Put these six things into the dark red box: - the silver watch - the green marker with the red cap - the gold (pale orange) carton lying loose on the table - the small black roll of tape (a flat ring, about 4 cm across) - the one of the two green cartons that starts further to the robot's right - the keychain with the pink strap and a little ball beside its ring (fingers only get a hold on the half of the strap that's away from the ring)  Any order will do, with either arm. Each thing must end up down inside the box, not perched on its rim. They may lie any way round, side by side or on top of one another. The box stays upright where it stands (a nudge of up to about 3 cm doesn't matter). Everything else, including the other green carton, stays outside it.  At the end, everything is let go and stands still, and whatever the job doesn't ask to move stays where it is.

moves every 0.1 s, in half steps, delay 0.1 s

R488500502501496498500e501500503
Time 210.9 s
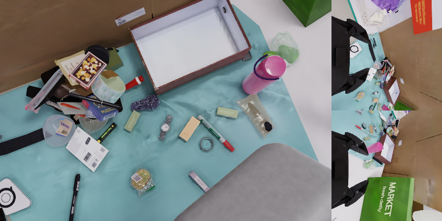C581 R605698310443558558571499571093e615679196 L401698226500560580600500500092e474679137

R456502502500484494500e507502509
R409504500502466490500e515502521
R369506492503452486500e520502530
R345508478505442483500e522502535
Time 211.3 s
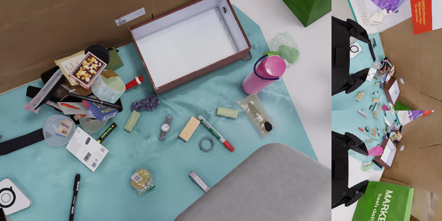C581 R594699310438562549559495581093e617679199 L401698226500560580600500500092e474679137

R334508457506436481500e524502538
R338510436508434481500e524500538
R350510422508434481500e522498537
R373510414507440483500e521498534
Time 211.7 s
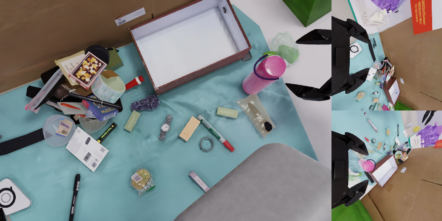C581 R563701301432570523518485597093e622679205 L401698226500560580600500500092e474679137

R400506416507448488500e518496529
R429506430504460491500e513496520
R460504456502476494500e507498516
R482500482501490498500e502500505
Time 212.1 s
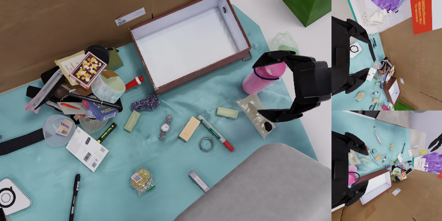C581 R546703286434575504485481597093e625678211 L401698226500560580600500500092e474679137

R496500494
hold
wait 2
R496504498e499502502
R487516495499496497500e496504509
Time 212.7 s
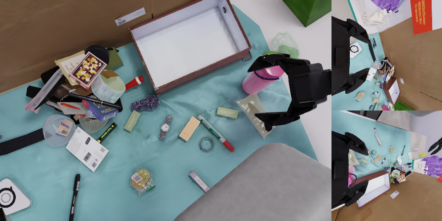C581 R545703285435576503482481597093e625678212 L401698226500560580600500500092e474679137

R474532489497492497500e492510519
R462548482494488493500e489514528
R454562475493484491500e486516535
R450570464493478486500e484516539
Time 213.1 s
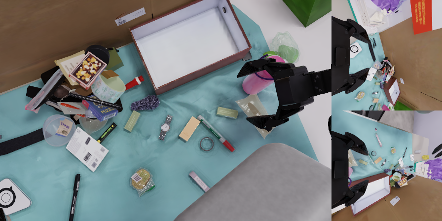C581 R541709283437578499478483596093e624679214 L401698226500560580600500500092e474679137

R449580456494476483500e483516541
R450584447497474481500e482514540
R459586442497472480500e482512538
R468582442498470478500e484510539
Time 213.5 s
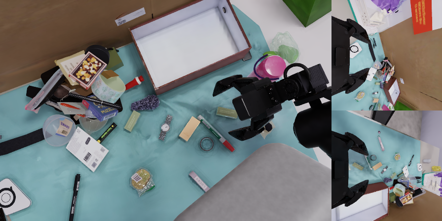C581 R530727274450585486459491591093e621683222 L401698226500560580600500500092e474679137

R478576442501470477500e485508537
R489568448504474480500e487506532
R496558455503478482500e492504525
R500544468503482486500e492502520
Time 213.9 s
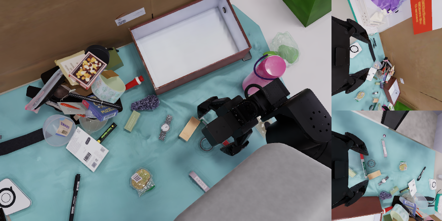C581 R527741263467592479442498582093e618684228 L401698226500560580600500500092e474679137

R499526480503488493500e495502513
R500512494502496496500e498500506
hold
hold
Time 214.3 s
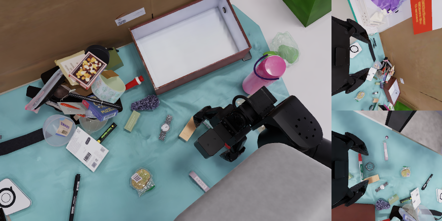C581 R527746260473594479437500578093e617684231 L401698226500560580600500500092e474679137

hold
hold
R500512500500500500466
R503522499500500500466
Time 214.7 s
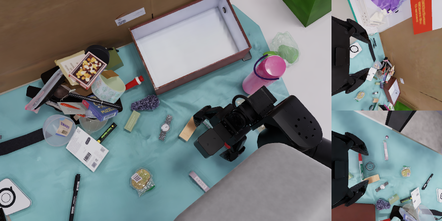C581 R527746260473594479437500578091e617684231 L401698226500560580600500500092e474679137

R503528497500498500471
R504530495498498499485e508494512
R503520497e507494514
R502512501
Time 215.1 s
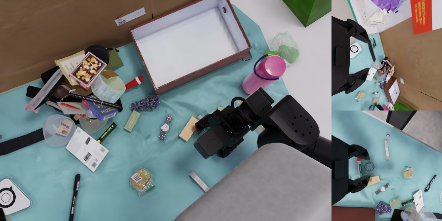C581 R528751260474594478436500577060e618684232 L401698226500560580600500500092e474679137

R499512502
R500516500
R500518500
R498514499
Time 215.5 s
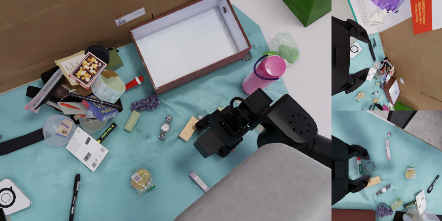C581 R528754260474594478436500577060e618684232 L401698226500560580600500500092e474679137

R499510497
R498506499500500500460
R498502499500500500460
R498500499500500500460
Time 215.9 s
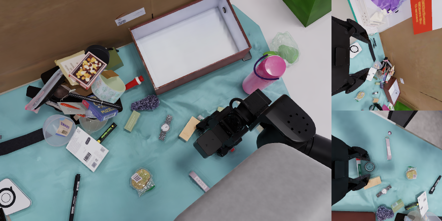C581 R528756260474594478436501577045e618684232 L401698226500560580600500500092e474679137

R498500499500500500464
R498500499499500502464e506496507
R498500499499500502464e506496507
R501492503
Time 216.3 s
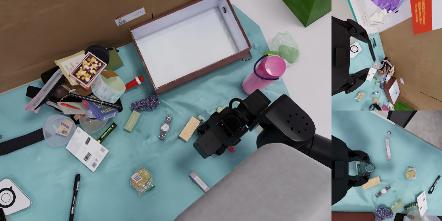C581 R528756260474594478436501577037e618684233 L401698226500560580600500500092e474679137

R500486500
R498476499
R500472500
R499470502
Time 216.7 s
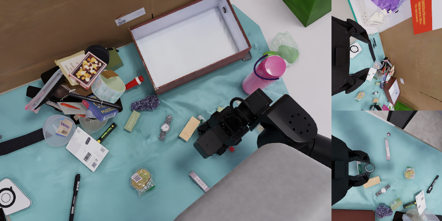C581 R528753259474594478436501577037e619684233 L401698226500560580600500500092e474679137

R501472503
R499482502
R499494502e507494516
Re507494514
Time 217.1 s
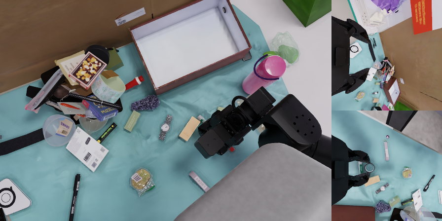C581 R528749260474594478437500577037e619683234 L401698226500560580600500500092e474679137

hold
hold
hold
R480460555511498509490e497498524
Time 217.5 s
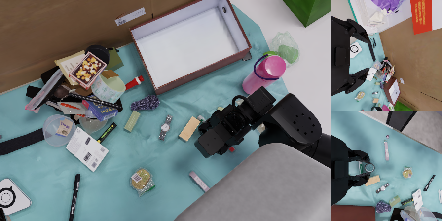C581 R528749260474594478437500577037e619683237 L401698226500560580600500500092e474679137

R440366664534488529490e486490576
R420270740555480546490e481480617
R453334669540490529490e487482579
R478386597527494518490e490486550
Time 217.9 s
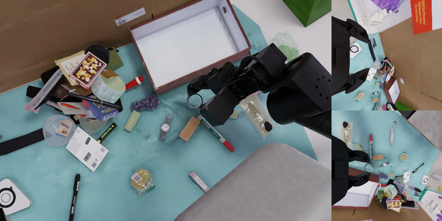C581 R517721288457590495432471568037e618681248 L401698226500560580600500500092e474679137

R488446536511494509490e495492524
R496470526507500503490
hold
hold
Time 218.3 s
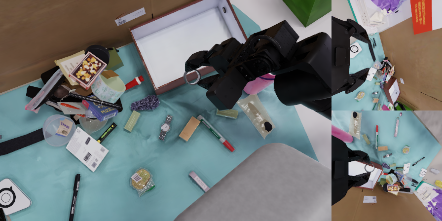C581 R515711297452588502433462563037e617679254 L401698226500560580600500500092e474679137

hold
hold
R494504504497502503490e497502501
R475516520488514508490e484506507
R453530546479530515490e464512514
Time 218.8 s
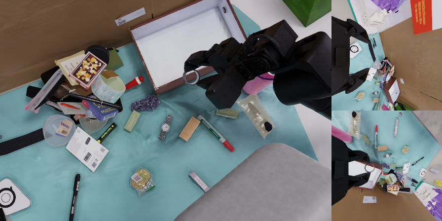C581 R514711297451587501433462564037e616679254 L401698226500560580600500500092e474679137

R436548562472540517490e447516519
R429566573466550514490e432516524
R430582577465556512490e424514528
R440596573465556505490e420508528
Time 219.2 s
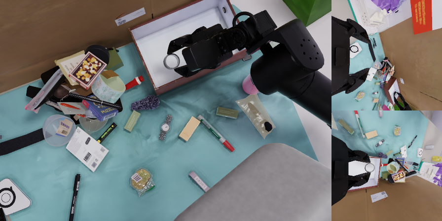C581 R501722311441581501464473589037e604682258 L401698226500560580600500500092e474679137

R456606560467554495490e419504530
R469604544472548489490e422498529
R482590527478538485490e432494524
R494570515483528484490e447494519
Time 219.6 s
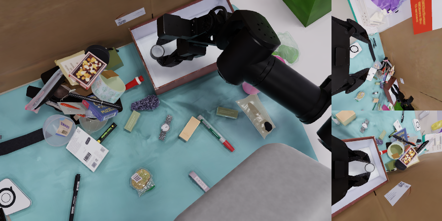C581 R493743322445583505499494600037e590683263 L401698226500560580600500500092e474679137

R497542507491516490490e467494512
R498516504497506497490e488498504
hold
hold
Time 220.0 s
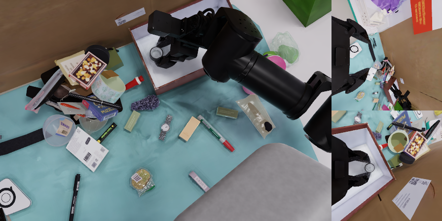C581 R493751323450587505509500600037e583682265 L401698226500560580600500500092e474679137

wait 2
R501506503
R501512503
R501514503
R499512502
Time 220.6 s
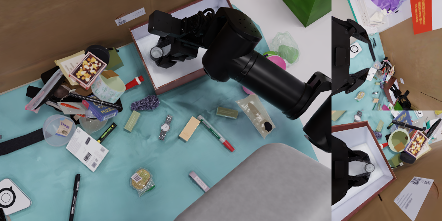C581 R493752324450587505509500600037e583682265 L401698226500560580600500500092e474679137

R500508500500502500514
R500504500500502500514
R501502498500502500512
R501502498500500500506
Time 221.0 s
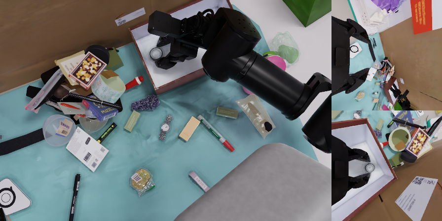C581 R493753324450587505510500599046e583683265 L401698226500560580600500500092e474679137

Re506496507
hold
hold
hold
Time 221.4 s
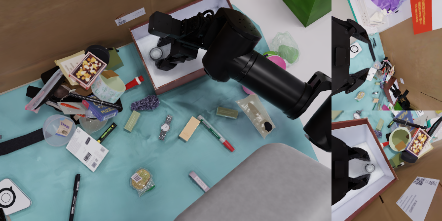C581 R493754324450587505510500599049e583682265 L401698226500560580600500500092e474679137

R498490499
R498482499
R498474499
R500470500
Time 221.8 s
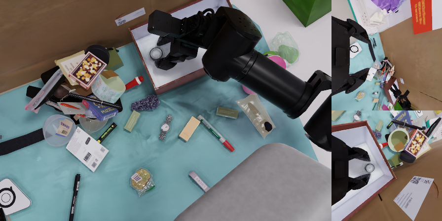C581 R493751324450587505510500599050e583682266 L401698226500560580600500500092e474679137

R500480500
R499492502
hold
hold
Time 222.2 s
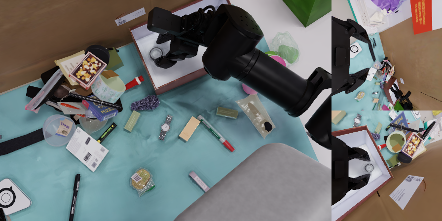C581 R492748324450587505510500599050e584682266 L401698226500560580600500500092e474679137

hold
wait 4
R501488498502494501500e507498503
R497456490507480505500e527490513
R497418475512460507500e550478525
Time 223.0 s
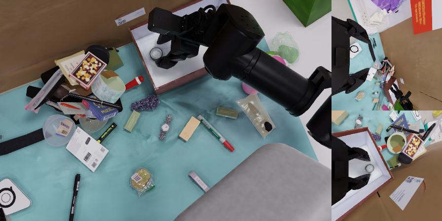C581 R493746323450586504507499600050e586681267 L401698226500560580600500500092e474679137

R508396447515442506500e568466534
R529394419515430500500e578458536
R552408398512428492500e580452532
R566428395509432489500e572452525
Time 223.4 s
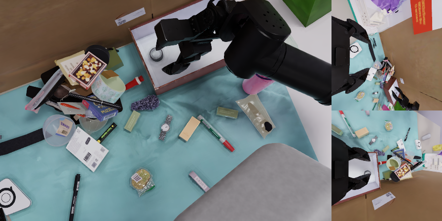C581 R497727310450586489465492593050e599674273 L401698226500560580600500500092e474679137

R567452409507446488500e560458518
R549474442506466490500e537472509
R521488474504486495500e516488504
R502496494
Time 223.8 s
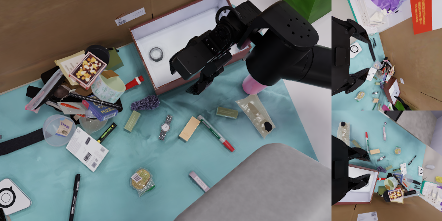C581 R508718295462590478437492577050e609667276 L401698226500560580600500500092e474679137

hold
hold
hold
R505538476500490496500e499510491
R523620417502470486500e499528470
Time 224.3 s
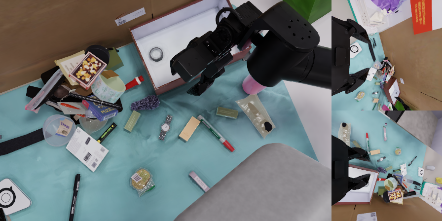C581 R508719294463590479435491576050e610668276 L401698226500560580600500500092e474679137

R547682353501454477500e501544451
R551656348496458479500e502538453
R529574417496480490500e501518477
R508518480
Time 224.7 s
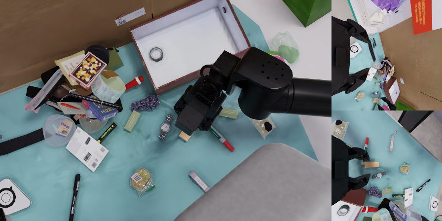C581 R515746272480594472418499557050e610673269 L401698226500560580600500500092e474679137

hold
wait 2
R502506496
R502514494
R506518491
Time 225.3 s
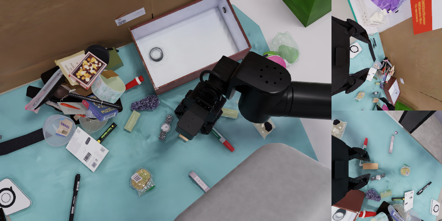C581 R516747271480594472418499557050e610674268 L401698226500560580600500500092e474679137

R506518491
R503520493
R502522494
R502522496
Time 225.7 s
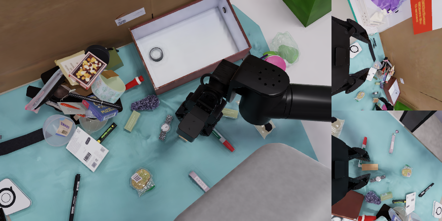C581 R516751270480594472418499557050e611674268 L401698226500560580600500500092e474679137

R502520496
R502514496
R500510496
R499510497
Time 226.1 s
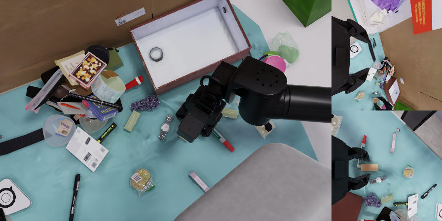C581 R517754270480594472418499557050e610675267 L401698226500560580600500500092e474679137

R500506496498500499460
R500504496498500499460
R500502496498500499460
R500502496498500499474
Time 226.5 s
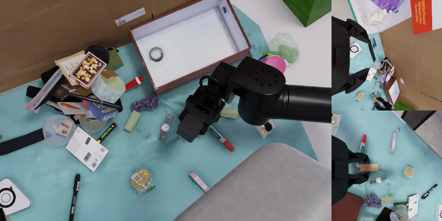C581 R516755270480594472418500557027e610675267 L401698226500560580600500500092e474679137

R500500496498500499474
R500500496500500500474
R502494496
R501488498
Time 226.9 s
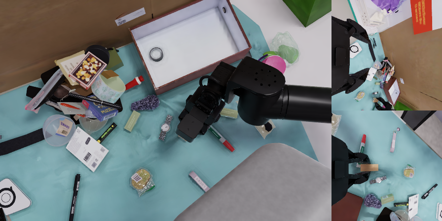C581 R516755270480594472418500557027e610675267 L401698226500560580600500500092e474679137

R500478500
R499470502
R498466506
R500468506
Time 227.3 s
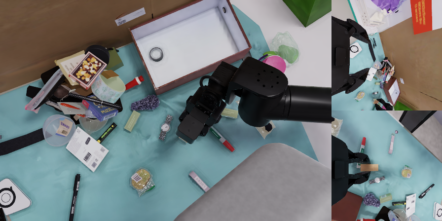C581 R516751269481594472418500557027e610674267 L401698226500560580600500500092e474679137

R498480506
R498490504
R500496504
R500496504
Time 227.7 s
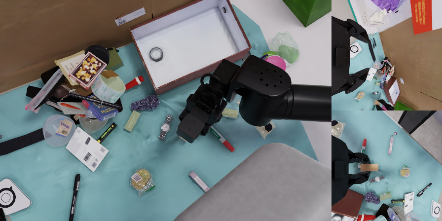C581 R516748269481594472418500557027e611674268 L401698226500560580600500500092e474679137

R500498504
R498498504
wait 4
R483450558497508501490e488486525
R456344651494524509490e467458566
R442300679498528516490e465448576
R462374610503514514490e479466546
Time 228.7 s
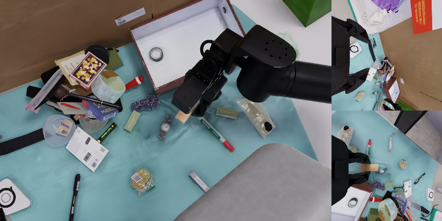C581 R512730285476592470423501564027e608670274 L401698226500560580600500500092e474679137

R489468526
R500504496
R500504496
R500504496
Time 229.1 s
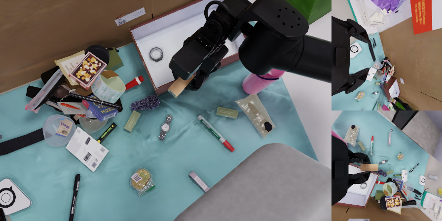C581 R509720294471591472426497567027e605667279 L401698226500560580600500500092e474679137

R500502496
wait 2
R487506521498512504490e493508495
R459522574499542513490e477528482
R449548641498578521490e461550463
R480584673492602519490e451564446
R536624661485608509490e451564435
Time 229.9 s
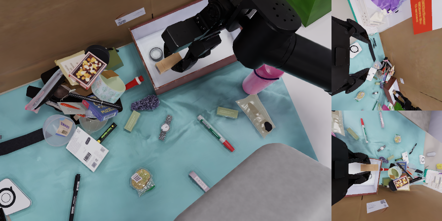C581 R501726314453587486457491590027e600673274 L401698226500560580600500500092e474679137

R573638612483594500490e458554438
R569608554484560496490e473534455
R533548515492524499490e489514480
R509510506498506499490
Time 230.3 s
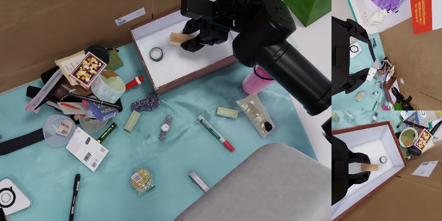C581 R511749333450587505509500600027e593682264 L401698226500560580600500500092e474679137

R502498505
R500498504
R500496504
R501498503
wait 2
R499504502
R499510502
R499514502
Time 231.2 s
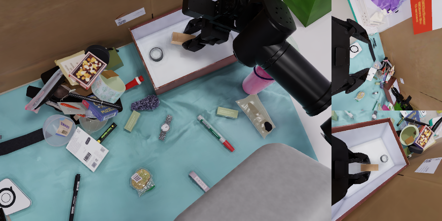C581 R512750334451587505511500599027e592682264 L401698226500560580600500500092e474679137

R499512502501502503490
R500506500501502503514
R501504498500500500513
R501502498500500500512
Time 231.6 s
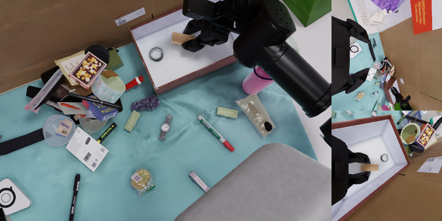C581 R512751334450586506511499599031e592683263 L401698226500560580600500500092e474679137

R501502498500500500505
hold
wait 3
R500490500
R500482500
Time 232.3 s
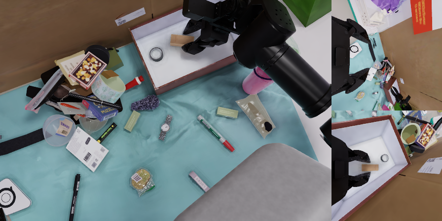C581 R512751334450586506511499599038e592683263 L401698226500560580600500500092e474679137

R501474503
R501470503
R500478504
R499492502
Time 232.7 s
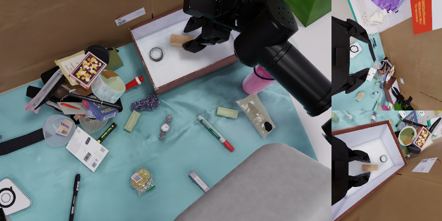C581 R512747334450586506511500599038e593682264 L401698226500560580600500500092e474679137

hold
hold
R498490499502494501500e507496505
R495462491509478504500e529488509
R491428475517456507500e556476516
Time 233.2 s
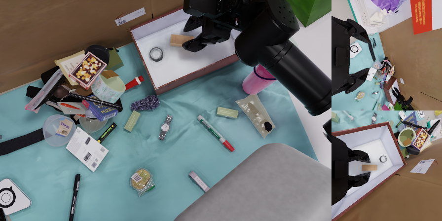C581 R512745333449586505507498600038e595681264 L401698226500560580600500500092e474679137

R497410445521436506500e580464522
R507408408523422503500e593452520
R525416374520414499500e596442518
R543432351515414495500e592438513
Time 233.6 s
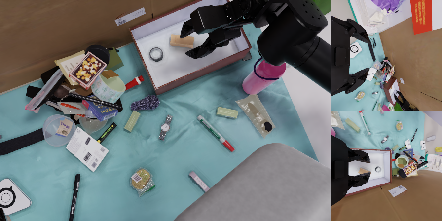C581 R512727319446584491461484591038e610674268 L401698226500560580600500500092e474679137

R559450355512424492500e579438508
R558466379507440492500e561448503
R542482422502464494500e536466502
R520496467500486496500e514486502
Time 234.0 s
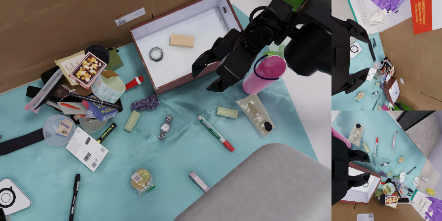C581 R521717293458587474423481560038e624663270 L401698226500560580600500500092e474679137

R506502490
hold
hold
hold
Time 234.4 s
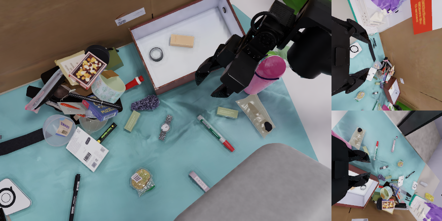C581 R523717290460587472420482557038e626662270 L401698226500560580600500500092e474679137

R497502497502496501500e499500502
R491510490508486501500e494502504
R487520480515474500500e487504510
R481528466520460499500e480504513
R482536454524448499500e474504517
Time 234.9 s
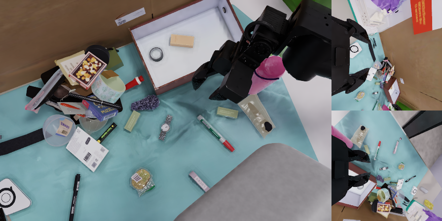C581 R521720287464590474413478544038e624662271 L401698226500560580600500500092e474679137

R487546447527440498500e470504520
R495554442530432495500e469502524
R508558443531428493500e466500525
R520560445530426490500e466498525
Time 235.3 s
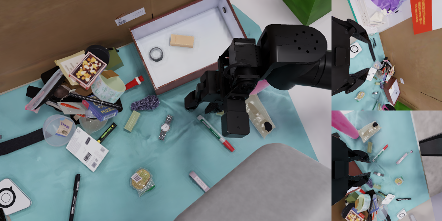C581 R520729277477595480403476496038e618663275 L401698226500560580600500500092e474679137

R533562455529426488500e467498523
R540558465527430487500e469496522
R547552476523438486500e473494519
R545542486519446486500e478494517
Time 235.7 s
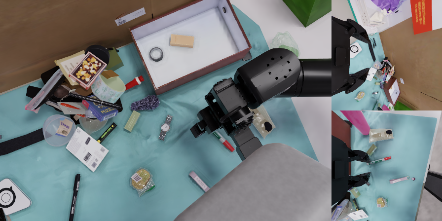C581 R527741268492599492417489445038e613662279 L401698226500560580600500500092e474679137

R536532495513460488500e481494514
R522518500509476493500e490496509
R508506501503490497500e497498503
hold
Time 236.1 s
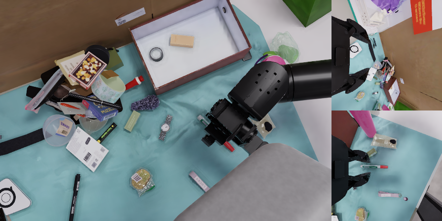C581 R533747267500600500433500426038e609661282 L401698226500560580600500500092e474679137

hold
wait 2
R500510500
R503520499
R504526495
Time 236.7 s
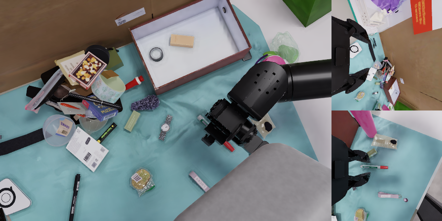C581 R533747268500600500433500425038e609661282 L401698226500560580600500500092e474679137

R506526491499502502500
R505524493
R505520493
R504518495
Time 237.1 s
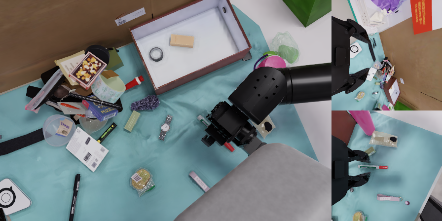C581 R533752268499600501433500426038e610663280 L401698226500560580600500500092e474679137

R502518494
R502518494
R500516494
R503510493498498499462
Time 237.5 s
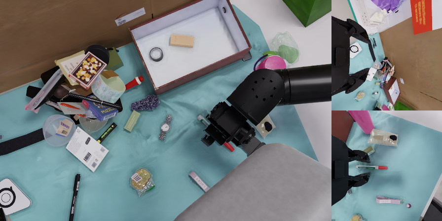C581 R533755268499600501432500426038e609664280 L401698226500560580600500500092e474679137

R503504493498498499462
R502502494498500499470
R502502496498500499488
R502502496500500500487
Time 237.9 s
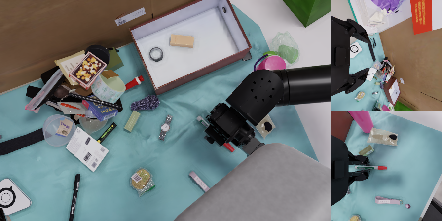C581 R534756267499600500433500426013e609664280 L401698226500560580600500500092e474679137

R502502496500500500487
R502494496
R502488496
R500478500
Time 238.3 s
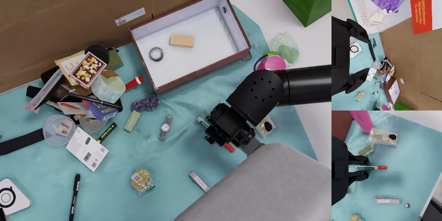C581 R534755267499600500433500426013e609664280 L401698226500560580600500500092e474679137

R498470504
R497468507
R497470507
R498482506
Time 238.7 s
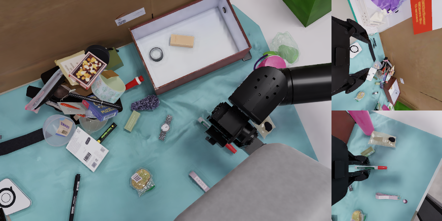C581 R534750266500600499433499426013e610662281 L401698226500560580600500500092e474679137

R498492506
R498496504
R498496504
R498498504
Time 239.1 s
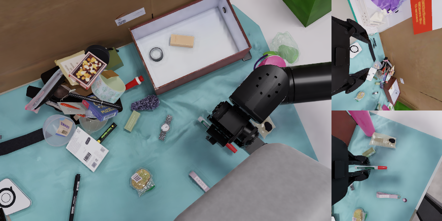C581 R534749266500600500433499426013e610662281 L401698226500560580600500500092e474679137

R500498504
hold
hold
hold
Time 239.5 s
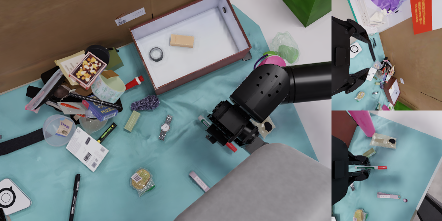C581 R534748267499600500433500426013e610661281 L401698226500560580600500500092e474679137

hold
R494494504499504502490e498496506
R481476516497512503490e498480516
R465450533493524508490e495458533
R450426555491534511490e498436542
R442406574492544514490e501420546
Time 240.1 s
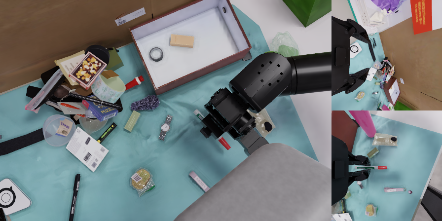C581 R528741271495600496424493436013e610656285 L401698226500560580600500500092e474679137

R436390582491550516490e504408545
R440380590492552519490e508400538
R446378595495552517490e512400529
R457384590496550516490e514408519
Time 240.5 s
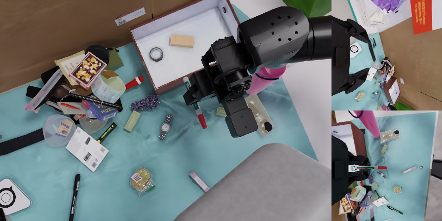C581 R516719286481598492407479469013e611638293 L401698226500560580600500500092e474679137

R467398577497546514490e513422510
R480420561497536512490e514440503
R491450537499520508490e511464500
R498480516501508503490e504484500
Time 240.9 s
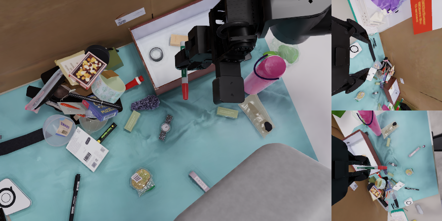C581 R509700300470595496405470497013e613624295 L401698226500560580600500500092e474679137

hold
R502504496
hold
hold
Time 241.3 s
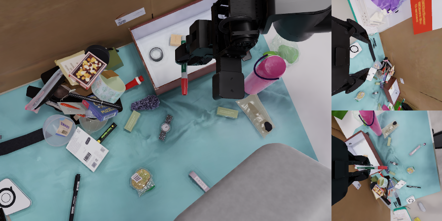C581 R509699302469595497405469499013e613623295 L401698226500560580600500500092e474679137

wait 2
R496512509499504497490e490504504
R488542536499516491490e464516514
R482586566499532482490e433534522
R483624579500544474490e407550523
R488648577501550470490e387564517
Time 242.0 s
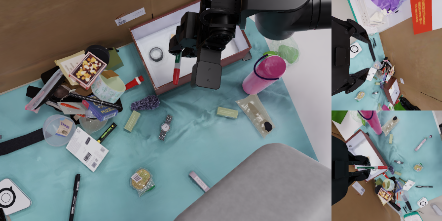C581 R506710312477597502404477515013e604627297 L401698226500560580600500500092e474679137

R496652563505552467490e379570505
R505642547507550466490e381572491
R508620529508542471490e393566481
R510590513509534478490e418552478
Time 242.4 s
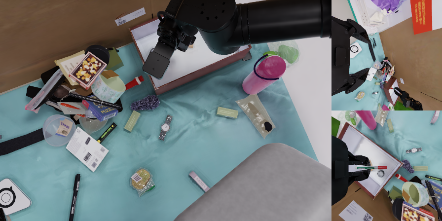C581 R505738325500599511413495549013e582639298 L401698226500560580600500500092e474679137

R509554504506520485490e451532482
R503522497500506494490e480514492
R504506502
hold
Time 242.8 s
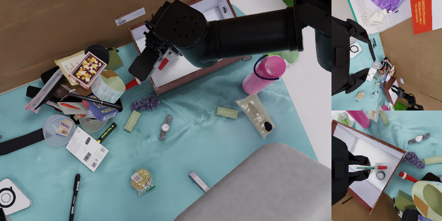C581 R506747327510598514419500558013e572646296 L401698226500560580600500500092e474679137

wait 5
R500506500
R501512498
R499514497
R499514497
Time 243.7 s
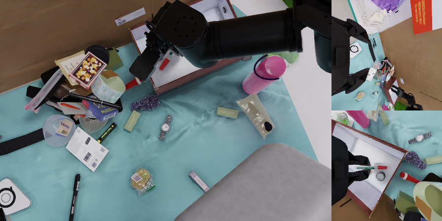C581 R507748326511598514419500559013e572646295 L401698226500560580600500500092e474679137

R500510500
R500504500500500500514
R498502499500500500513
R498500499500500500511
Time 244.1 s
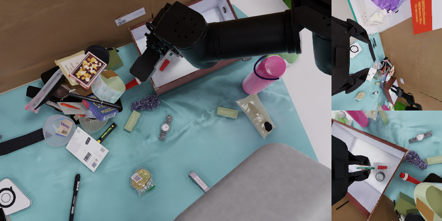C581 R507750326511598514419500559017e572647295 L401698226500560580600500500092e474679137

R499500497500500500505
hold
hold
hold
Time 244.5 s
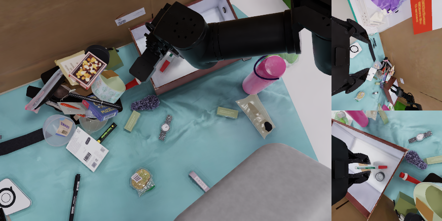C581 R507750326511598514419500559025e572647295 L401698226500560580600500500092e474679137

R500492500
R500482500
R501472503
R500468504
R498478504
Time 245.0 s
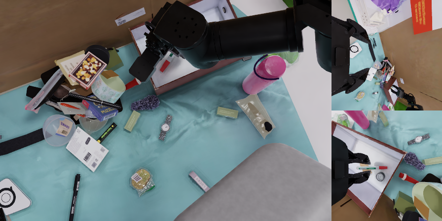C581 R507747326511598513419501559025e573646296 L401698226500560580600500500092e474679137

R498490506
R500496504
R500496504
R499496502
R499496502
hold
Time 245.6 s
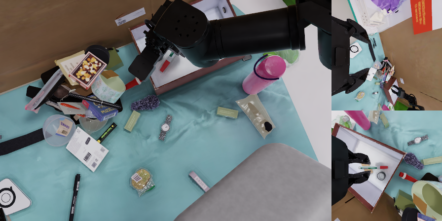C581 R507745326511598514419501559025e573645296 L401698226500560580600500500092e474679137

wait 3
R498498499501502503500e504498502
R495494496499504508500e511494505
R489488491497508514500e521488506
R485480490496512520500e529480509
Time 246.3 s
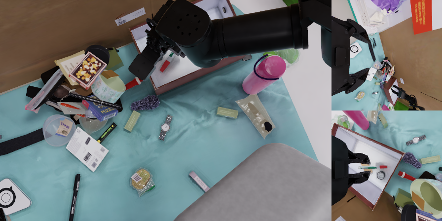C581 R506744325507599513421498561025e575644297 L401698226500560580600500500092e474679137

R483470484495516524500e536474512
R490462481494518526500e545468512
R496456479496520526500e549464511
R505452476497524524500e553462508
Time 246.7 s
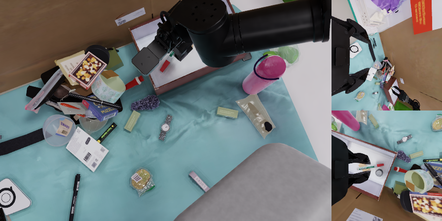C581 R503738322492599508430488571025e582638299 L401698226500560580600500500092e474679137

R516450470496524520500e553462507
R528450468498522516500e555462503
R538452466499520513500e555464498
R547456463501518507500e554466496
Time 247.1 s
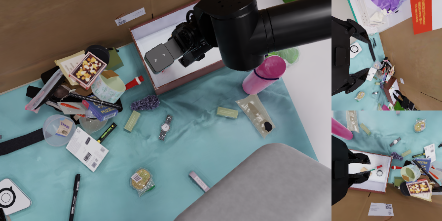C581 R508729315480598508446482582025e593631300 L401698226500560580600500500092e474679137

R554460462502516505500e550468494
R554464462503514503500e546470493
R557470467503510499500e540476492
R549476470503506497500e532482491
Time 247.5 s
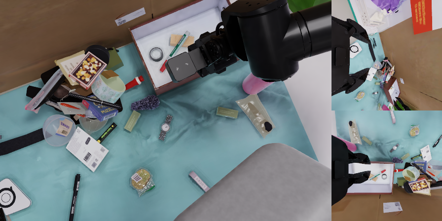C581 R519722308478597512456479588025e603625299 L401698226500560580600500500092e474679137

R537482478503504497500e524486495
R520490487e514492497
R508494497e507496499
R504498502
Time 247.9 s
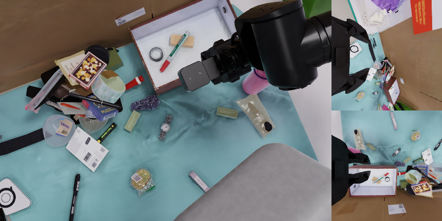C581 R525719304480597513458479588025e607622297 L401698226500560580600500500092e474679137

hold
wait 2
R502506496500502500500e501504498
R505520489495508502500e501510498
R506538474490514503500e501520498
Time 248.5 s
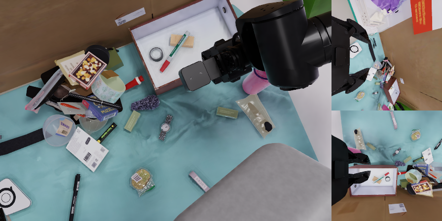C581 R525719303479597514459479589025e608623297 L401698226500560580600500500092e474679137

R511554468487522501500e499528497
R512564455484528502500e497534497
R514566454482532501500e498538495
R524568451482536497500e499540493
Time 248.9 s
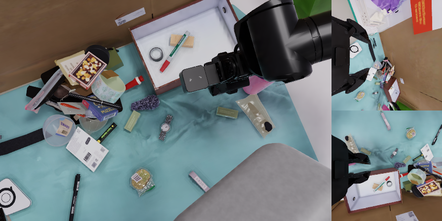C581 R527729297479597508476486596025e608628297 L401698226500560580600500500092e474679137

R530566454485540494500e499540493
R533562455487540490500e499540491
R538556459487538488500e499536491
R535544467490532487500e501530492
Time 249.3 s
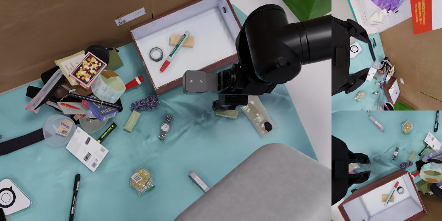C581 R532741289485599504503496600025e607635295 L401698226500560580600500500092e474679137

R532534474494524489500e501524492
R518522482496514494500e502516494
R508510490497506497500e501506498
R506504496
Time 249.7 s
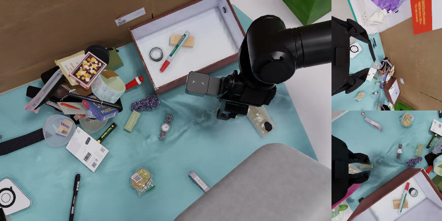C581 R537746285491600502517499598025e607639294 L401698226500560580600500500092e474679137

R503502499
hold
R502502496
R502502496
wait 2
R509506493500496500518
R518510488500494500518
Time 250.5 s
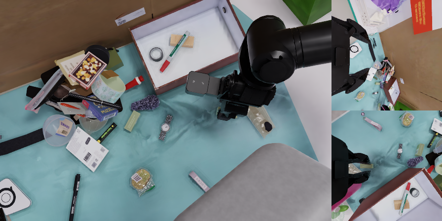C581 R538747284491600502518500598027e608639294 L401698226500560580600500500092e474679137

R524510484498492499514
R522510483498492499506
R513512490
R505516493
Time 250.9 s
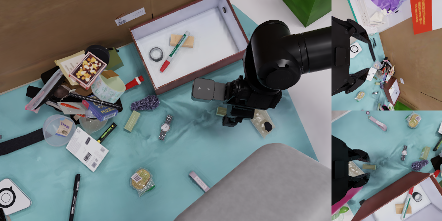C581 R541749282492600501513500599042e610640293 L401698226500560580600500500092e474679137

R501518498
R499518497
R499518497
R499518497
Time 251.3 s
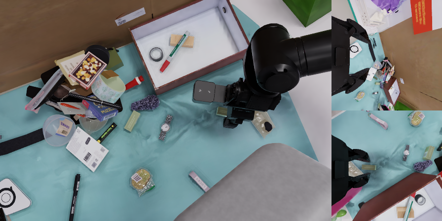C581 R542752282492600501513500599042e610641293 L401698226500560580600500500092e474679137

R501516498
R501512498
R498506499499500502460
R498502499499500502460
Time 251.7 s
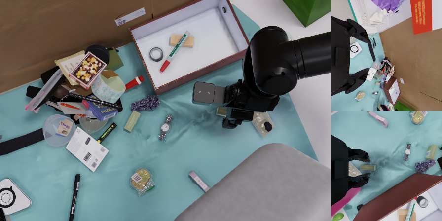C581 R542755282492600501513500599042e609642292 L401698226500560580600500500092e474679137

R500500500500500500466
R501500498500500500480
R499500497500500500480
R498500499500500500480
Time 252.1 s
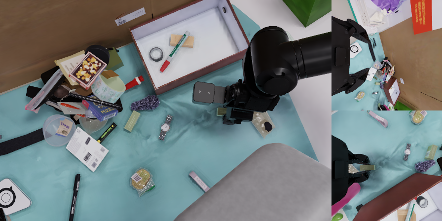C581 R542755282491600501513500599021e609642292 L401698226500560580600500500092e474679137

R500494500
R500486500
R499476502
R495468507
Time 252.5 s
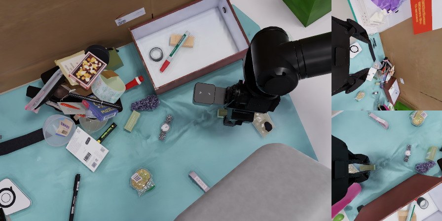C581 R542753281492600500512501599021e610642292 L401698226500560580600500500092e474679137

R495466507
R497468507
R497480507
R497492507
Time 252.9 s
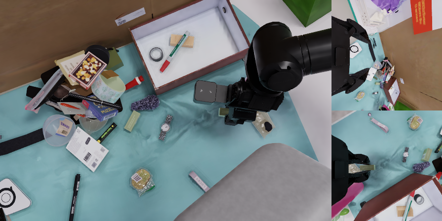C581 R542748281492600500513501599021e611640293 L401698226500560580600500500092e474679137

R498498506
R498498506
R498498504
R498498504
R498498504
R498498504
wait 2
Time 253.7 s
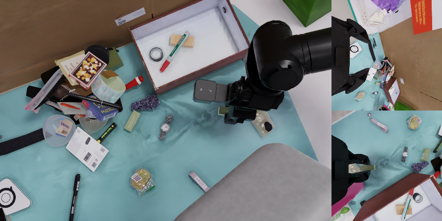C581 R542748281491600501513500599021e611639293 L401698226500560580600500500092e474679137

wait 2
R495496502501498503490e502496501
R484488507501494507490e500486504
R468474509502488512490e499472508
R454460514502480516490e497458512
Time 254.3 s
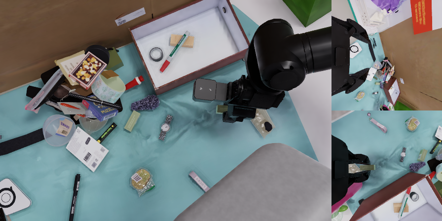C581 R539746282488599501510500600021e611637294 L401698226500560580600500500092e474679137

R443446512503472520490e499444513
R444436505504466523490e504434510
R452428496502460522490e508426507
R462422482501454518490e509424504
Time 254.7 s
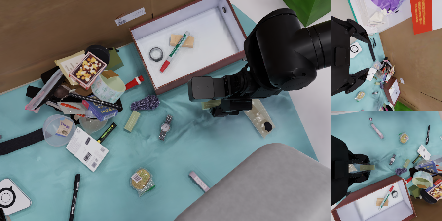C581 R528734284473596498488499599020e611626296 L401698226500560580600500500092e474679137

R476420473503450514490e510422497
R490422461500448511490e512424492
R510430459500448504490e513428488
R523440460503450499490e514436486
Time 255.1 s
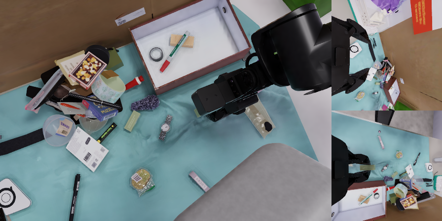C581 R523719277466593487454496589020e613611295 L401698226500560580600500500092e474679137

R531450461503456497490e513444484
R533460466502464496490e513454484
R532472474502474494490e512466487
R521486485502484496490e506480491
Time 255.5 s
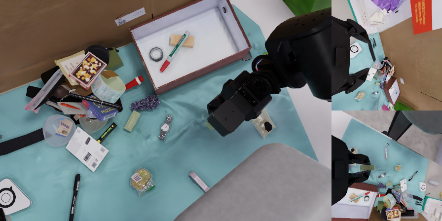C581 R529709270473594479430496572020e616601292 L401698226500560580600500500092e474679137

R510494491501492498490e502492496
R505500498
hold
hold
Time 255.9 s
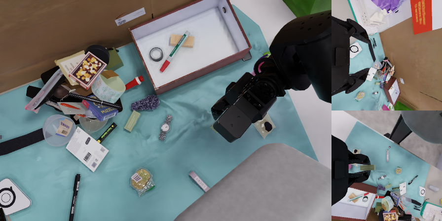C581 R531708269475595479427496568020e616599292 L401698226500560580600500500092e474679137

hold
R495500502e497502501
R476500512500496506490e494508504
R452498528502492512490e488514508
R435498543505488515490e481522514
R419498556505482519490e475528518
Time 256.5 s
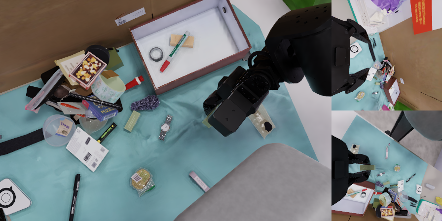C581 R524707273471593479424491565020e615601293 L401698226500560580600500500092e474679137

R414500562507476520490e473536519
R419504571511474520490e470544520
R426510571512470518490e468552520
R439524575514468512490e465560518
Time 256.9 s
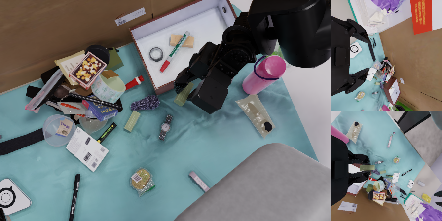C581 R509706284462590479417477551020e610607296 L401698226500560580600500500092e474679137

R458538578519466508490e464566515
R480552576519466501490e468570511
R504568575519468495490e467574506
R525582573518470488490e470574501
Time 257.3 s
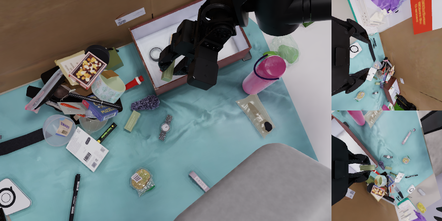C581 R500714302463591482408467520020e603621299 L401698226500560580600500500092e474679137

R548594567516472481490e471574497
R567600559513476477490e475572492
R581600550511480474490e481568488
R588596538509482473490e484560487
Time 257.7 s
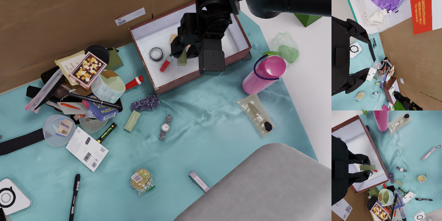C581 R512732316480597488402479496020e597634298 L401698226500560580600500500092e474679137

R586584526506486474490e486552486
R579570517503490477490e490544487
R562550508500492483490e491532490
R536530502500496489490e494520493
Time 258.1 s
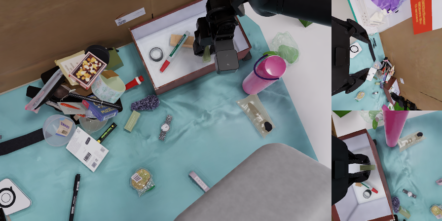C581 R529747322498600492401497486020e595644296 L401698226500560580600500500092e474679137

R512514498e497510497
R500504496
R500502496
R502502496
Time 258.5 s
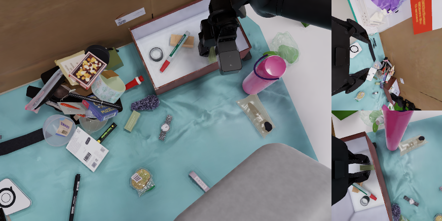C581 R532750322501600492401500485020e594646295 L401698226500560580600500500092e474679137

R500502496
R500502496
R502502496
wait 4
R500508500
R500512500
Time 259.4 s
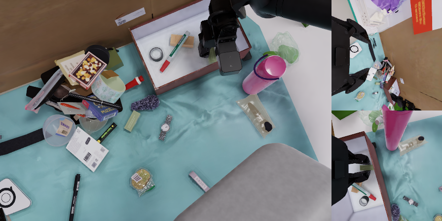C581 R532750322501600492401500484020e594646295 L401698226500560580600500500092e474679137

R499514497
R499514497
R501512498
R500506500500498500514
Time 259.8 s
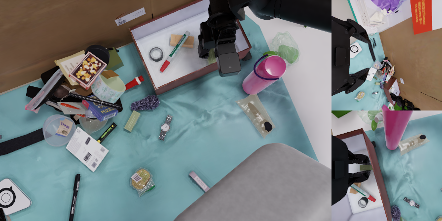C581 R532752322501600492401500484020e593647295 L401698226500560580600500500092e474679137

R500502500500498500512
R498500499500500500511
R500500500500500500505
hold
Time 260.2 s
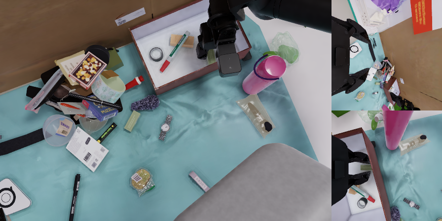C581 R532753322501600491401500484030e593647295 L401698226500560580600500500092e474679137

hold
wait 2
R499490502
R499482502
R499474502
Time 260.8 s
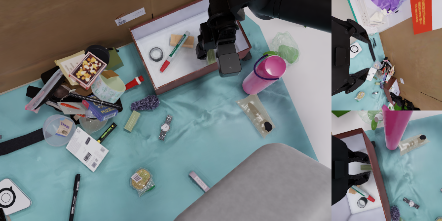C581 R532752321501600491401500483032e593647295 L401698226500560580600500500092e474679137

R499470502
R498480504
R500492504
hold
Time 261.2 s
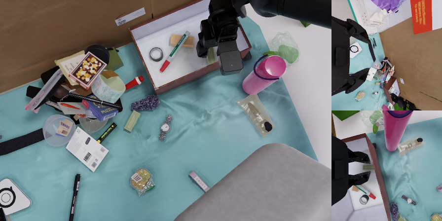C581 R532748321501600491401500483032e595645296 L401698226500560580600500500092e474679137

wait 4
R464470488498494504500e490492504
R384396451495474513500e461472517
R305306400495444524500e429444527
R360354426499458519500e447458519
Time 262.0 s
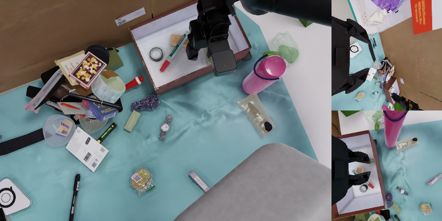C581 R518734314498599488404495472032e591642297 L401698226500560580600500500092e474679137

R379336405504448517500e444446516
R400302362508430512500e429428515
R410344392507444514500e442442509
R461388421511456509500e458452502
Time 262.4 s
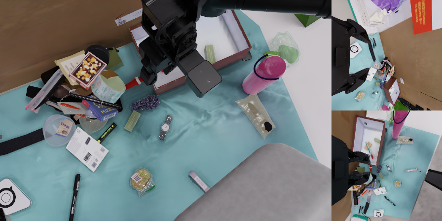C581 R494699292492599488424486436032e578630301 L401698226500560580600500500092e474679137

R486418434510464502500e470462501
R481442451505476504500e476474501
R497488492502494501500
hold
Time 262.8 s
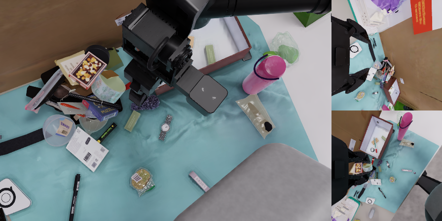C581 R490685281492599491439488422032e573624301 L401698226500560580600500500092e474679137

hold
hold
R508534486496502494500e496516498
R533618444486506477500e489556491
R572712380472510458500e479606477
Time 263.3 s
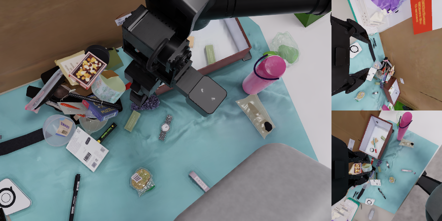C581 R491690280495599489437488423032e572627300 L401698226500560580600500500092e474679137

R614762324464510444500e478640459
R583664376478504463500e489592469
R593640365481502466500e492586462
R605638353482504465500e495588455
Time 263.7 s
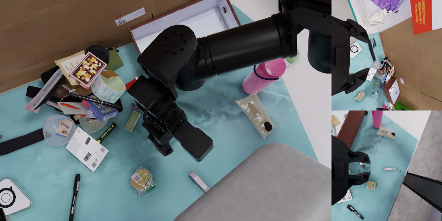C581 R507729255521594472430495429032e569647295 L401698226500560580600500500092e474679137

R610620357483498467500e496580455
R549548433493498486500e498536478
R509510482
R500500496
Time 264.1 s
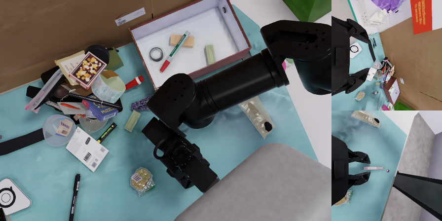C581 R522746235536587465429501429032e568658289 L401698226500560580600500500092e474679137

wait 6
R502508496500502500507
R502514494497502501507
R506518491498502499506
R507518494500504500500
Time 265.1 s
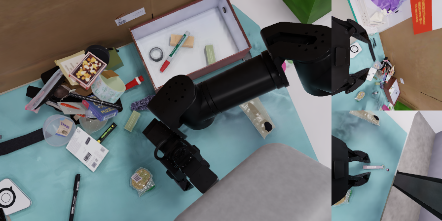C581 R522747234535587464429499430037e569659288 L401698226500560580600500500092e474679137

R505522493
R505524498
R504516500
R504516502e501518487
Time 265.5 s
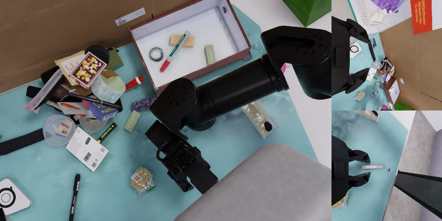C581 R522751233534587463427499431038e569660287 L401698226500560580600500500092e474679137

R502518501e502520486
R503516499
R502512501
R500510500
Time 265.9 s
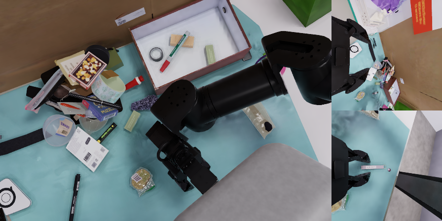C581 R523754233534587463428499431038e569663285 L401698226500560580600500500092e474679137

R500506500499500497462
R502504501499500497462
R504502502500500500470
R504502500500498500487
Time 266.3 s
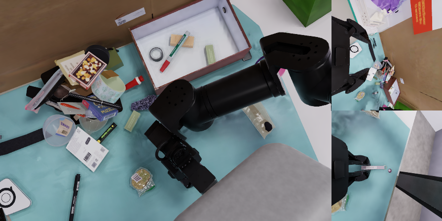C581 R522755233534586463427499431014e568663285 L401698226500560580600500500092e474679137

R504502500500500500487
R504502500501500498487
R503494499
R502486501
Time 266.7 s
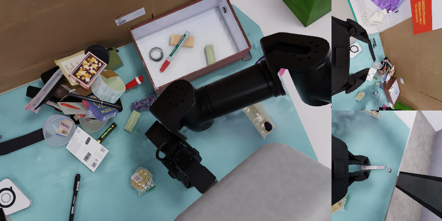C581 R522755233534586463427499431014e569663285 L401698226500560580600500500092e474679137

R499476502
R498472506e515496506
R496468505e514494508
R497470501
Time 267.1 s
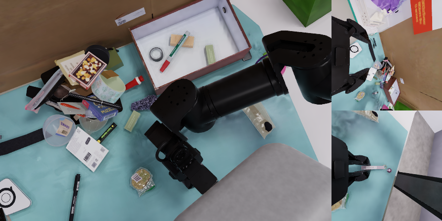C581 R523751233535586463428500431014e570663286 L401698226500560580600500500092e474679137

R497482503
R495492507
R498496506
R498498506
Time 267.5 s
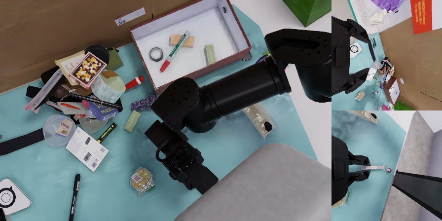C581 R523748233535586463428500431014e571662286 L401698226500560580600500500092e474679137

R496498505
R496498505
R498498504
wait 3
R496494505499504502490e509498504
R485480522496518505490e531494508
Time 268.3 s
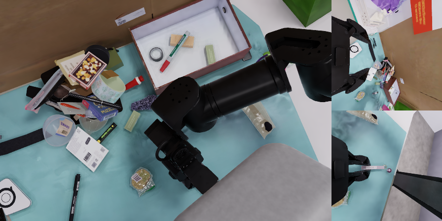C581 R523748233534586463427500431014e572661287 L401698226500560580600500500092e474679137

R473458551494536509490e560488516
R464438585495550513490e588480518
R464418615497560518490e608470516
R473398647500566522490e625460512
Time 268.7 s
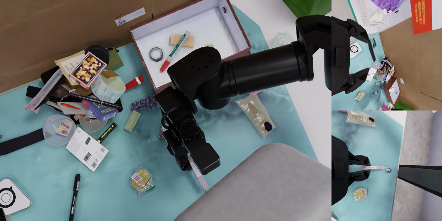C581 R517738246517587454412493453014e585658289 L401698226500560580600500500092e474679137

R492382669505566524490e633450502
R512372678511564526490e631444491
R534366671514560523490e625438479
R548370653518552520490e609438471
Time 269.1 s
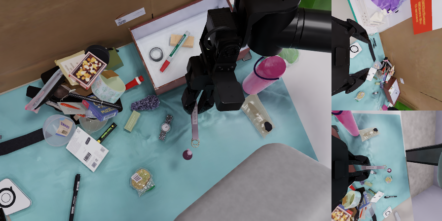C581 R517714280482589458402478497014e610648289 L401698226500560580600500500092e474679137

R551382624519540516490e588444469
R546408590515530510490e565456472
R529442551510518506490e537472483
R510478517503506503490e515490491
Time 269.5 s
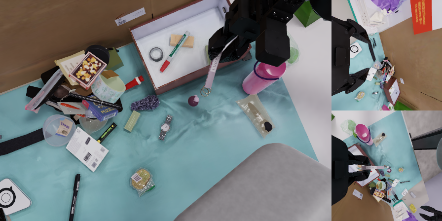C581 R527693303464590476407468519014e626638284 L401698226500560580600500500092e474679137

hold
R499504497
R499504497
R499504497
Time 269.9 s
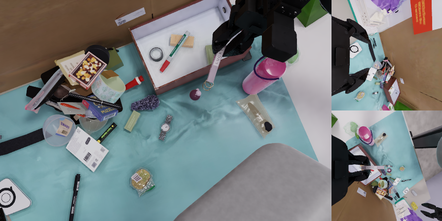C581 R527691305463590477408467520014e628637284 L401698226500560580600500500092e474679137

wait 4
R495512513501504498490e492508503
R479542546500518494490e470534510
R461584579497536490490e443568513
R453626589490548487490e418598506
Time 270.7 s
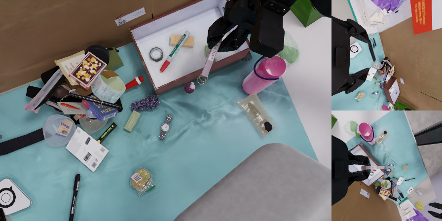C581 R524697311464591481409470529014e623642284 L401698226500560580600500500092e474679137

R461660575482556482490e404614491
R472680543474560479490e399616472
R485678505472558478490e410604457
R497652475473546481490e428582454
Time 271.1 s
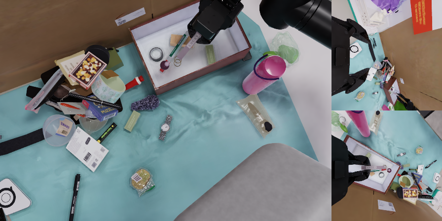C581 R518729325469594483425487565014e606662283 L401698226500560580600500500092e474679137

R503598471482528486490e453550466
R503540486491512494490e483520484
R500504500
R501496503
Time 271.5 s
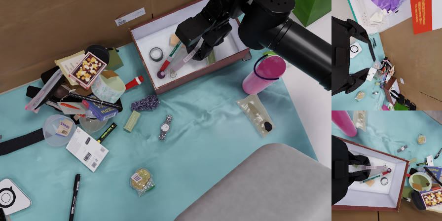C581 R518746321474594479437500577014e597672277 L401698226500560580600500500092e474679137

R501496503
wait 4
R501506503
R501512503
R499514502
R498510499
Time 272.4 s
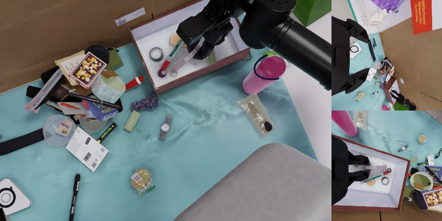C581 R518747322474594479437500578014e597672277 L401698226500560580600500500092e474679137

R498506499500500500514
R498504499500500500512
R496502498500500500511
R496502498500500500505
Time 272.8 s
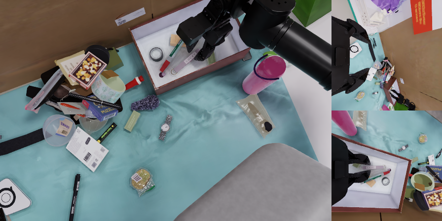C581 R518748322474594478437500578023e596672277 L401698226500560580600500500092e474679137

hold
hold
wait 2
R499490502
R500482500
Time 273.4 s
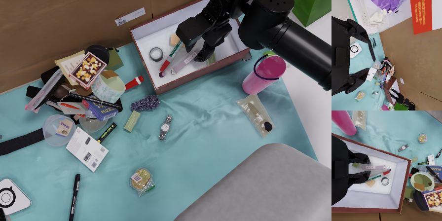C581 R518748321474594478437500578025e596672277 L401698226500560580600500500092e474679137

R500472500
R501470503
R501480503
R501490503e508490507
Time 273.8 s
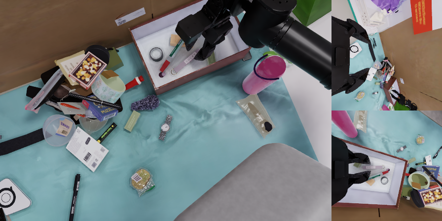C581 R518744321474594478437500578025e597671277 L401698226500560580600500500092e474679137

Re508492507
hold
hold
hold
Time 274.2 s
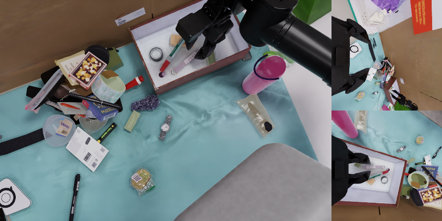C581 R518743322474594478437500578025e597670278 L401698226500560580600500500092e474679137

hold
R489494495503496499500e497498503
R457472485512488498500e485494511
R416444468521478496500e468486520
R386418445529468497500e454480529
R379406427535466499500e449474531
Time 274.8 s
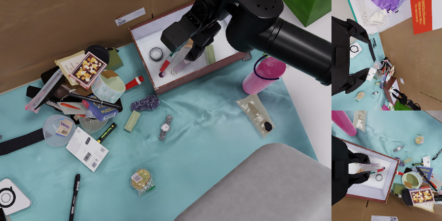C581 R507736318478597486430494572025e594668281 L401698226500560580600500500092e474679137

R389404412536466502500e450470532
R407412404533468505500e454470529
R435430415524474505500e463472522
R465458443514482503500e477482514
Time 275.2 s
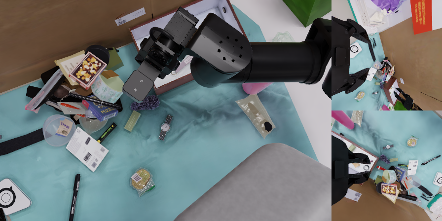C581 R487718302477597504418478553025e585664286 L401698226500560580600500500092e474679137

R487484478506492500500e489492506
R498498495
hold
hold
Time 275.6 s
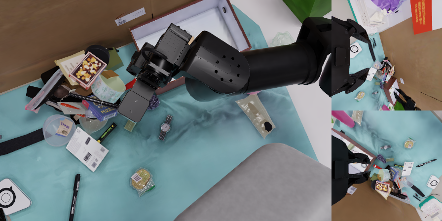C581 R484714297476597507415475547025e583663287 L401698226500560580600500500092e474679137

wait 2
R527574455496494483500e497528480
R583698359489478457500e496574436
R574670366489480463500e499564444
R570632371488482471500e501552449
R531558446496492488500e500524474
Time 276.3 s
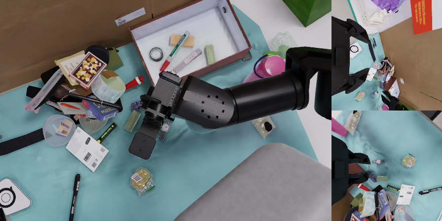C581 R495741278495600502408495539025e582671279 L401698226500560580600500500092e474679137

R523536460495494491500
hold
hold
hold
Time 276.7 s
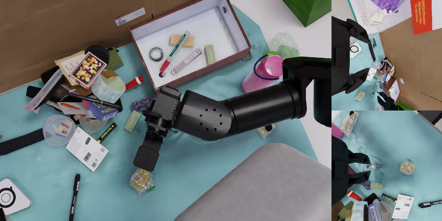C581 R499747272500600500407500536025e582674276 L401698226500560580600500500092e474679137

hold
R502510496500498500517
R502522494500496500517
R506530491500496500514
R507530492498496499506
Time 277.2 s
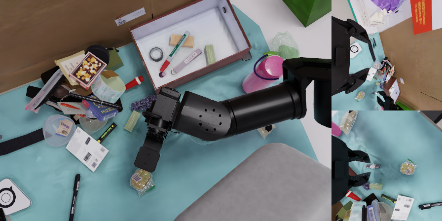C581 R499749272499600501406499534039e582674276 L401698226500560580600500500092e474679137

R507522494e498490510
R507520499e495490513
R503518503
R503520503
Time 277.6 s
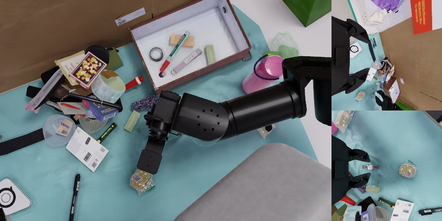C581 R499753271499600500405499533042e582674277 L401698226500560580600500500092e474679137

R502516501
R502512496
R502508494500500500460
R502504494500500500460
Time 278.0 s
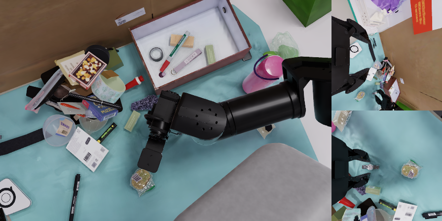C581 R499755271500600500406500533038e582674277 L401698226500560580600500500092e474679137

R502504496500500500466
R501502498500500500483
R501502498500500500483
R501502498500500500483
R501494498
R501488498
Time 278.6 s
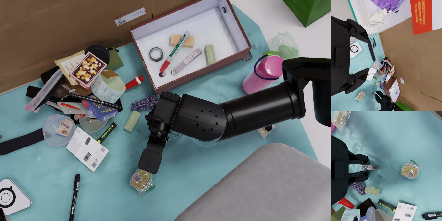C581 R499756271499600500406499533018e582674277 L401698226500560580600500500092e474679137

R500478500e496484516
R500470504e495480522
R497464507
R500468504
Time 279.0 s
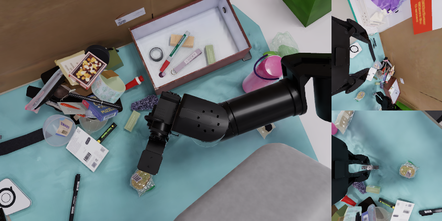C581 R500752270500600500406500533018e582672279 L401698226500560580600500500092e474679137

R498482504
R498492506
R500496506
R500496506
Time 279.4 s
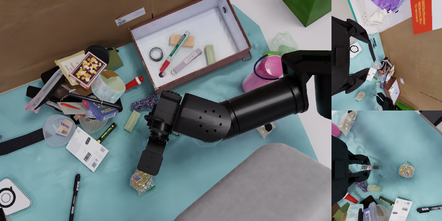C581 R500749270500600500405500533018e582671280 L401698226500560580600500500092e474679137

R498496506
R498496504
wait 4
R510488513496504498490e510494506
R536458545489514500490e545476522
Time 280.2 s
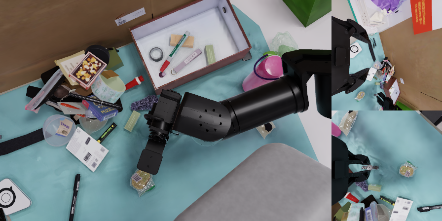C581 R500748271500600500406500533018e584670281 L401698226500560580600500500092e474679137

R564416582485522505490e586450537
R582378607485526509490e614430538
R582358600488522513490e618420528
R571366581495516513490e602426515
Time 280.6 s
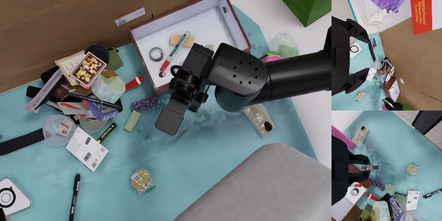C581 R514731285496599488411502546018e598661286 L401698226500560580600500500092e474679137

R547406549501510509490e565450505
R520458519e528478501
R504492502
hold
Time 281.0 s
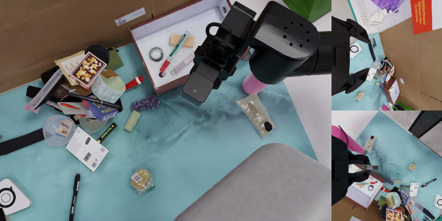C581 R522715294490599488414498552018e611652287 L401698226500560580600500500092e474679137

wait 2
R499506508e497502501
R490514535506498500490e491506501
R482526570514498502490e482512501
R479540599519498501490e477518499
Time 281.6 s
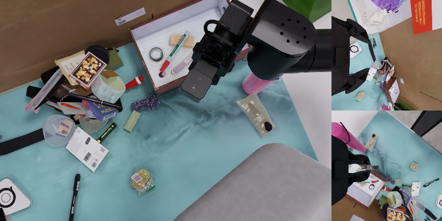C581 R520717299490599491414496551018e609652288 L401698226500560580600500500092e474679137

R488556616520498499490e470524499
R497566624521496496490e467526497
R512576619521494491490e463528496
R526582607518492488490e461528495
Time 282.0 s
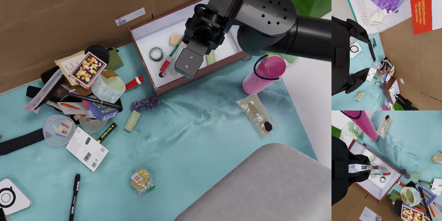C581 R518728323492599507412489545018e604657287 L401698226500560580600500500092e474679137

R540586587513492484490e462526493
R546582566508492481490e464524492
R545574544502492484490e468520494
R538560528501494487490e479514494
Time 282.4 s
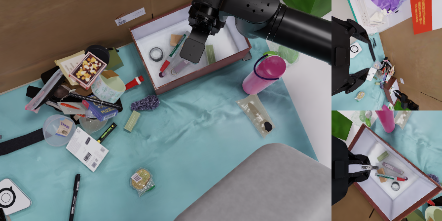C581 R526743340502599516408496538018e597661286 L401698226500560580600500500092e474679137

R527538513501498492490e487510495
R510516502e495506496
R501506498
hold
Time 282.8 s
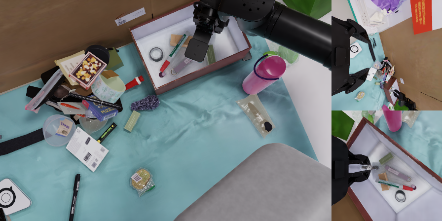C581 R530749343507598517407500536018e594663286 L401698226500560580600500500092e474679137

hold
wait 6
R498506499
R498512499497498501490
R499516497
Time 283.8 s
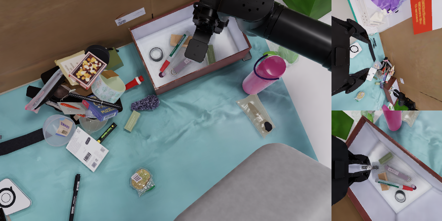C581 R530751343506598517407500536018e594663285 L401698226500560580600500500092e474679137

R503512499
R500506500
R500504500501500498515
R501502498501500498515
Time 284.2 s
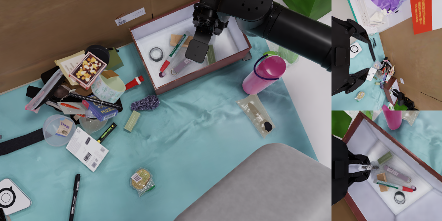C581 R530753343506599516407500536018e593663285 L401698226500560580600500500092e474679137

R501500498500500500513
R503500499500500500506
hold
hold
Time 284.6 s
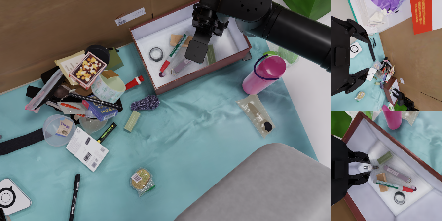C581 R530753343506599516407500536031e593663285 L401698226500560580600500500092e474679137

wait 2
R500492500
R500482500
R499472502
R498466504
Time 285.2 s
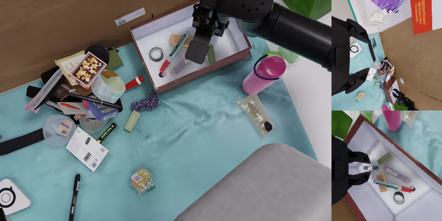C581 R530751342506599516406500535031e594663285 L401698226500560580600500500092e474679137

R498476506
R498490506
R498496504
R498496504
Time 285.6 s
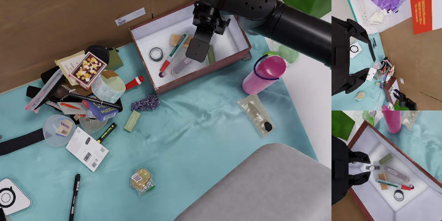C581 R530748342506599516406500535031e595662286 L401698226500560580600500500092e474679137

R498496504
R498496504
R498496504
R498498504
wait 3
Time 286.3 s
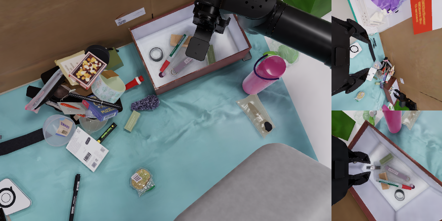C581 R530748342506599516407500536031e596662286 L401698226500560580600500500092e474679137

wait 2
R498476499499494502500e509490506
R497420497498480504500e529464518
R501360492499466502500e553436528
R510328480504456502500e564420528
R519344469505456498500e563424519
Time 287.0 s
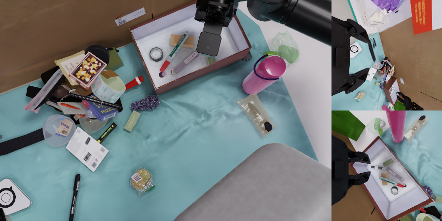C581 R530729339502599515402499519031e601655289 L401698226500560580600500500092e474679137

R521396474505470498500e544446509
R509456489503488499500e520476504
R506494496
R503504497
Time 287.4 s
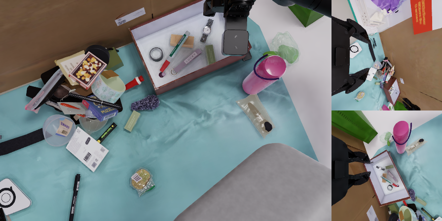C581 R532711336500599517400499502031e609645291 L401698226500560580600500500092e474679137

R503502499
hold
hold
hold
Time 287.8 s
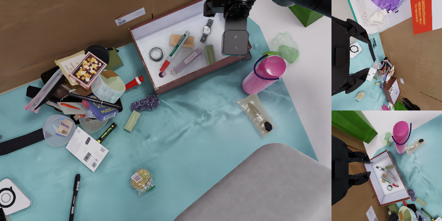C581 R532711336500599517400500502031e609645291 L401698226500560580600500500092e474679137

hold
hold
hold
hold
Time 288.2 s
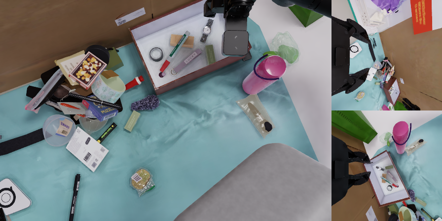C581 R532711336500599517400500502031e609645291 L401698226500560580600500500092e474679137

hold
hold
hold
hold
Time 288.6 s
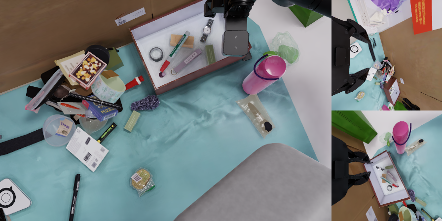C581 R532711336500599517400500502031e609645291 L401698226500560580600500500092e474679137

done
